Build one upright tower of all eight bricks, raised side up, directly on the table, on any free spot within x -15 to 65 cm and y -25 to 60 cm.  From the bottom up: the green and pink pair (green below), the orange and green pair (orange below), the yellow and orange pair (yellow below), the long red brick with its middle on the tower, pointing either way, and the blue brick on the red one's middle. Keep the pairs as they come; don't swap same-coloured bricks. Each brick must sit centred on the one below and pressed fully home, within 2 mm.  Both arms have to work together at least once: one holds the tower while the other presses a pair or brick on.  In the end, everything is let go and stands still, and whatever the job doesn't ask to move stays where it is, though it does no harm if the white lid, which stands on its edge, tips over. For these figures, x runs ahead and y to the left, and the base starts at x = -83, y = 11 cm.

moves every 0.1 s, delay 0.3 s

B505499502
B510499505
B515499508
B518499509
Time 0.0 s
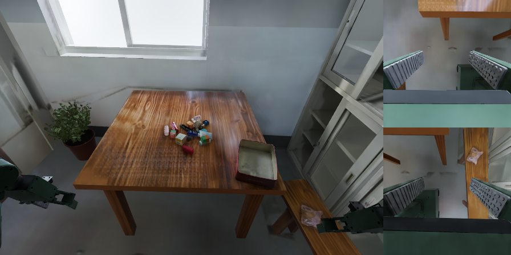C537 R611649314500596530600501498087e616636267 L392650335499596526600502498086e387632280 E500537

B519498509
B519498510
B519498510
B520498510
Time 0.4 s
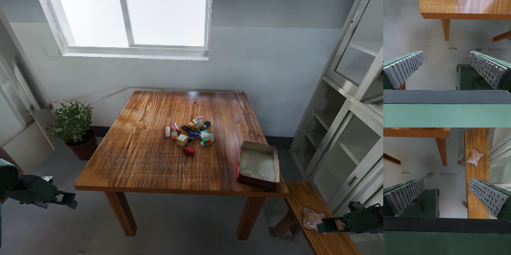C538 R612651314499596530600501499087e618638266 L393652332499596526600502499086e389634276 E500537

B520498510
B520498510
B520498510
B519498510
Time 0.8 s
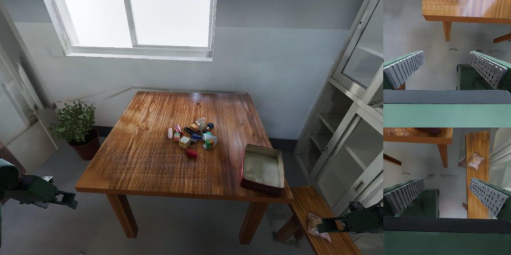C537 R610649316499596530600501498087e615636268 L390651335499596526600502499086e386633280 E500537

B519498510
B519498510
B520498510
B520498510
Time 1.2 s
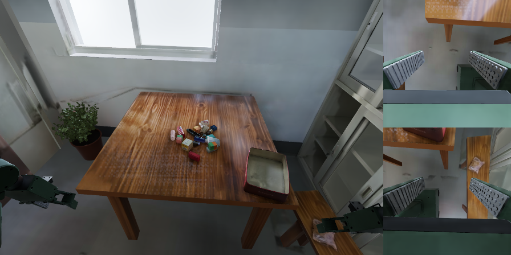C537 R609653317499596530600501498087e615640269 L390654336499596526600502499086e385636281 E500537

B520498510
B520498511
B519498511
B519498511
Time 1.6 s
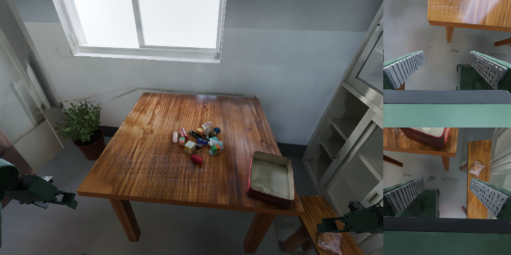C537 R610647317500596530600501498087e616634269 L391648337499596526600502498086e386630281 E500537

B519498510
B519499510
B520499510
B520499510
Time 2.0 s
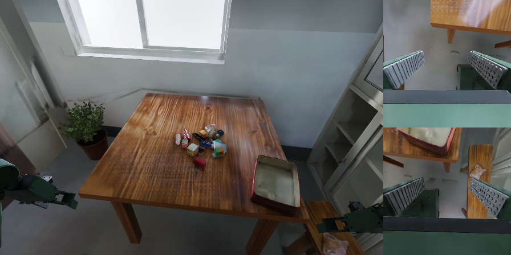C537 R611648315500596530600501498087e616635267 L392649335499596526600502498086e387631280 E500537

B520499510
B520499510
B520499510
B519499510
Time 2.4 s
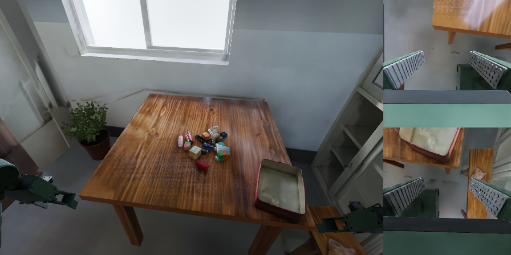C538 R610650316499596530600501499087e616637268 L390651334499596526600502499086e386634279 E500537

B519499510
B519499510
B520500510
B520500510
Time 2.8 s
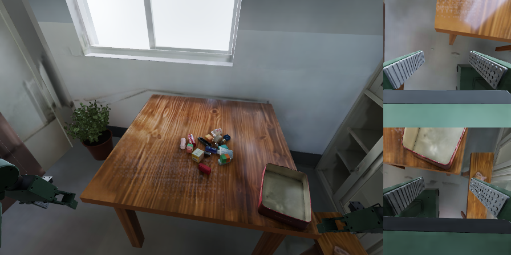C537 R607649315500596530600501498087e613636267 L388651335499596526600502498086e383633280 E500537

B520500511
B520500511
B520499511
B520499510
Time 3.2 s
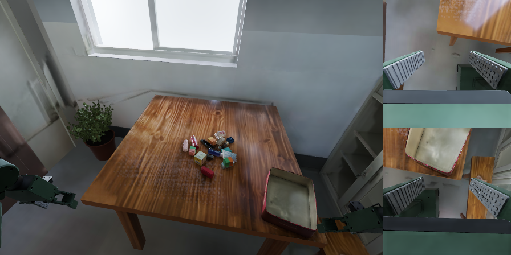C537 R610649316499596530600501499087e616636268 L391650334499596526600502499086e387632278 E500537

B520499510
B520499510
B519499510
B519500510
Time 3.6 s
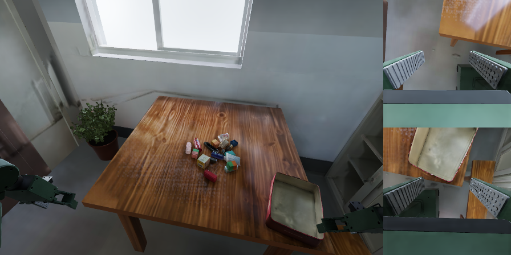C537 R609650318499596530600501499087e615637270 L390651337499596526600502499086e386633282 E500537

B519500510
B520500510
B520499510
B520499510
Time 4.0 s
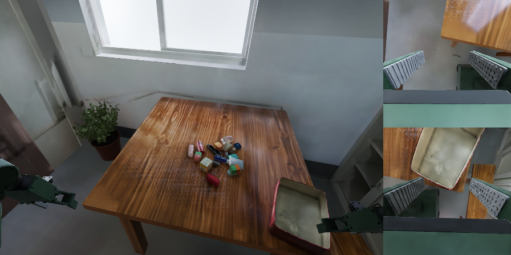C537 R609650314499596530600501499087e615638266 L390652334499596526600502499086e385634278 E500537

B520499511
B520499510
B520499510
B520499511
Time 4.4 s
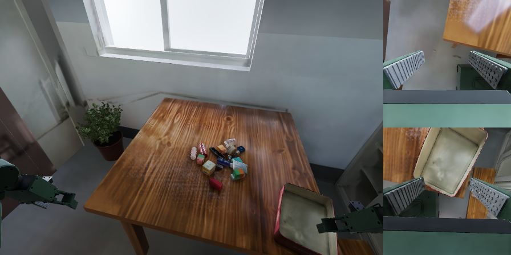C537 R609648317499596530600501499087e615635269 L390649335499596526600502499086e385631280 E500537

B519500510
B519500510
B519500510
B520499510
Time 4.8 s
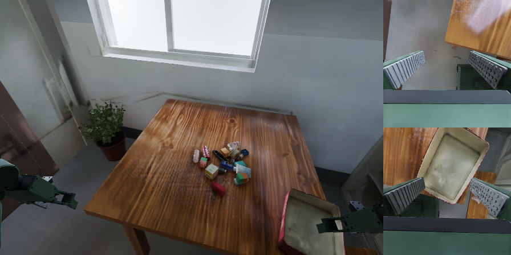C538 R608649322499596530600501499087e614636274 L389650340499596526600502499086e385633284 E500537

B520499510
B520499510
B520499510
B520499510
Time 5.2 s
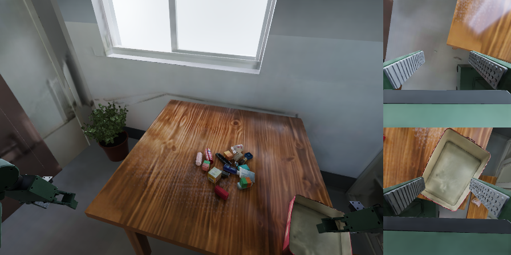C538 R611652312499596530600501499087e617639264 L392653331499596526600502499086e387635276 E500537

B520499511
B520499511
B520499510
B520500510
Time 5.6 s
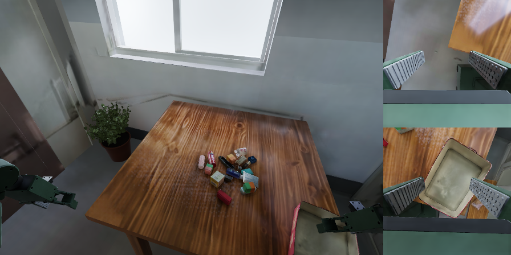C538 R608646318499596530600501498087e614633270 L389647337499596526600502499086e384629282 E500537

B519500510
B519500510
B519499510
B520499510
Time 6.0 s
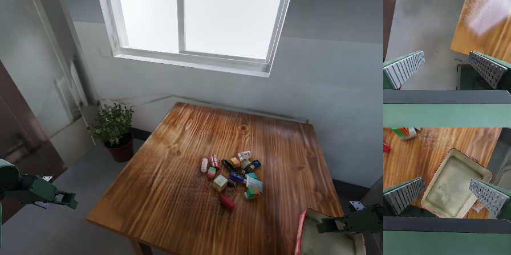C537 R607647317499596530600501499087e613634269 L387648335499596526600502499086e383630280 E500537

B520499510
B520499510
B520499510
B520499511
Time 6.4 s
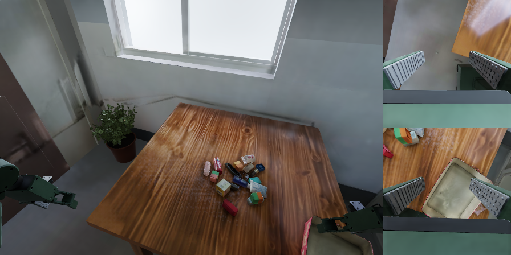C537 R609650316499596530600501499087e615637268 L390651334499596526600502499086e385633279 E500537

B520499511
B520499511
B520499510
B519499510
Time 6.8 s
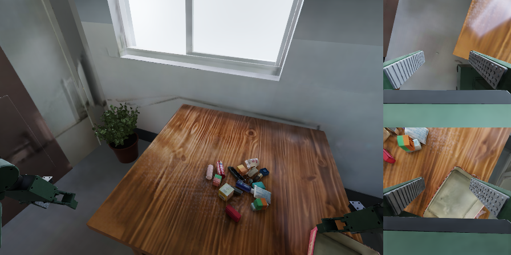C537 R611648319499596530600501500087e617635271 L391649335498596526600502500086e387631280 E500537

B519499510
B519499510
B520499510
B520499510
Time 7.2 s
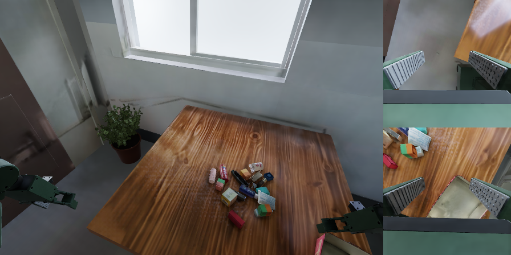C537 R608649317499596530600501499087e614636269 L389651335499596526600502499086e385633280 E500537

B520499510
B520499510
B520499510
B520499510
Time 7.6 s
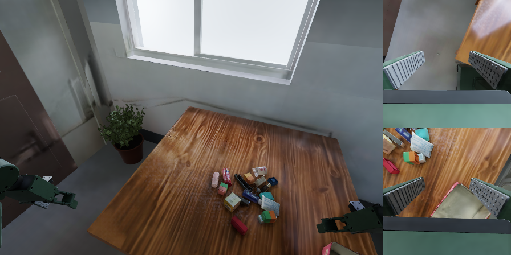C537 R607651316499596530600501499087e613638268 L388652334499596526600502499086e383634278 E500537

B520499510
B520499510
B520500510
B519500510
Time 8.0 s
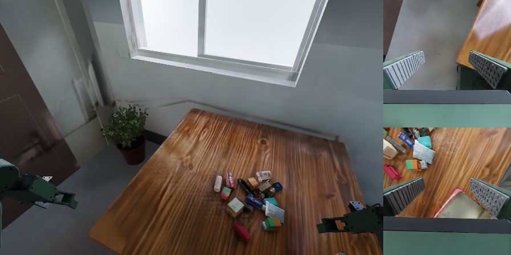C537 R610648315499596530600501499087e616635268 L390650334499596526600502499086e386632279 E500537

B519499511
B519499511
B520499510
B520499510
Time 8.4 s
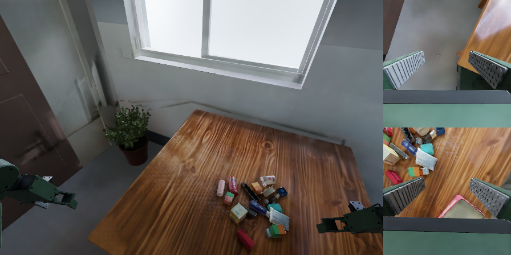C537 R605650315499596530600501499087e611637267 L386652334499596526600502499086e381634279 E500537

B520499510
B520499510
B520499510
B520499510
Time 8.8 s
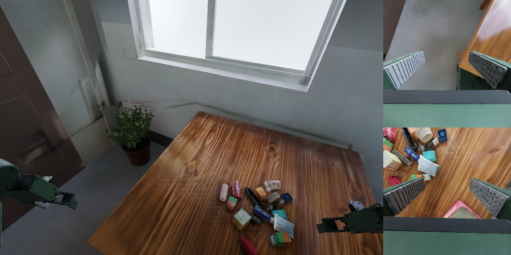C537 R610648319499596530600501499087e616635271 L390650336499596526600502500086e386632280 E500537

B520499511
B515499508
B510500505
hold
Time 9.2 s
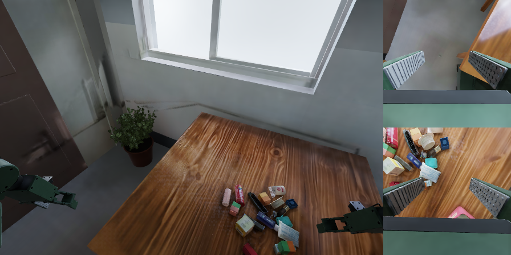C537 R611648316499596530600501500087e618635267 L392649333499596526600502500086e388631277 E500537

hold
hold
hold
E411594
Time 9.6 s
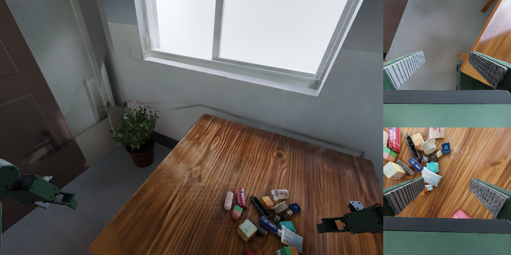C537 R607646315499596530600501499087e613633267 L388648334499596526600502499086e383630279 E497541

E411594
E456548
E492510
hold
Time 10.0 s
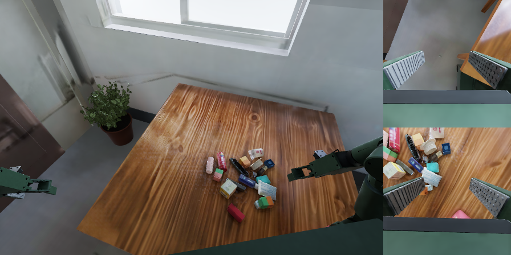C547 R597645328495596529599501515087e611632282 L378647310494596526599502515086e382629255 E489549

hold
R500492500e500493500 L500492500e500493500
R500485500e500486500 L500485500e500486500
R500483501e501482493 L500483501e502482496
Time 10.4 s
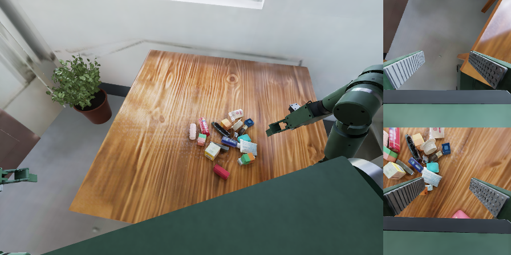C556 R581643342491596528596501529087e600629298 L366645295491596525596502529086e377626241 E482556

R500482500e501480493 L500482500e502480496
R500483501e501481488 L499483501e504480492
R500482499e501479488 L500482499e504478492
R500482500e501480492 L501482500e502479495
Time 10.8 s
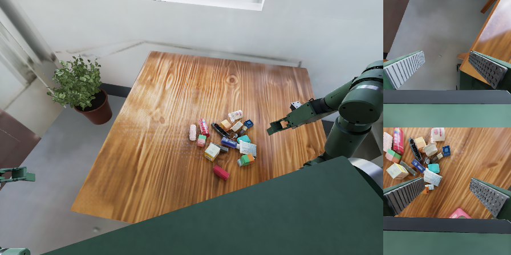C556 R579637345490595528595501530087e599624304 L365638294491596525595502530086e377621242 E482556

R500482500e501481496 L500482500e501480498
R499483501e501481491 L499483501e503481494
R500482499e501479491 L500482499e503479494
R500489499e501487495 L501489499e502487497
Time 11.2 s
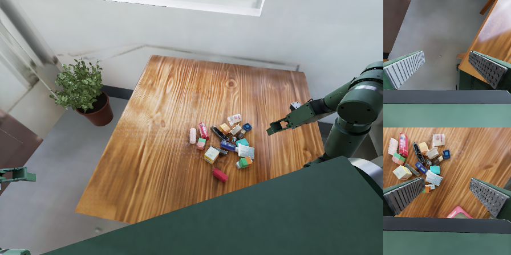C555 R581639342490595528596501530087e602626300 L367640293491596525595502530086e379622239 E482556

R500496499e500495499 L501496500e501495500
Re499499500 Le500499500
Re500499500 Le500499500
Re500499500 Le500499500
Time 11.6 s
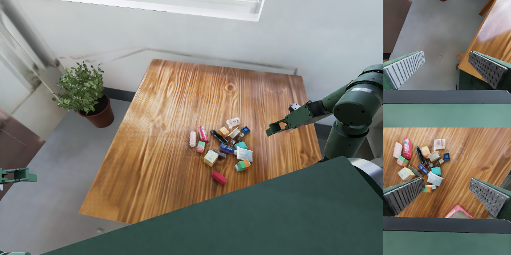C556 R575642343491596528596501529087e595629299 L361643295491596525596502529086e373625241 E482556

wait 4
R489504501500503500460
R477508501501505500460
R461514499501508499467
R449519500501511499487e481503488
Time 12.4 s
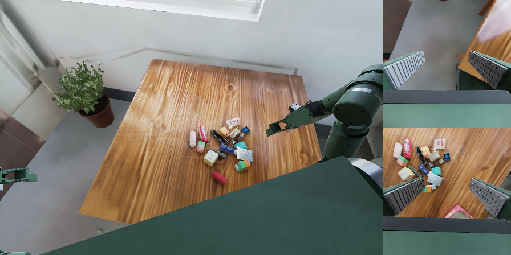C556 R573643343491595528596501527079e594629298 L361643295491596525596502529086e373625241 E482556

R444522499501512500505e478502488
R443523499501513500505
R441522499502512500500
R441522499502512499500
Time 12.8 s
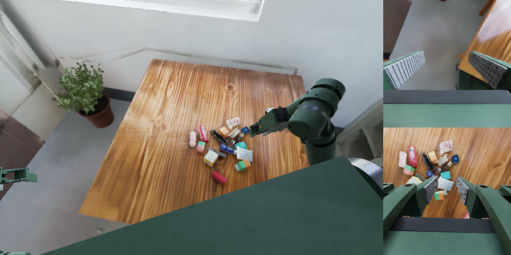C556 R553651344497595532599500510043e585631293 L361643295491596525596502529086e373625241 E482556

R441522499502512499500
R441521500503513500500
R446524501503512500500
R449528502502510500500
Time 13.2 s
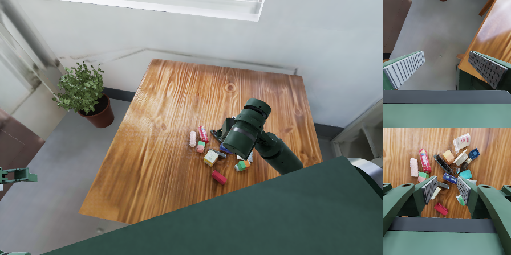C556 R526661345504594535600500490043e570630288 L361643295491596525596502529086e373625241 E482556

R467532504501507500500
R484534506501504500500
R495526504
R501517502
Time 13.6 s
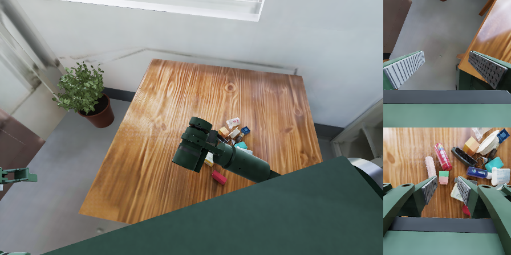C556 R505676347509592537597501474043e559626285 L360643295491596525596502529086e373625241 E482556

R501509502
hold
hold
hold
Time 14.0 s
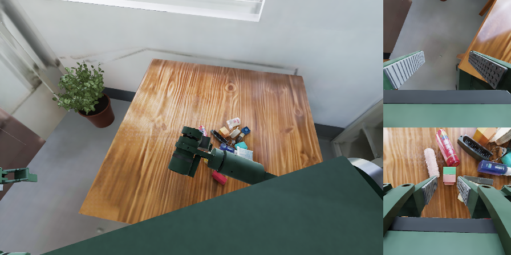C556 R504683348510592537596501473043e559627284 L361643295491596525596502529086e373625241 E482556

hold
R502502501
R503505501
R503506500
R502507500
R501507501
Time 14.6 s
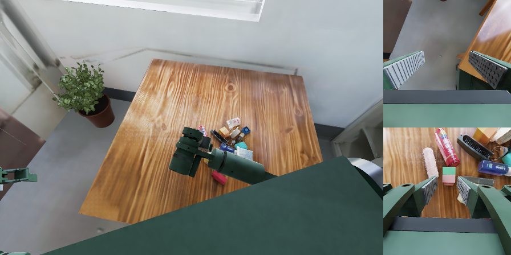C556 R505684348510592537596501473043e559627284 L361643295491596525596502529086e373625241 E482556

R501507500
R501507500
R500507500
R500507500
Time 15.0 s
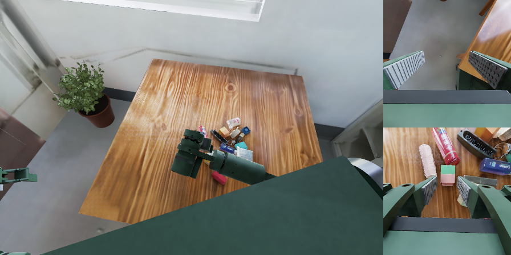C556 R505687348510592537596501473043e561628283 L361643295491596525596502529086e373625241 E482556

R500507500
R501506499
R501506499
R500503500500500500475
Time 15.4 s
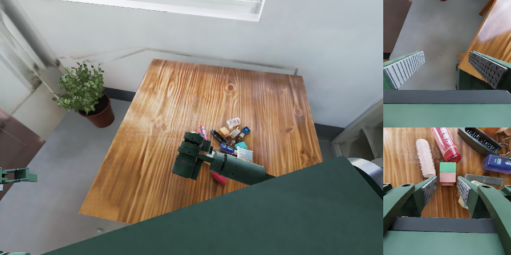C556 R505690348510592537596501473043e561628283 L361643295491596525596502529086e373625241 E482556

R500500500500500500475
R500499500500500500483
R500499500500500500489
R500500500500500500489
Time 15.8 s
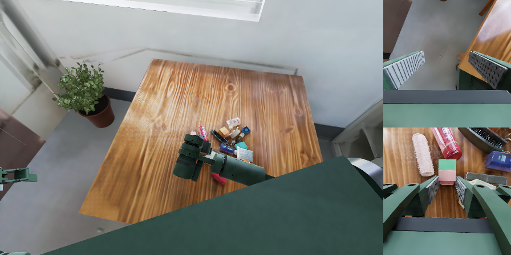C556 R506692348510592537596501473030e562628282 L361643295491596525596502529086e373625241 E482556

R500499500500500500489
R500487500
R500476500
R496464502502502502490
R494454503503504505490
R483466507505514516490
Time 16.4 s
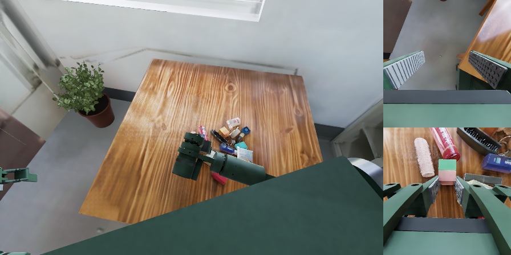C556 R506687348510592537596501473030e561628283 L361643295491596525596502529086e373625241 E482556

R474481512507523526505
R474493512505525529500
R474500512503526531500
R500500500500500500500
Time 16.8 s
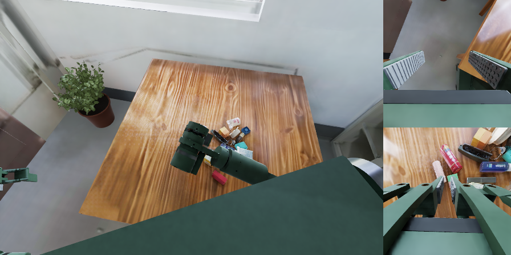C556 R497672353494589545581531450016e559628280 L361643295491596525596502529086e373625241 E482556

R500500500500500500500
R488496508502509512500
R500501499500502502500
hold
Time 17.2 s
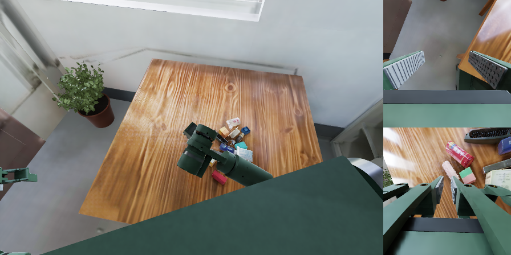C556 R492672355485586549567545441016e561629276 L361643295491596525596502529086e373625241 E482556

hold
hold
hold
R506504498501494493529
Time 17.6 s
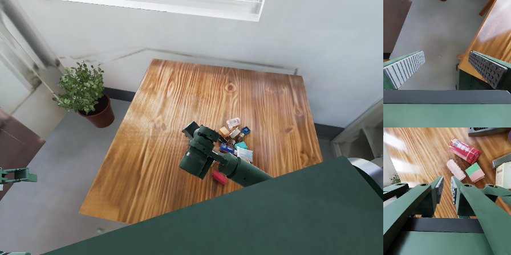C556 R492672355484586549565547440016e562630275 L361643295491596525596502529086e373625241 E482556

R511508495502487486529
R515511493503481481520
R519514492503478477500
R520514492501479477500
R518513493500480478500
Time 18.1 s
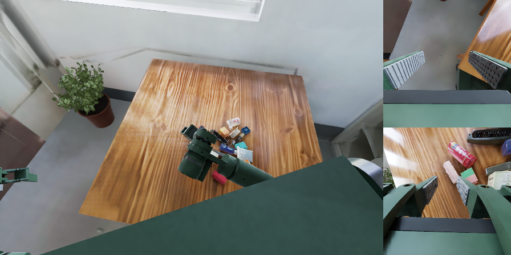C556 R497676353492587549583533455044e563630277 L361643295491596525596502529086e373625241 E482556

R513509495500485484500
R508505497500490490500
R504502499500495495500
hold
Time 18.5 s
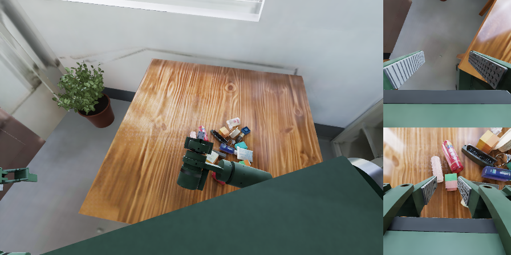C556 R504682349506587549599503483044e565630281 L361643295491596525596502529086e373625241 E482556

hold
hold
R500503500
R500506500
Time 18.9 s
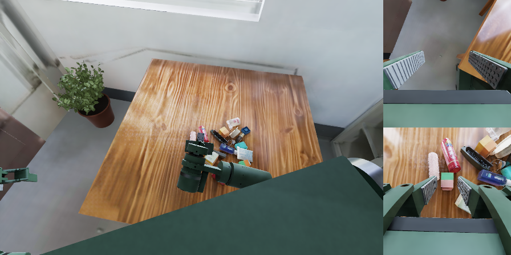C556 R505682349507587549599500486044e566630281 L361643295491596525596502529086e373625241 E482556

R500507499
R500507499
R500508500
R500508500
R500507500
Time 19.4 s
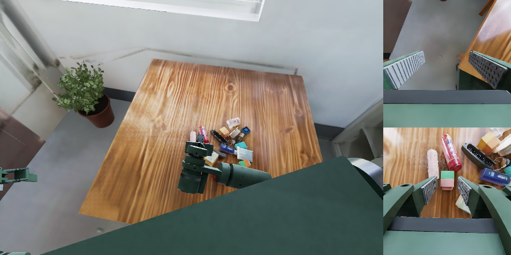C556 R505685349507587549599500486044e566630281 L361643295491596525596502529086e373625241 E482556

R500507500
R501507500
R501506500
R500502499500500500474
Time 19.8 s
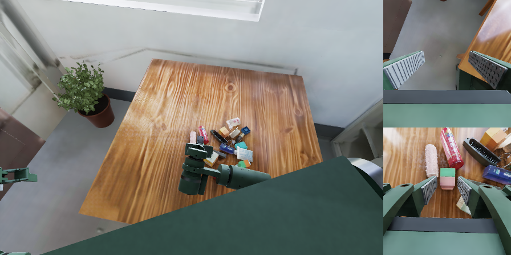C556 R505689349507587549599500486044e567631280 L361643295491596525596502529086e373625241 E482556

R500500499500500500474
R500500500500500500483
R500499500500500500489
R500499500500501500489
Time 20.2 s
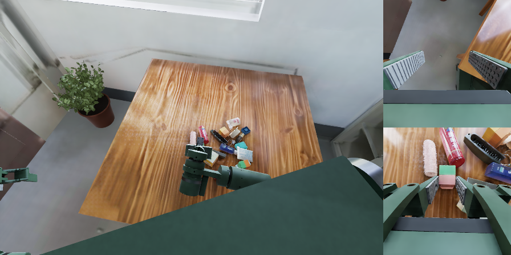C556 R505690349507587549599500486031e567631280 L361643295491596525596502529086e373625241 E482556

R500500500500501500489
hold
hold
R500486500
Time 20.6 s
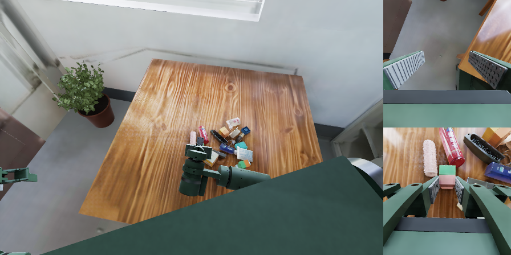C556 R505690349507587549599500486031e567631280 L361643295491596525596502529086e373625241 E482556

R500474500
R496462499499501505490
R493453498498503508490
R483469494495510519490
R474486490492516530490
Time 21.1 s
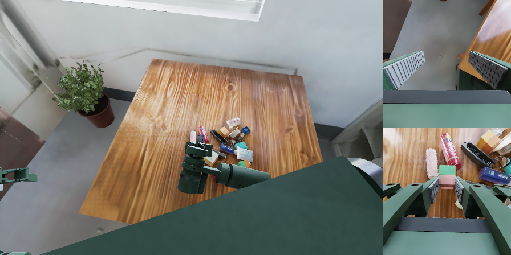C556 R505680349505587549599503485031e566630280 L361643295491596525596502529086e373625241 E482556

R475497488487517530490
R475503487484517530490
R475504487482518529490
R476504486480518528490
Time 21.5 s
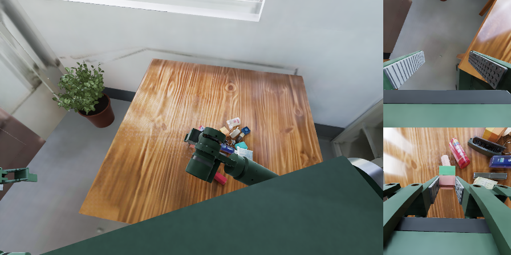C556 R494672345475590537582540459030e566632273 L361643295491596525596502529086e373625241 E482556

R475503487478517526490
R475504487475515525490
R475503488473514523490
R475502488472513522490
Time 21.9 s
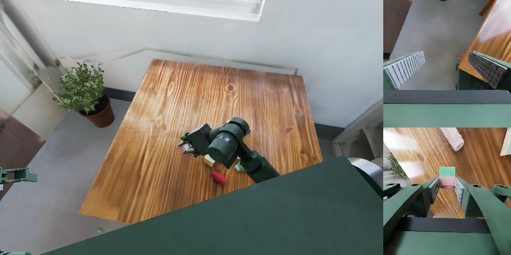C556 R483673340449583522551550430030e566633265 L361643295491596525596502529086e373625241 E482556

R474502488471511520490e499500508
R476503488469510518490e500500514
R483514493476507513490
R486525494482504509490
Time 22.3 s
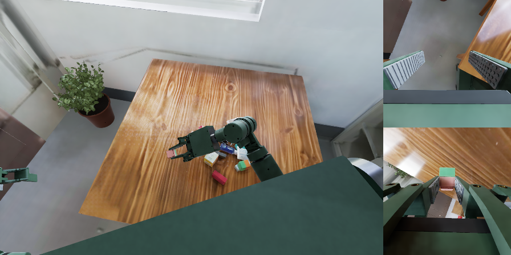C556 R471675334424565502520526405030e564632263 L361643295491596525596502529086e373625241 E482556

R493522496490502504490
R499517500
R499509500
hold
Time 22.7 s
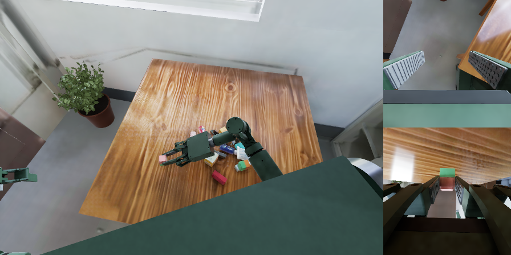C556 R466683331415552492510501400030e564633267 L361643295491596525596502529086e373625241 E482556

hold
hold
R500503499
R500507500
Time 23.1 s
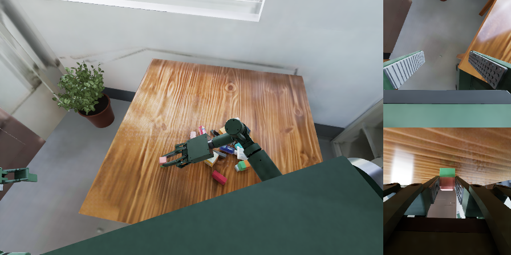C556 R465685332415552492510501400030e564633268 L361643295491596525596502529086e373625241 E482556

R500506500
R500503500
R500503500
R500503500
hold
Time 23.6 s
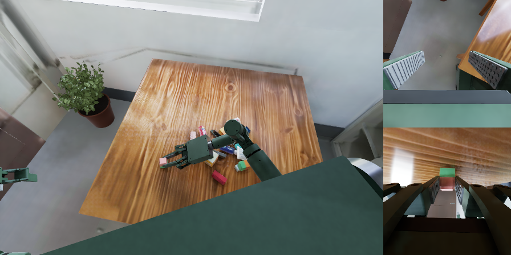C556 R465688332415552492510500400030e564633269 L361643295491596525596502529086e373625241 E482556

Re505501500
Re505501500
hold
hold
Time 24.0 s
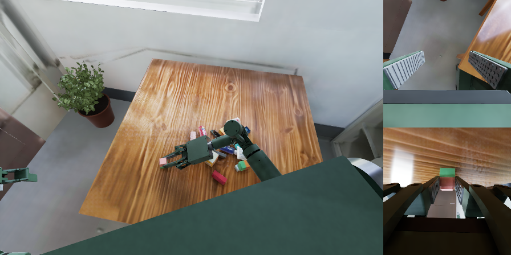C556 R465688332415552492510501400030e565633269 L361643295491596525596502529086e373625241 E482556

hold
R500500500501500500523
R500499500501500500523
R500499499500500500519
R500499500500500500505
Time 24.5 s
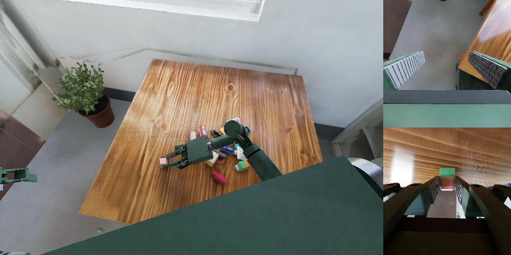C556 R465689332415552492510501400041e565633269 L361643295491596525596502529086e373625241 E482556

R510493501
R519487502
R526479504
R531471504
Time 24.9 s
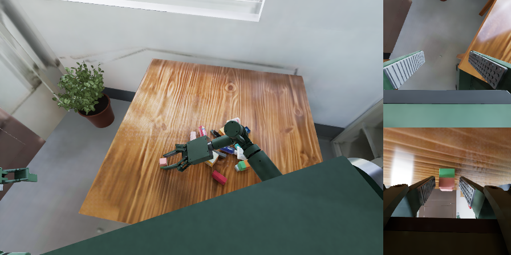C556 R467687332415552492510501401051e567634268 L361643295491596525596502529086e373625241 E482556

R537472503503500491494
R542474501505501483494
R539482499507501478495
R536492498508500474500
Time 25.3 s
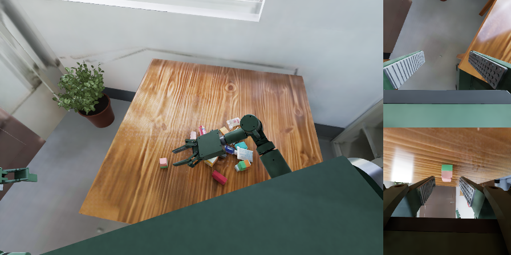C556 R481677332419557492510502401051e570635268 L361643295491596525596502529086e373625241 E482556

R535493497508499473500
R536493497508499472500
R535493498508499473500
R535492498507499473500
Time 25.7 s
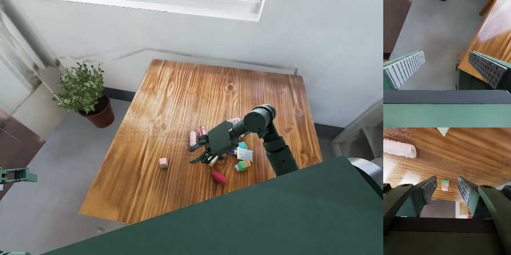C556 R499672331447585500512507401044e570634271 L361643295491596525596502529086e373625241 E482556

R534492498506499472500
R534492498506498472500
R535492497505498473500
R536493497505499472500
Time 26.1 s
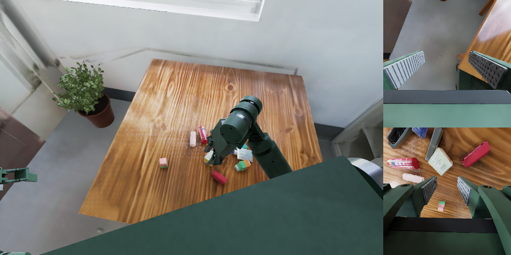C556 R518670329495599509518510402044e563630279 L361643295491596525596502529086e373625241 E482556

R535492498505499472500
R536492497504499472500
R537495497503499472500
R537498497503499472500
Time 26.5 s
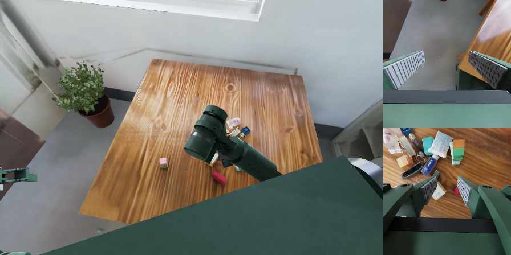C556 R532667327533593515523507403044e559627284 L361643295491596525596502529086e373625241 E482556

R531511500502499481500
R526524502501500490500
R518521501500500495500
R509515501
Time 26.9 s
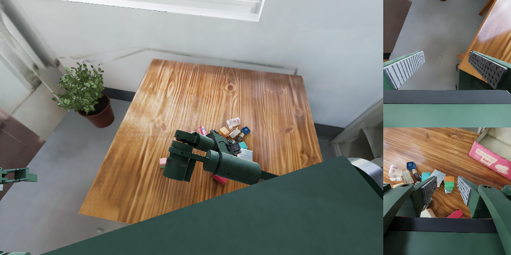C556 R548668327565574518526501404044e558626285 L361643295491596525596502529086e373625241 E482556

R504508501
hold
hold
hold
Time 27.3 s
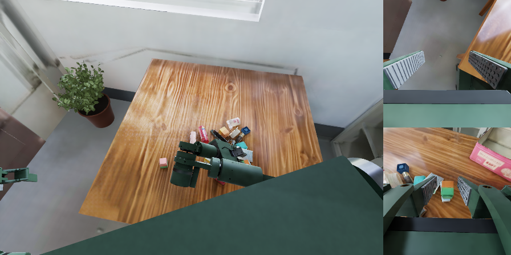C556 R553675327568571518526500404044e561628284 L361643295491596525596502529086e373625241 E482556

R497502499500501500500
R495504498500502499500
R496505498
R497506499500501500500
R499507499
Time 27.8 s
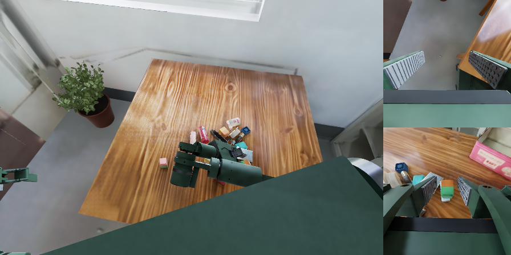C556 R552677327569571517525500403044e560627284 L361643295491596525596502529086e373625241 E482556

R500507500
R500507500
R500507500
R500507500
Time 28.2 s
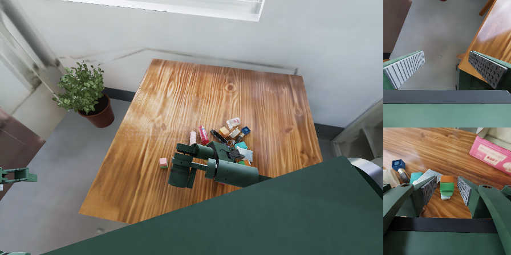C556 R552680327569571517524500403044e559627283 L361643295491596525596502529086e373625241 E482556

R500507500
R500506499
R500505499
R500503500500500500474
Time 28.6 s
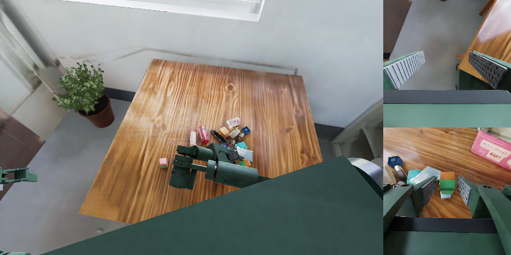C556 R552683327569571517524500403044e559627283 L361643295491596525596502529086e373625241 E482556

R500500500500500500474
R499499500500500500483
R499499500500500500489
R500500500500500500489
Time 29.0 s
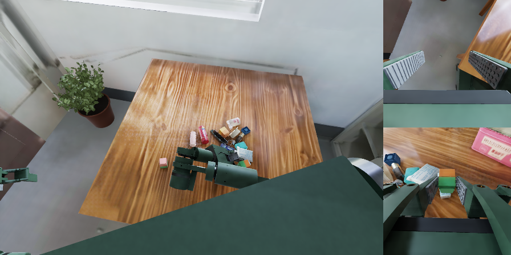C556 R552685326569571517524500403030e559627282 L361643295491596525596502529086e373625241 E482556

R500500500500500501489
hold
hold
hold
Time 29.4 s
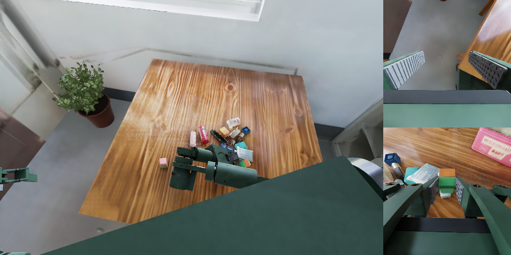C556 R551685326568571517524500403031e559627282 L361643295491596525596502529086e373625241 E482556

R500486500
R500473500
R493464501500500503490
R487456501500500506490
R467470502499500517490
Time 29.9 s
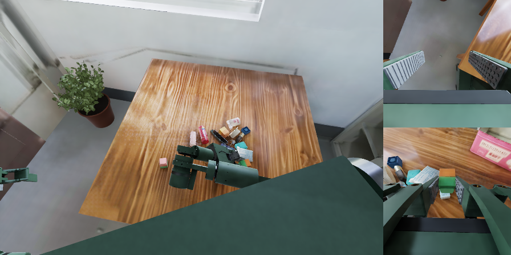C556 R552679326569571516524500403031e559627283 L361643295491596525596502529086e373625241 E482556

R449486503498501526490
R444495503497501529490
R441500503496501530490
R442501502495502529490
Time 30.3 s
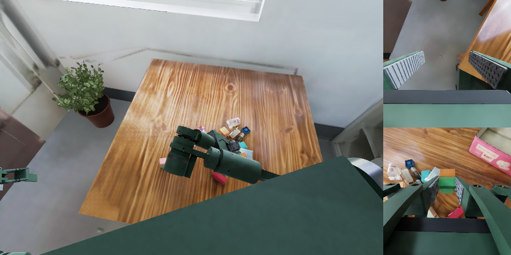C556 R535666327545588514522504403031e555624285 L361643295491596525596502529086e373625241 E482556

R442501503496502530490
R442501503495502530490
R443501501494502529490
R443501502494502528490e512508494
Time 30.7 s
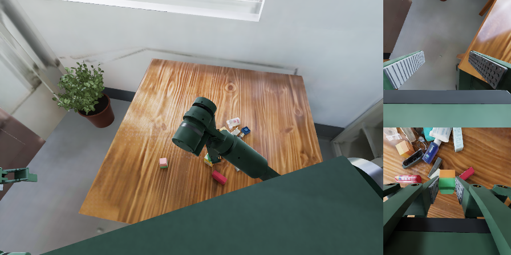C556 R511667329505599509518508402031e553624284 L361643295491596525596502529086e373625241 E482556

R444501502494501528490e515509494
R445501503494501529490
R447501502493501528490
R460511501494501521490
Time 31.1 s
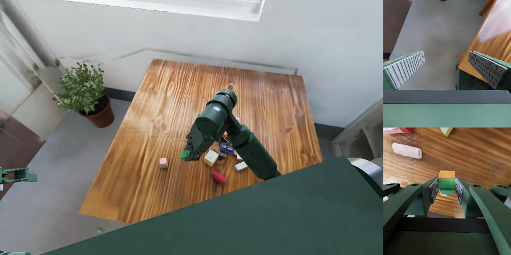C556 R484667330460592501512506401031e556627279 L361643295491596525596502529086e373625241 E482556

R471520501495501515490
R486520500497500508490e511504499
R498518500e511503502
R501510501
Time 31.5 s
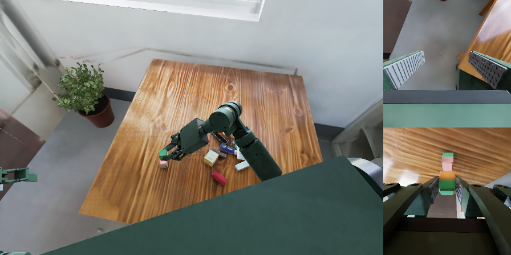C556 R464673331430572494510501400031e561630275 L361643295491596525596502529086e373625241 E482556

hold
hold
hold
R502502500500501498490
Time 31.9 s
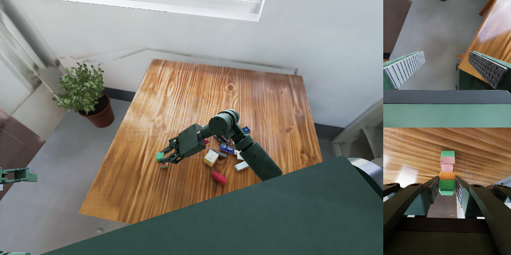C556 R464676332430571494510501400031e563631275 L361643295491596525596502529086e373625241 E482556

R504505501500501496490
R503505501500501497490
R503504501500501497490
R502502500
hold
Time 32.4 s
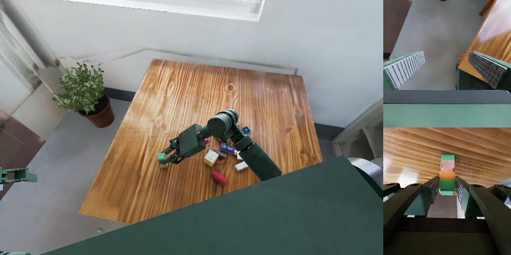C556 R465678332433574495509501400031e563631275 L361643295491596525596502529086e373625241 E482556

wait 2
R499501500
R499502500499501501490
R500502500
R500503499
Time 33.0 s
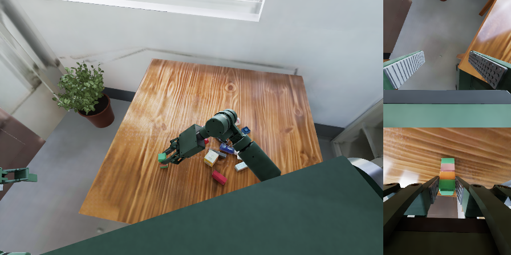C556 R465679332434575495508501400031e562631275 L361643295491596525596502529086e373625241 E482556

R500503499
R500503500
R500503500
R501503500e506501503
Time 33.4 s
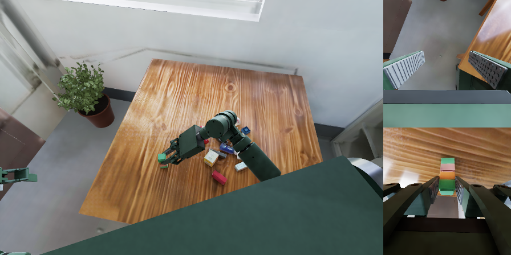C556 R465680332433574495507500400031e563631275 L361643295491596525596502529086e373625241 E482556

R501503500e507501504
R500500500
R500500500
hold
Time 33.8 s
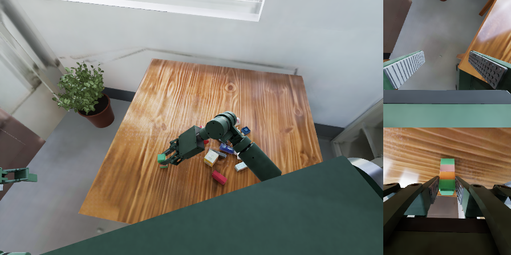C556 R465681332433574495507500400031e564631275 L361643295491596525596502529086e373625241 E482556

hold
hold
R501499500500500500523
R502497500500500500523
R502497500500500500519
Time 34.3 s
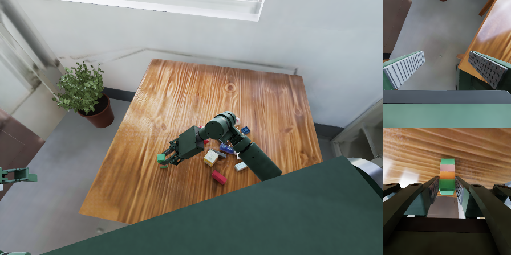C556 R464681332433574495507500400031e564631275 L361643295491596525596502529086e373625241 E482556

hold
R507492500
R514484501
R519474503
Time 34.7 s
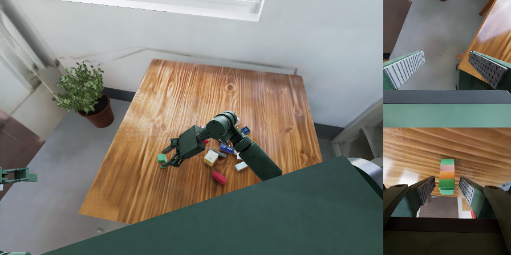C556 R465680332433574495508500400052e565632275 L361643295491596525596502529086e373625241 E482556

R523467503
R530467509509493499494
R536469516517487497494
R538486522524480494495
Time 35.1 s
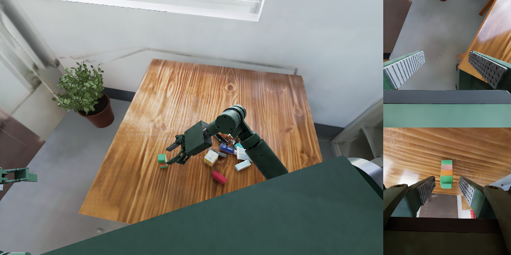C556 R473670332433574494508500400052e568632278 L361643295491596525596502529086e373625241 E482556

R539501526531473492500
R540506527531471490500
R540506526529471488500
R540505526527470487500
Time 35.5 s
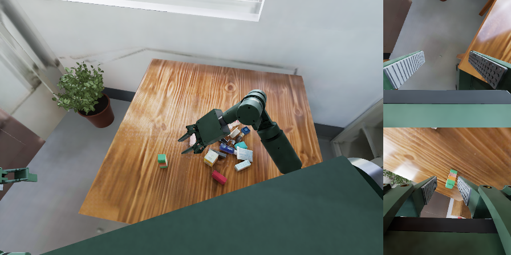C556 R490663340440580503539533414045e578632286 L361643295491596525596502529086e373625241 E482556

R540505526526469486500
R540505527525469485500e531490518
R541505527524468484500e531489516
R540505526522468483500
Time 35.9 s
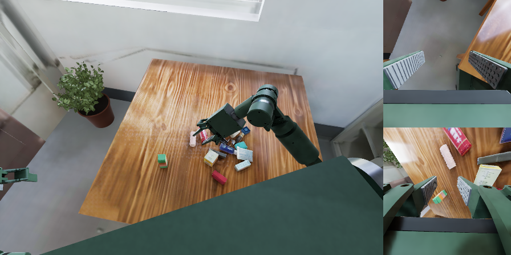C556 R507666351453587514579548462045e593630296 L361643295491596525596502529086e373625241 E482556

R540505526521468481500
R539510527519468481500
R536515526516469481500
R524523520510480487500
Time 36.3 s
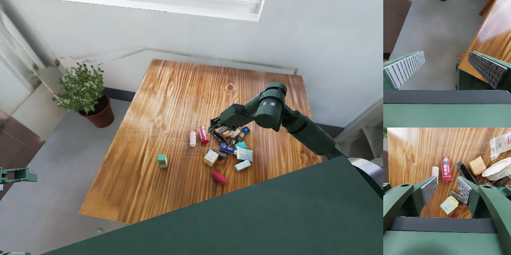C556 R527669364469591527593523529045e608624303 L361643295491596525596502529086e373625241 E482556

R511530514505491493500
R504525507502496496500
R500517503
R499508501
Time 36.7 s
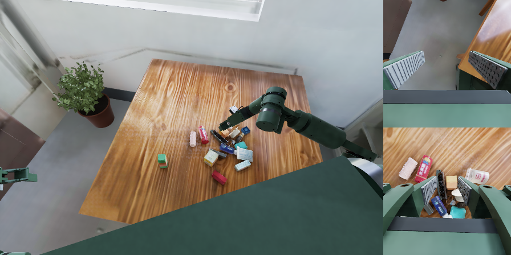C556 R535679372477592532584501554045e615620306 L361643295491596525596502529086e373625241 E482556

hold
hold
hold
R502503500
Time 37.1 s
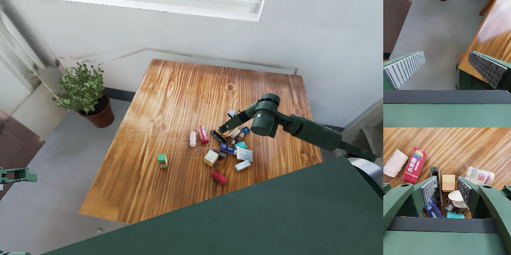C556 R535683372478592532584501555045e616621305 L361643295491596525596502529086e373625241 E482556

R503505500
R503506499
R502506499
R501506500
R501507500
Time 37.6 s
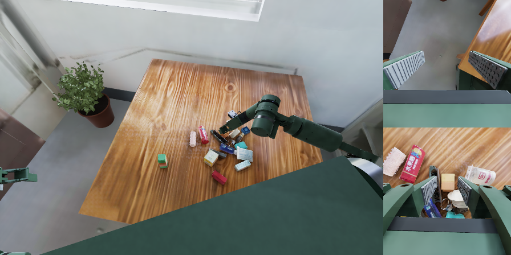C556 R536684372478592532584501555045e616621304 L361643295491596525596502529086e373625241 E482556

R500506500
R500506500e503496503
R500503500500500500474e504495504
R502500501500500499474
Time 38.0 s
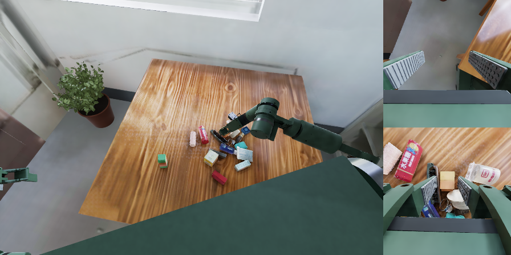C556 R536687372478592532584501555045e617621303 L361643295491596525596502529086e373625241 E482556

R500499500500500500483
R500499500500500500489
R501500500500500500489
R500499500500500500489
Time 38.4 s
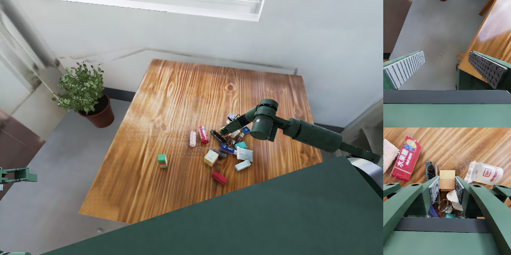C556 R536688372478592532583501555030e617620304 L361643295491596525596502529086e373625241 E482556

hold
hold
hold
R500487500
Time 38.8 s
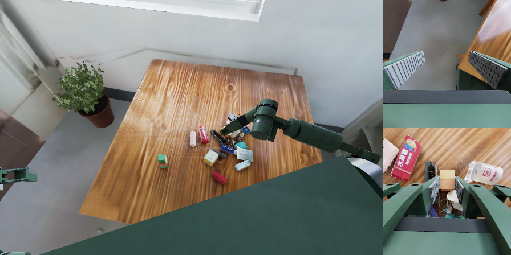C556 R536688372478592532583500555030e617620305 L361643295491596525596502529086e373625241 E482556

R500475500
R496464499499503503490
R492456497498505505490
R478463489493514514490
R465473481488524522490
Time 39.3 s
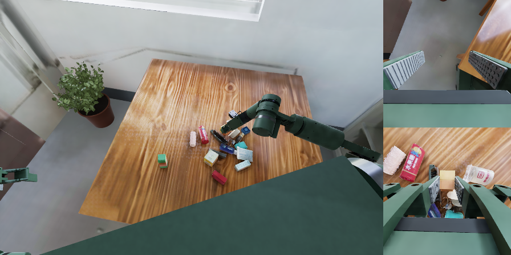C556 R535676371477592531585503553030e616620306 L361643295491596525596502529086e373625241 E482556

R461485477484526523490
R458492475481526525490
R458494474478526524490
R459495474476526522490e472521467
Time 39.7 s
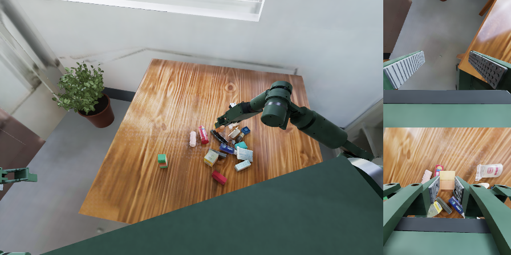C556 R523666365461588526591534522030e611623303 L361643295491596525596502529086e373625241 E482556

R459494474474524521490e468519467
R457494473472523522490
R458494475470522520490
R459494474468520519490
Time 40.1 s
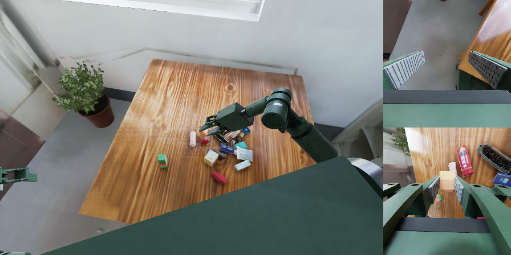C556 R504664354439577516571563469030e601631290 L361643295491596525596502529086e373625241 E482556

R459493474467518517490
R459493474466517516490
R459493476465515515490
R460494475464512514490
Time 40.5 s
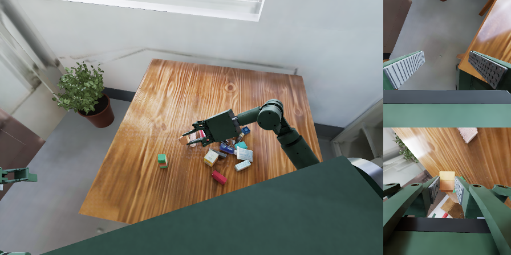C556 R486661343421561505535552422031e588635278 L361643295491596525596502529086e373625241 E482556

R469504481472508510490
R478516485479505507490e481497488
R488517492489503504490e488498491
R496515498497501501490
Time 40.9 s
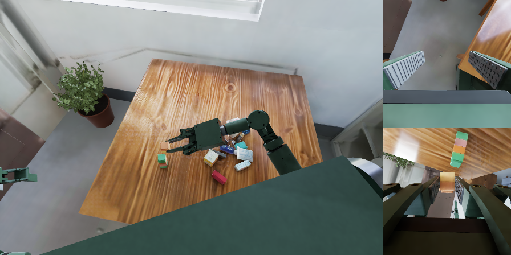C556 R468662333409542494510507401031e576636270 L361643295491596525596502529086e373625241 E482556

R500508499
hold
hold
hold
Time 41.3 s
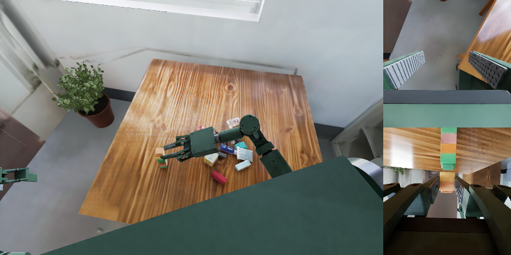C556 R466667332408539493507501400031e573635268 L361643295491596525596502529086e373625241 E482556

R502503500501499500490
R504506500
R503504500
R501502500
R500503500
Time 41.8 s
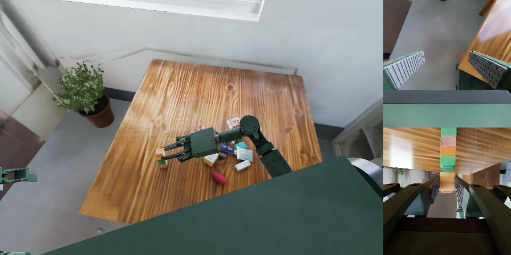C556 R467668332408539493508502400031e573635268 L361643295491596525596502529086e373625241 E482556

R500504500
R500503500
R500503500
R499503500
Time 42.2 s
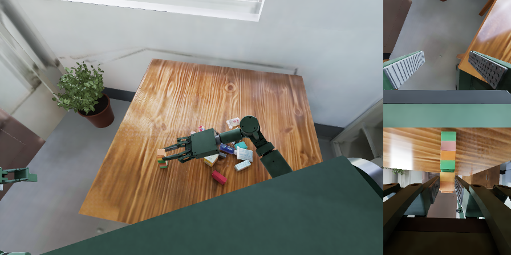C556 R467670332408539493508502400031e574635268 L361643295491596525596502529086e373625241 E482556

R499504500
R500504500
R502504500
R502503500
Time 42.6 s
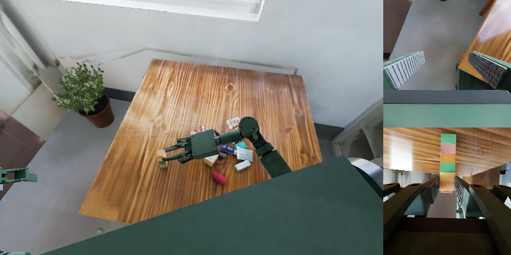C556 R467671332408539493508501400031e574635268 L361643295491596525596502529086e373625241 E482556

R501502500
R501502500
R501502500
R501502500
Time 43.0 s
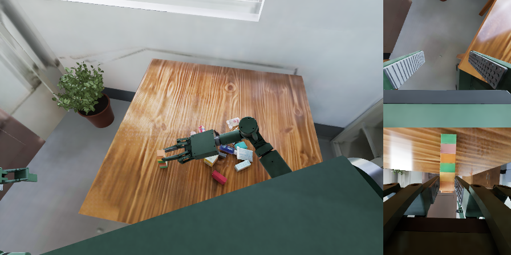C556 R466671332408539493508501400031e574635268 L361643295491596525596502529086e373625241 E482556

R500500500
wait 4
R501499500500500500523 L512502505499508497470
R502497499500500500523 L524504510499515494470
R501498499500500500519 L538507517500524491479
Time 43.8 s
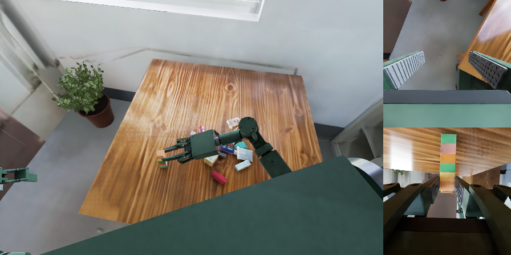C556 R466671332408539493508502400031e574635268 L361643295491596525596502529086e373625241 E482556

L551511523501532488500
R510496501 L555511525504535486506
R520491502 L557511525506536485500
R527483503 L557512524508534486500
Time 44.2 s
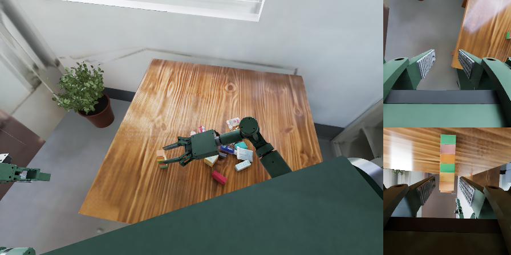C556 R467671332408539493508502400052e575636268 L377647302514596524599488492054e375625242 E482556

R531476504 L557511524511534486500
R535474500505500494526 L557512523514533485500
R537472497509499489526 L557512524516531484500
R532489492514496483519 L557512524518529483500
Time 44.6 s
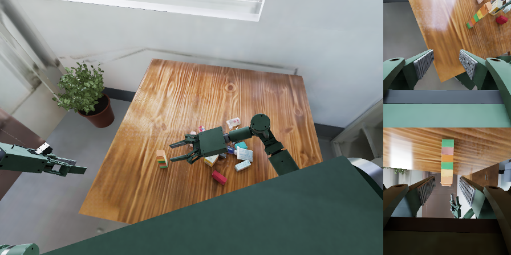C556 R478664332408539493509502400052e579636267 L404652314547586519574473438055e377625243 E482556

R527507489519495477500 L557511524520528483500
R526511486518493476500e501498502 L555514522520524485500
R526510486516492475500e498498508 L553516521519520485500
R525508488515491475500 L543520513512513490500
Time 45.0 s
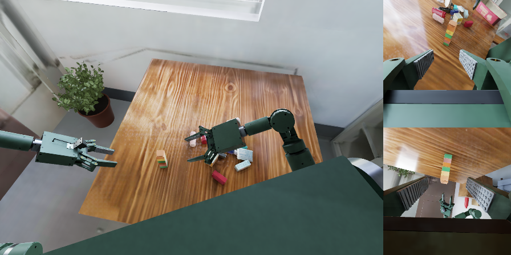C556 R494660328426567500519521404077e585637269 L433658326577563511525486404055e380624246 E482556

R525509488514490475500 L534523508506506495500
R525509488513489475500 L524519504503503498500
R525508487511488474500 L514513501
R526508487510487473500 L507506500
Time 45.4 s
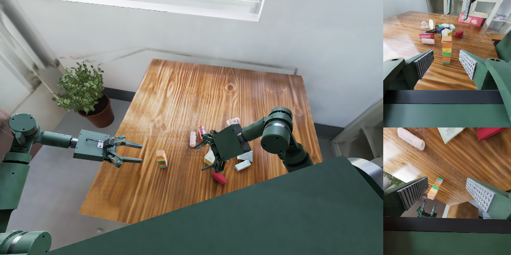C556 R505665323453588508540529413077e583636274 L450667331586550507508500400055e384622251 E482556

R525508488508487474500
R525514489506488474500
R524518490504488475500
R517525495502492483500
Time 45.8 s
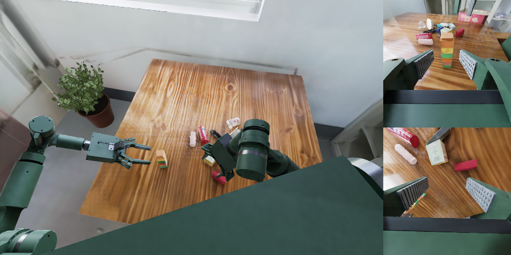C556 R517669316490598516566518427077e578633281 L453670331586550506507500400055e387622252 E482556

R510532500501496491500e508503493
R507526501500498496500e509503492
R503517501
R502507501
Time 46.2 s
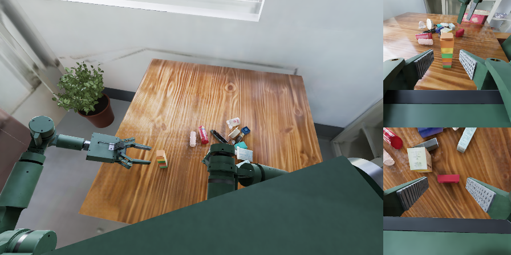C556 R525682314515597520577501437077e575632283 L453670331586550506507500400055e387622252 E482556

hold
hold
hold
R499503501
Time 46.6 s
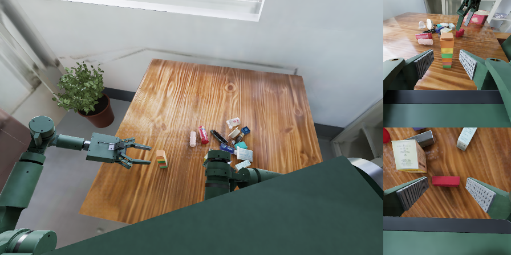C556 R525685314515597520577501437077e577633282 L453670331586550506507500400055e387622252 E482556

R499507503
R500508502
R500508501
R500508500
R500508500
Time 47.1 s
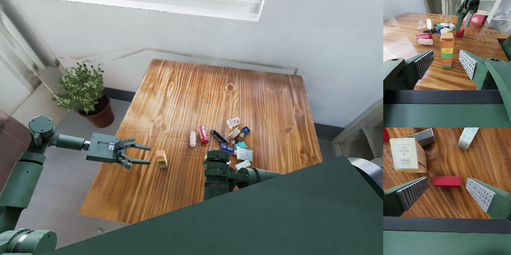C556 R525687315515597520578501437077e578633282 L453670331586550506507500400055e387622252 E482556

R500508500
R501508500
R501507500
R500506500
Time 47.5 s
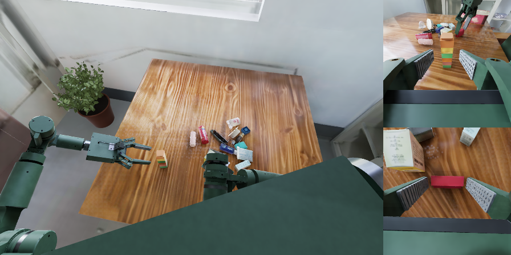C556 R525692315515597520578501437077e579633282 L453670331586550506507500400055e387622252 E482556

R500503500500501500473
R500500500501501500473
R500499500501500500481
R499499500500500500488
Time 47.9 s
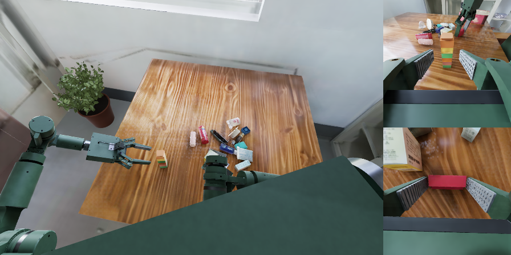C556 R525694315515597519577500437069e580633281 L453670331586550506507500400055e387622252 E482556

R500497499500500500488
R500498500500500500488
hold
hold
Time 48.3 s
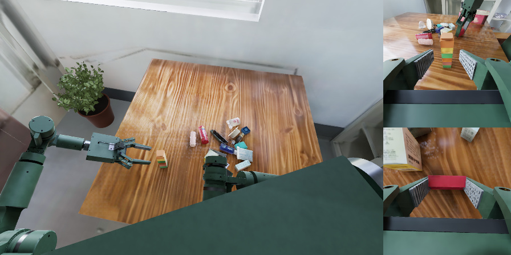C556 R525693315515597520578501437063e579633281 L453670331586550506507500400055e387622252 E482556

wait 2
R500488500 L509503500
R500477500 L518507500
R496466501500501502490 L518508500
R493458501500501504490 L516508501
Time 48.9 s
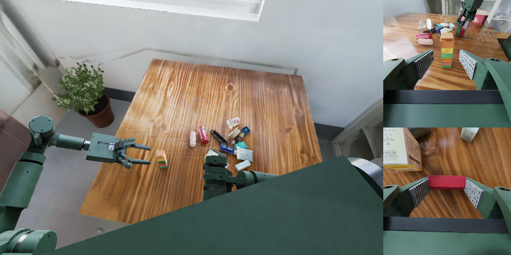C556 R525691315516597520577500437063e578633282 L455671331586550506507500400055e388622252 E482556

R479461504499505514490 L514507501
R469467508498509522490 L512506500
R465477509497511525490 L506503500500500499463
R461485509495512527490 L502500500500500499463
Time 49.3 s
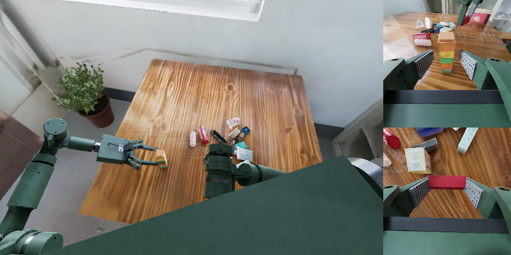C556 R521675316506598519574508434063e575632282 L462674332586550506507500400055e391623252 E482556

R463488508492512526490 L500499500500500500474
R463488509491511527490 L500499500500500500488
R463488509490511526490e505505474 L500499500500500500488
R464488508488510525490e499503473 L500499500500500500488
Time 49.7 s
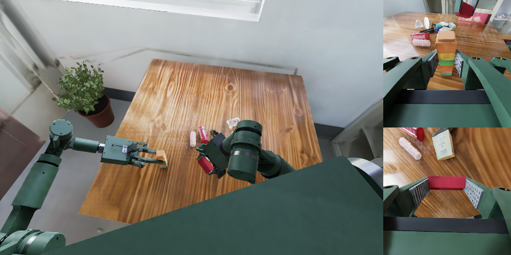C556 R504667320469594514554529421063e577634277 L464675332587550506507500400030e393623252 E482556

R462487508486509526490
R463488509485508525490
R463488509484507525490
R463487509483506525490
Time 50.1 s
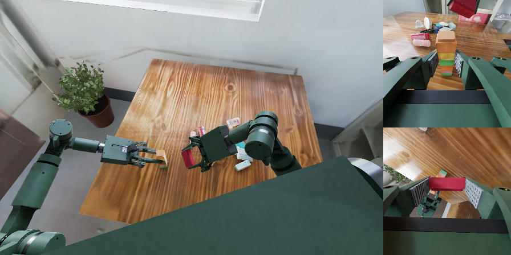C556 R486660325434575506527531409063e578635268 L464675332587550506507500400030e393623252 E482556

R465488508483504523490
R464487509482503522490
R473500507486501517490
R480513505490500513490
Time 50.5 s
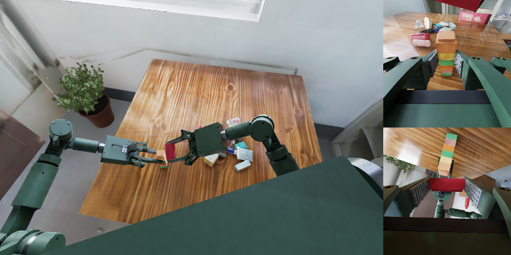C556 R469655329411545498510514402063e575636265 L464675332587550506507500400030e393623252 E482556

R490515503494501506490e492498503
R498515501e495498500
R499507500
hold
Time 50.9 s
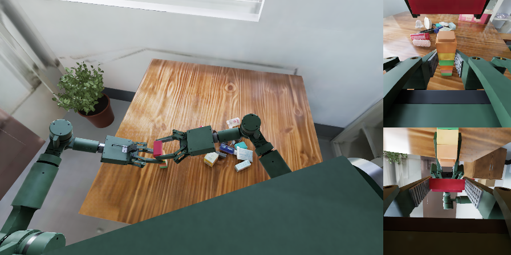C556 R460659331404526493507500400063e571635267 L464675331587550506507500400030e393623252 E482556

hold
hold
R502502500501500501490
R504505500
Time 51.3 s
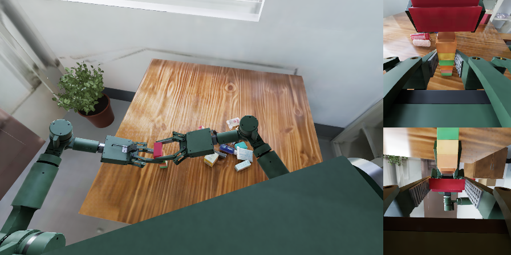C556 R460660331404526493507500400063e571635267 L464675332587550506507500400030e393623252 E482556

R503505500
R501503500
R500503500
R500503500
R499503500
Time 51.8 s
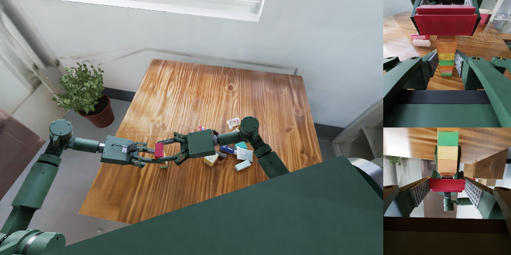C556 R461662331403525494507501400063e571635267 L464675332587550506507500400030e393623252 E482556

R499504500
R499503500
R499504500
R501505500
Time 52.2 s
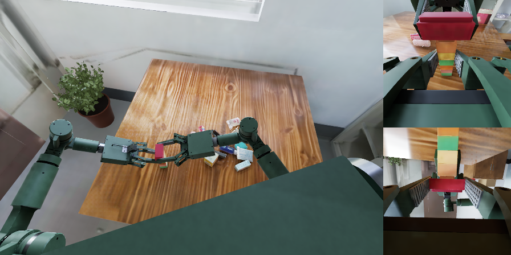C556 R461664331403525494507501400063e571635267 L464675331586550506507500400030e393623252 E482556

R502505500
R500500500
hold
hold
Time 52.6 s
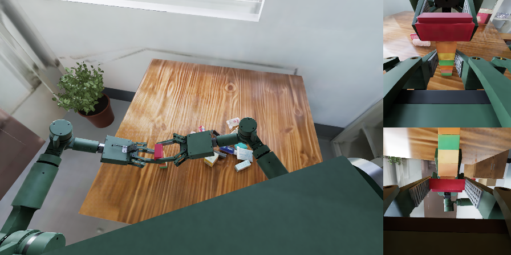C556 R460664332403524494507501400063e571635267 L463676331586550506507499400030e393623252 E482556

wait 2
R503500500
R506498499500499500490
R505499499
hold
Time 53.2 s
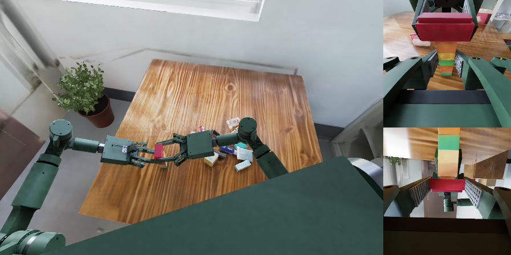C556 R461663332403525494507501400063e571635267 L464675331587550506507500400031e393623252 E482556

hold
hold
R500499501
R501497501
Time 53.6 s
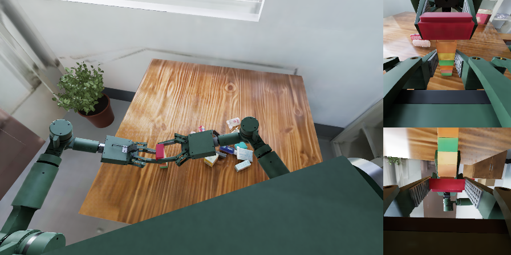C556 R462663331403525493508501400063e572635268 L464675331587550506507500400031e393623252 E482556

R500501500
R499506500
R499505500
R499504500
R501505500
R502504501
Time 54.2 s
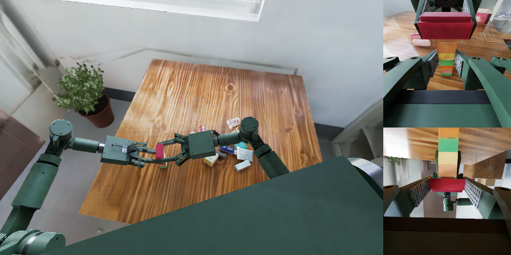C556 R462664331403524493508501400063e572635268 L464675331587550506507500400031e393623252 E482556

R501504501
R500500500
hold
hold
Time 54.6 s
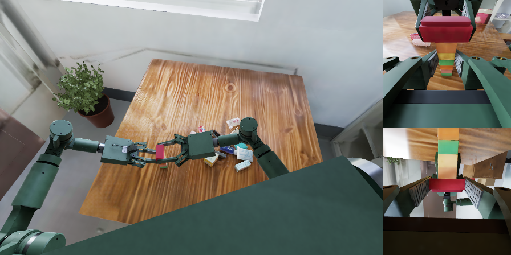C556 R461665331403524493508501400063e572635268 L463676331586550506507499400031e393623252 E482556

hold
hold
hold
hold
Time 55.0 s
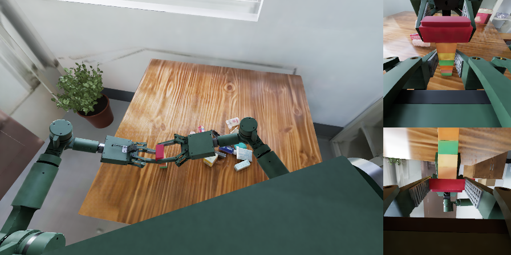C556 R461665331403524493508501400063e572635268 L463675331586550506507500400031e393623252 E482556

hold
hold
R500500500500500500522 L500501500500500500522
R499499500500500500522 L500503501500500500522
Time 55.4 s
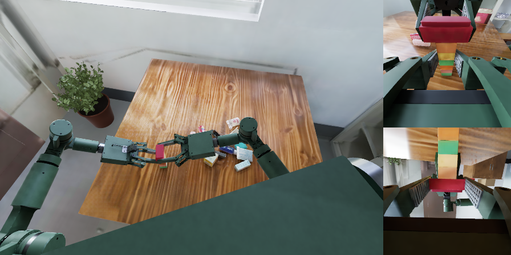C556 R461665331403524493508501400063e572635268 L463675331586550506507500400031e393623252 E482556

R500499500500500500519 L500502501500500500519
R500498500500500500506 L500501500500500500505
R511496501 L491496499
R522493502 L481490498
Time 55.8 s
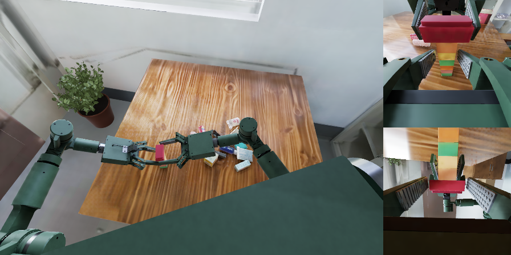C556 R462665331403524493508501400083e572635268 L464676332587549506507500400051e392623252 E482556

R530483503 L473484498
R535474504 L469479498
R542475511501499495462 L465471498
R549478518503498491462 L463464498
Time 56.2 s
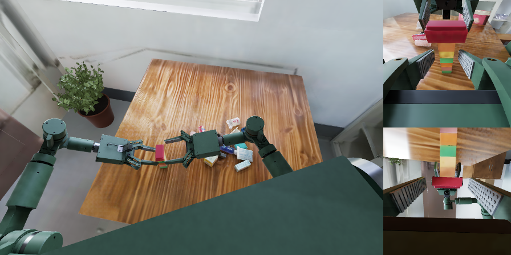C556 R470661332403525493508501400083e577636268 L457671331587549506507500400051e389622252 E482556

R553494526506497486472 L468469499
R554510531508496481492 L473475499
R554512533508495480507e519490544 L481482499
R555512533507495481500e516487544 L488489500
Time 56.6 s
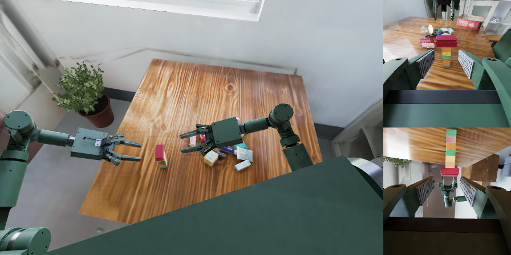C556 R494655340410542490513505401040e587636278 L441656330587549506507500400051e381621252 E482556

R554512534507494481500 L494495500
R555513533507493481500 L498499501
R555512532506493481500
R555512532505493480500
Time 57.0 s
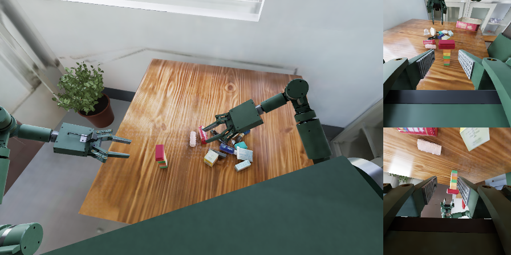C556 R516661351425565488523509403044e595631294 L437651330587549506507500400051e378619253 E482556

R555512533505493481500
R555511532505493481500
R553514531505493481500
R550518530504492482500
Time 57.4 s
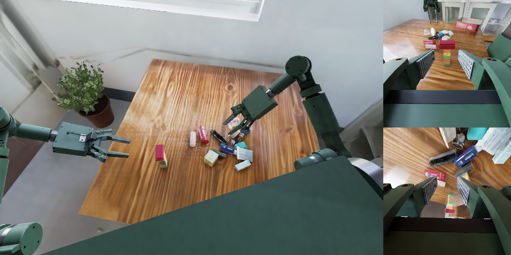C556 R544668366453587487538507408044e603620311 L437651330587549506507500400051e378619253 E482556

R532527518502495488500e496492509
R516534509501497493500e493502499
R504527501500498497500
R499518499
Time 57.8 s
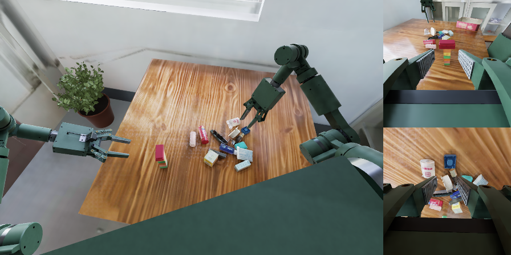C556 R561677376474596488547501412044e604615318 L437652330587549506507500400051e378619253 E482556

R499509499
hold
hold
hold
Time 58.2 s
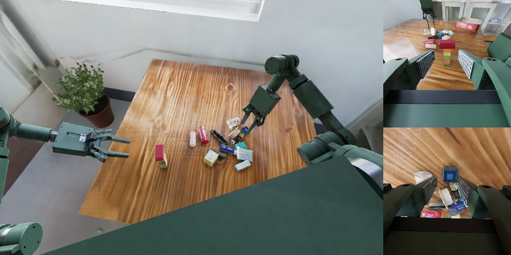C556 R562685376477597487548500413044e603616317 L437652330587549506507500400051e378619253 E482556

R501502499
R503506498500501500500
R503507498
R502507499
R501507500
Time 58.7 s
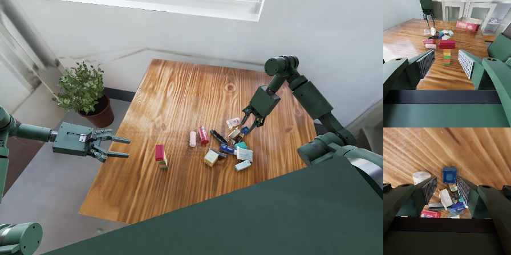C556 R562687376477597488548500412044e603616317 L437652330587549506507500400051e378619253 E482556

R500508499
R500507499
R500506500
R500503500500500500475
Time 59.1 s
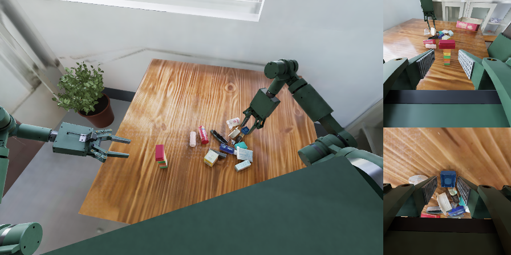C556 R563691376477597488548500412044e603617316 L437652330587549506507500400051e378619253 E482556

R500500500500500500475
R500500500500500500483
R500500500500500500488
R500500500500500500488
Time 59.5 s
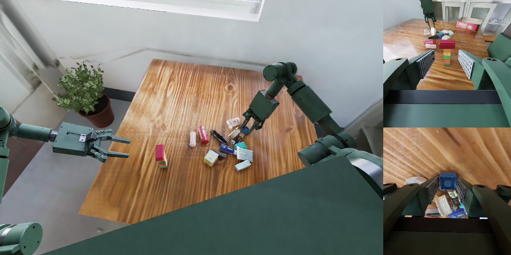C556 R563692376477597488548500412031e603617315 L437652330587549506507500400051e378619252 E482556

R500499500500500500488
R500487500 L507495496508504502505
R500475500 L513490493515509504505
R497463498499503501490 L522485489523515505500
R494455496497505502490 L530479486531520506500
R483458485490514504490 L534477484534523507500
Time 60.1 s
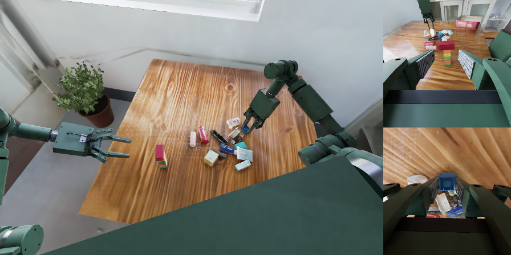C556 R563687375477597487548500412031e603616316 L439650328586551506500511401054e380621251 E482556

R471462475483523505490 L535476484535524507500
R464470469478526505490 L535475484535525507500
R461477465474527504490 L535476483535526507500
R460478463472526502490 L535475483535527507500
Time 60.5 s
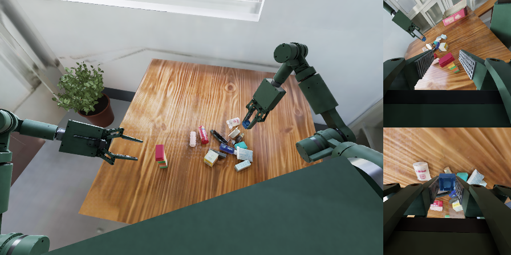C556 R556669368468592478528487405031e600615319 L454640322582557505466557425054e383623250 E482556

R460478463470526501490 L535475484534527507500
R460478464469524499490 L535476485533527506500
R461478463468522497490e470506491 L535478485531527506500
R461477463467520496490e469506489 L534492490522519505500
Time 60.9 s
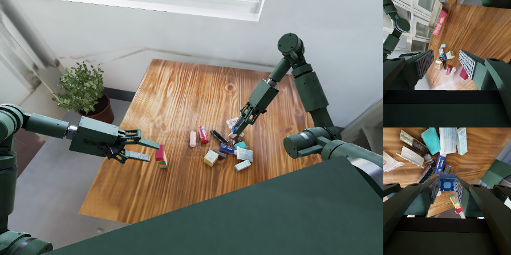C556 R538659352451576458489447416031e590616319 L469629314578562505439578485054e386621254 E482556

R460477462466518495490 L532505495513511503500
R461478462465515493490 L522509497506506501500
R461478463464513493490 L514509499
R462478464464510492490 L507505499
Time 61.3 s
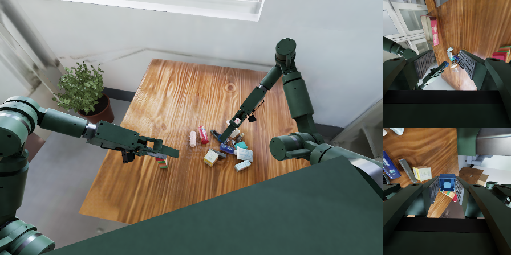C556 R519648334438550440461413469030e577619313 L485626309575566504436570532054e390619258 E482556

R463478464464508491490
R469481469470505492490
R475485475475503493490
R482490483483502495490
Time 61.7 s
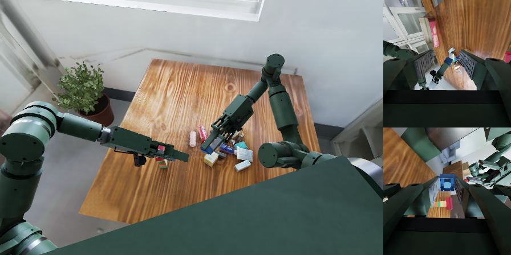C556 R504640320432524431450416519030e568621307 L487628309575566504437570532054e392619258 E482556

R488493488489500497490
R494496494494500498490
R499499499
hold
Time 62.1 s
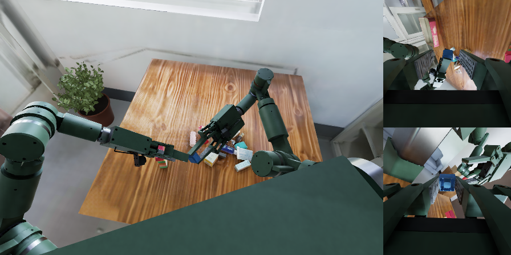C556 R496635312432509428445429543030e562623301 L488628309575566504437570533054e392619258 E482556

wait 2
L506508501
L512516502501501501500
L513516501
L513513500
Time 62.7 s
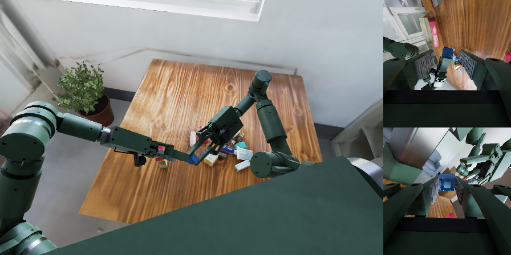C556 R495635312431509428445429544030e562623301 L489629309575566504437570533054e393620257 E482556

L512510500
L510509500
L505505500500500500464
L501500500500500500464
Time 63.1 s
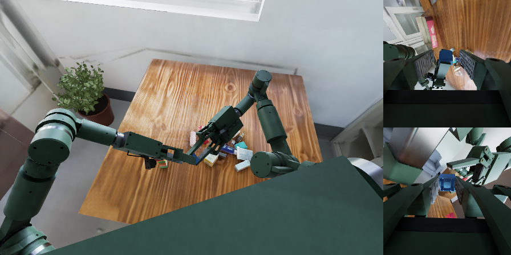C556 R495635312431509428445429544030e562623301 L495636310575567504436569534054e395621256 E482556

L500499500500500500474
L500500500500500500488
L500500500500500500488
L500500500500500500488
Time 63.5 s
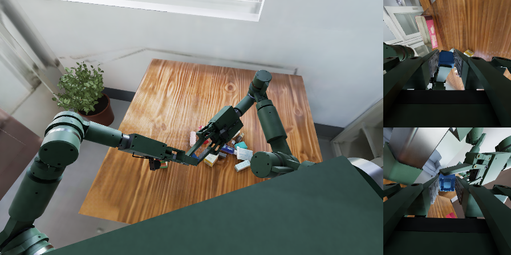C556 R495635312431509428445429544030e562623301 L496636310575566504436569534030e396621255 E482556

R500499500500500500523
R500500500500500500523
R500500500500500500519
R500500500500500500505
R507499508
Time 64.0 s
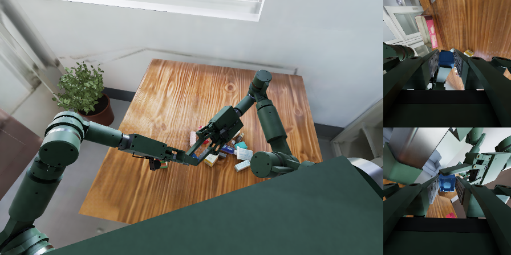C556 R495635311431509428445430544048e562623301 L496637310575566504437569534030e396621255 E482556

R515498516
R518487520 L490493501497498500490
R519476521 L481487502495496499490
R515461517 L479494509484485496490
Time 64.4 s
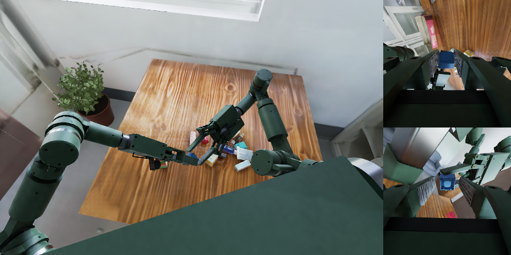C556 R500634316432509428444430544051e563621305 L495636309575567504436570533030e395621255 E482556

R510449512 L479504515472474494490
R507455509 L479508517467472494490
R505464507 L480510517465472493490
R504474505 L481510518465473492490
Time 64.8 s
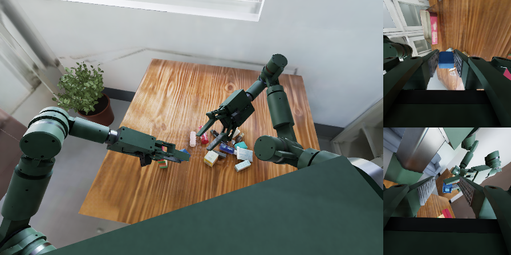C556 R506618322432509428444430544051e564618311 L487635313577564505436577500030e395622254 E482556

R503483504e509498507 L481510518465473492490
R501492502e513502504 L480509518465473493490
L480510518464474493490
L481509518464476492490
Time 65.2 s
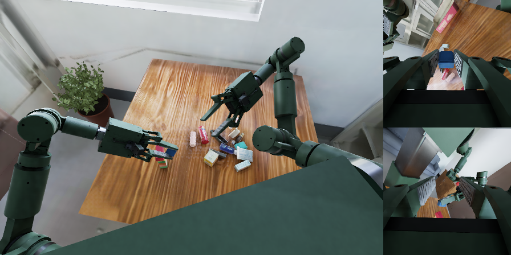C556 R507606324431508428445429544051e563614314 L478640322581558505459564435030e397623252 E482556

L482508517465477492490
L486516513473483494490
Re509502501 L490525509482489496490
Re510503501 L495521505490494498490
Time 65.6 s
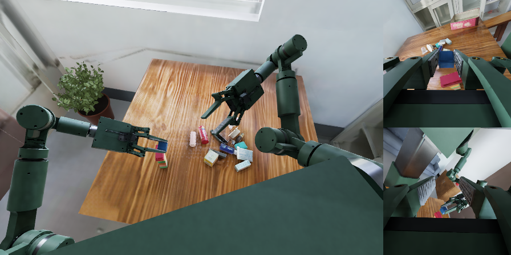C556 R508606324431509428445429544051e566615315 L469644329585552506497517401030e399623253 E482556

L499515502497498500490
L499508500
L500501499
hold
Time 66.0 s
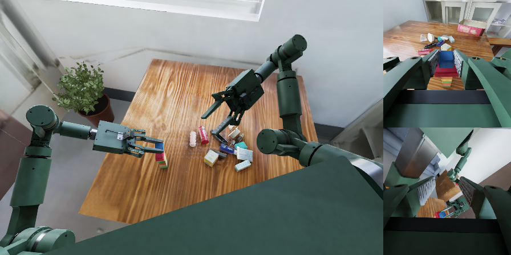C556 R508606324431509428444430544051e567615315 L467654332586550506507500400030e399622253 E482556

hold
hold
hold
hold
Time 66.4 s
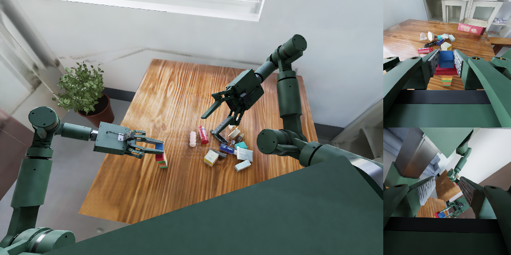C556 R508606324431509428444430544051e568615315 L467654332586550506508500400030e399622253 E482556

L497501500
L494502499
L496501499
L499501500
L500502500
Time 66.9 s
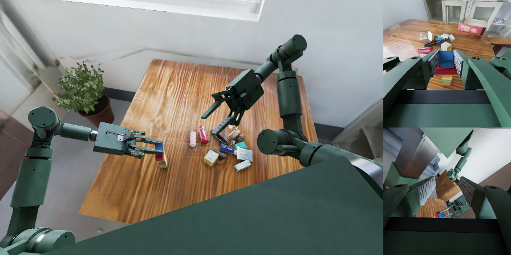C556 R508606324431509428444430544051e568616315 L465655332586550506508500400030e399622253 E482556

L500503500
L499503500
L499503500
L500504500
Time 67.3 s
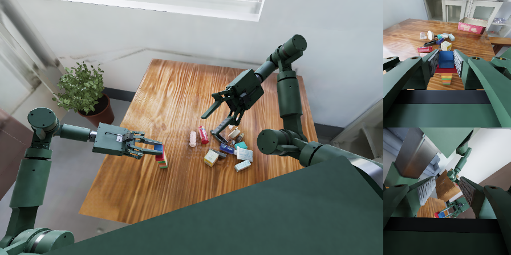C556 R508606324431509428444430544051e568616315 L465656331586550506508500400030e399623252 E482556

L500505500
L499505500
L500500500
L500500500
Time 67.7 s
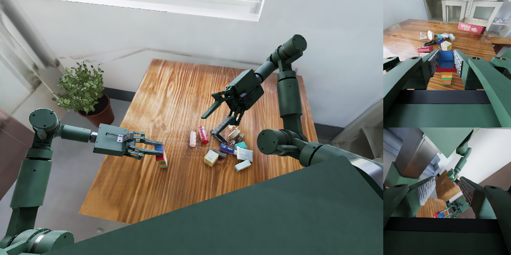C556 R508606324431509428444430544051e568616315 L466656332587550507508500400030e399623252 E482556

hold
hold
hold
hold
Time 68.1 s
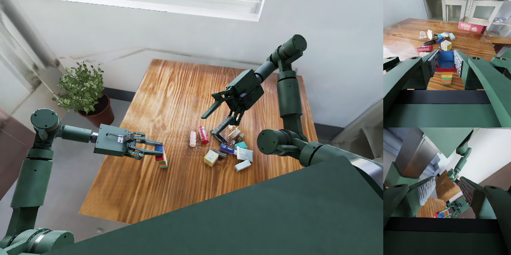C556 R508606324431509428444430544051e568616315 L466657332586550507508500400030e399623252 E482556

L499499500500500500522
L499498500500500500522
L499499500500500500519
L499499500500500500505
L491494499
L482489499
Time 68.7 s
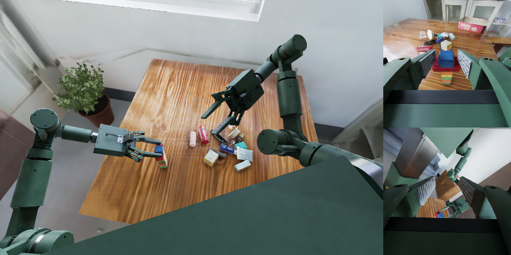C556 R508606324431509428444430544051e568616315 L465657332586550506508500400051e398623252 E482556

L474482499
L470477498
L466469498
L464462498
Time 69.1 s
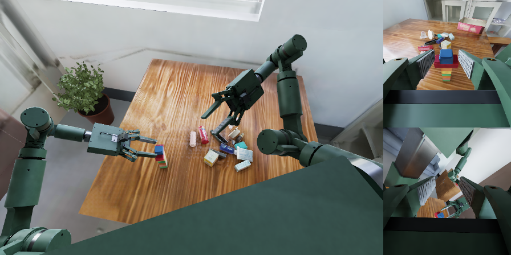C556 R508606324431509428444430544051e568616315 L458652331586550506507499400051e395622253 E482556

L469467499
L474473500
L482481500
L488486500
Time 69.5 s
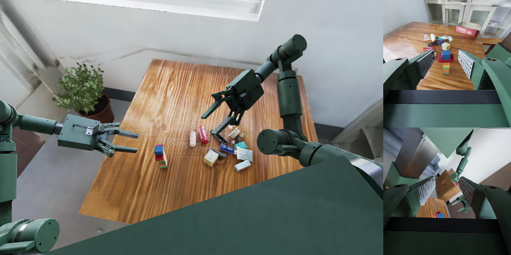C556 R508606324431509428444430544051e568616315 L444638330586550506507499400051e388619256 E482556

L494493500
L499498501
L500500500
hold
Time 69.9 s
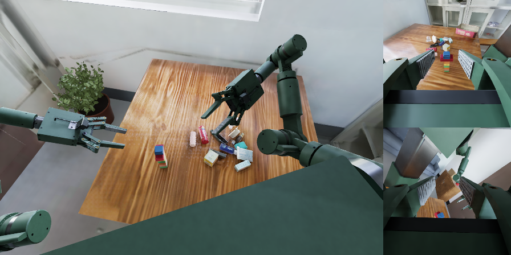C556 R508606324431509428444430544051e568616315 L438632330586550506508500400051e384616258 E482556

hold
hold
hold
hold
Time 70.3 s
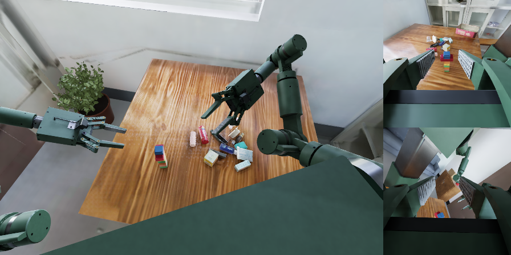C556 R508606324431509428444430544051e568616315 L438633329586550506508499400051e384616258 E482556

hold
hold
hold
hold
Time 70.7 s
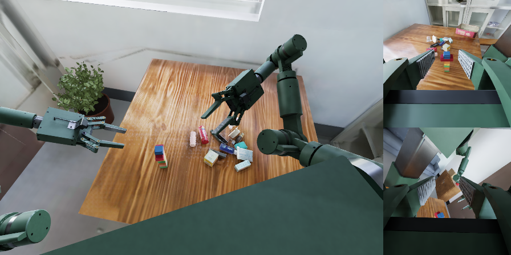C556 R508606324431509428444430544051e568616315 L438633330586550506508500400051e384616258 E482556

hold
hold
hold
hold
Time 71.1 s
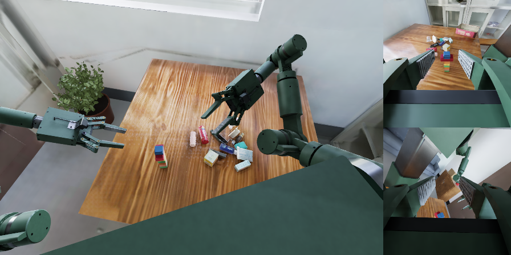C556 R508606324431509428444430544051e568616315 L438633330586550506508500400051e384616258 E482556

done
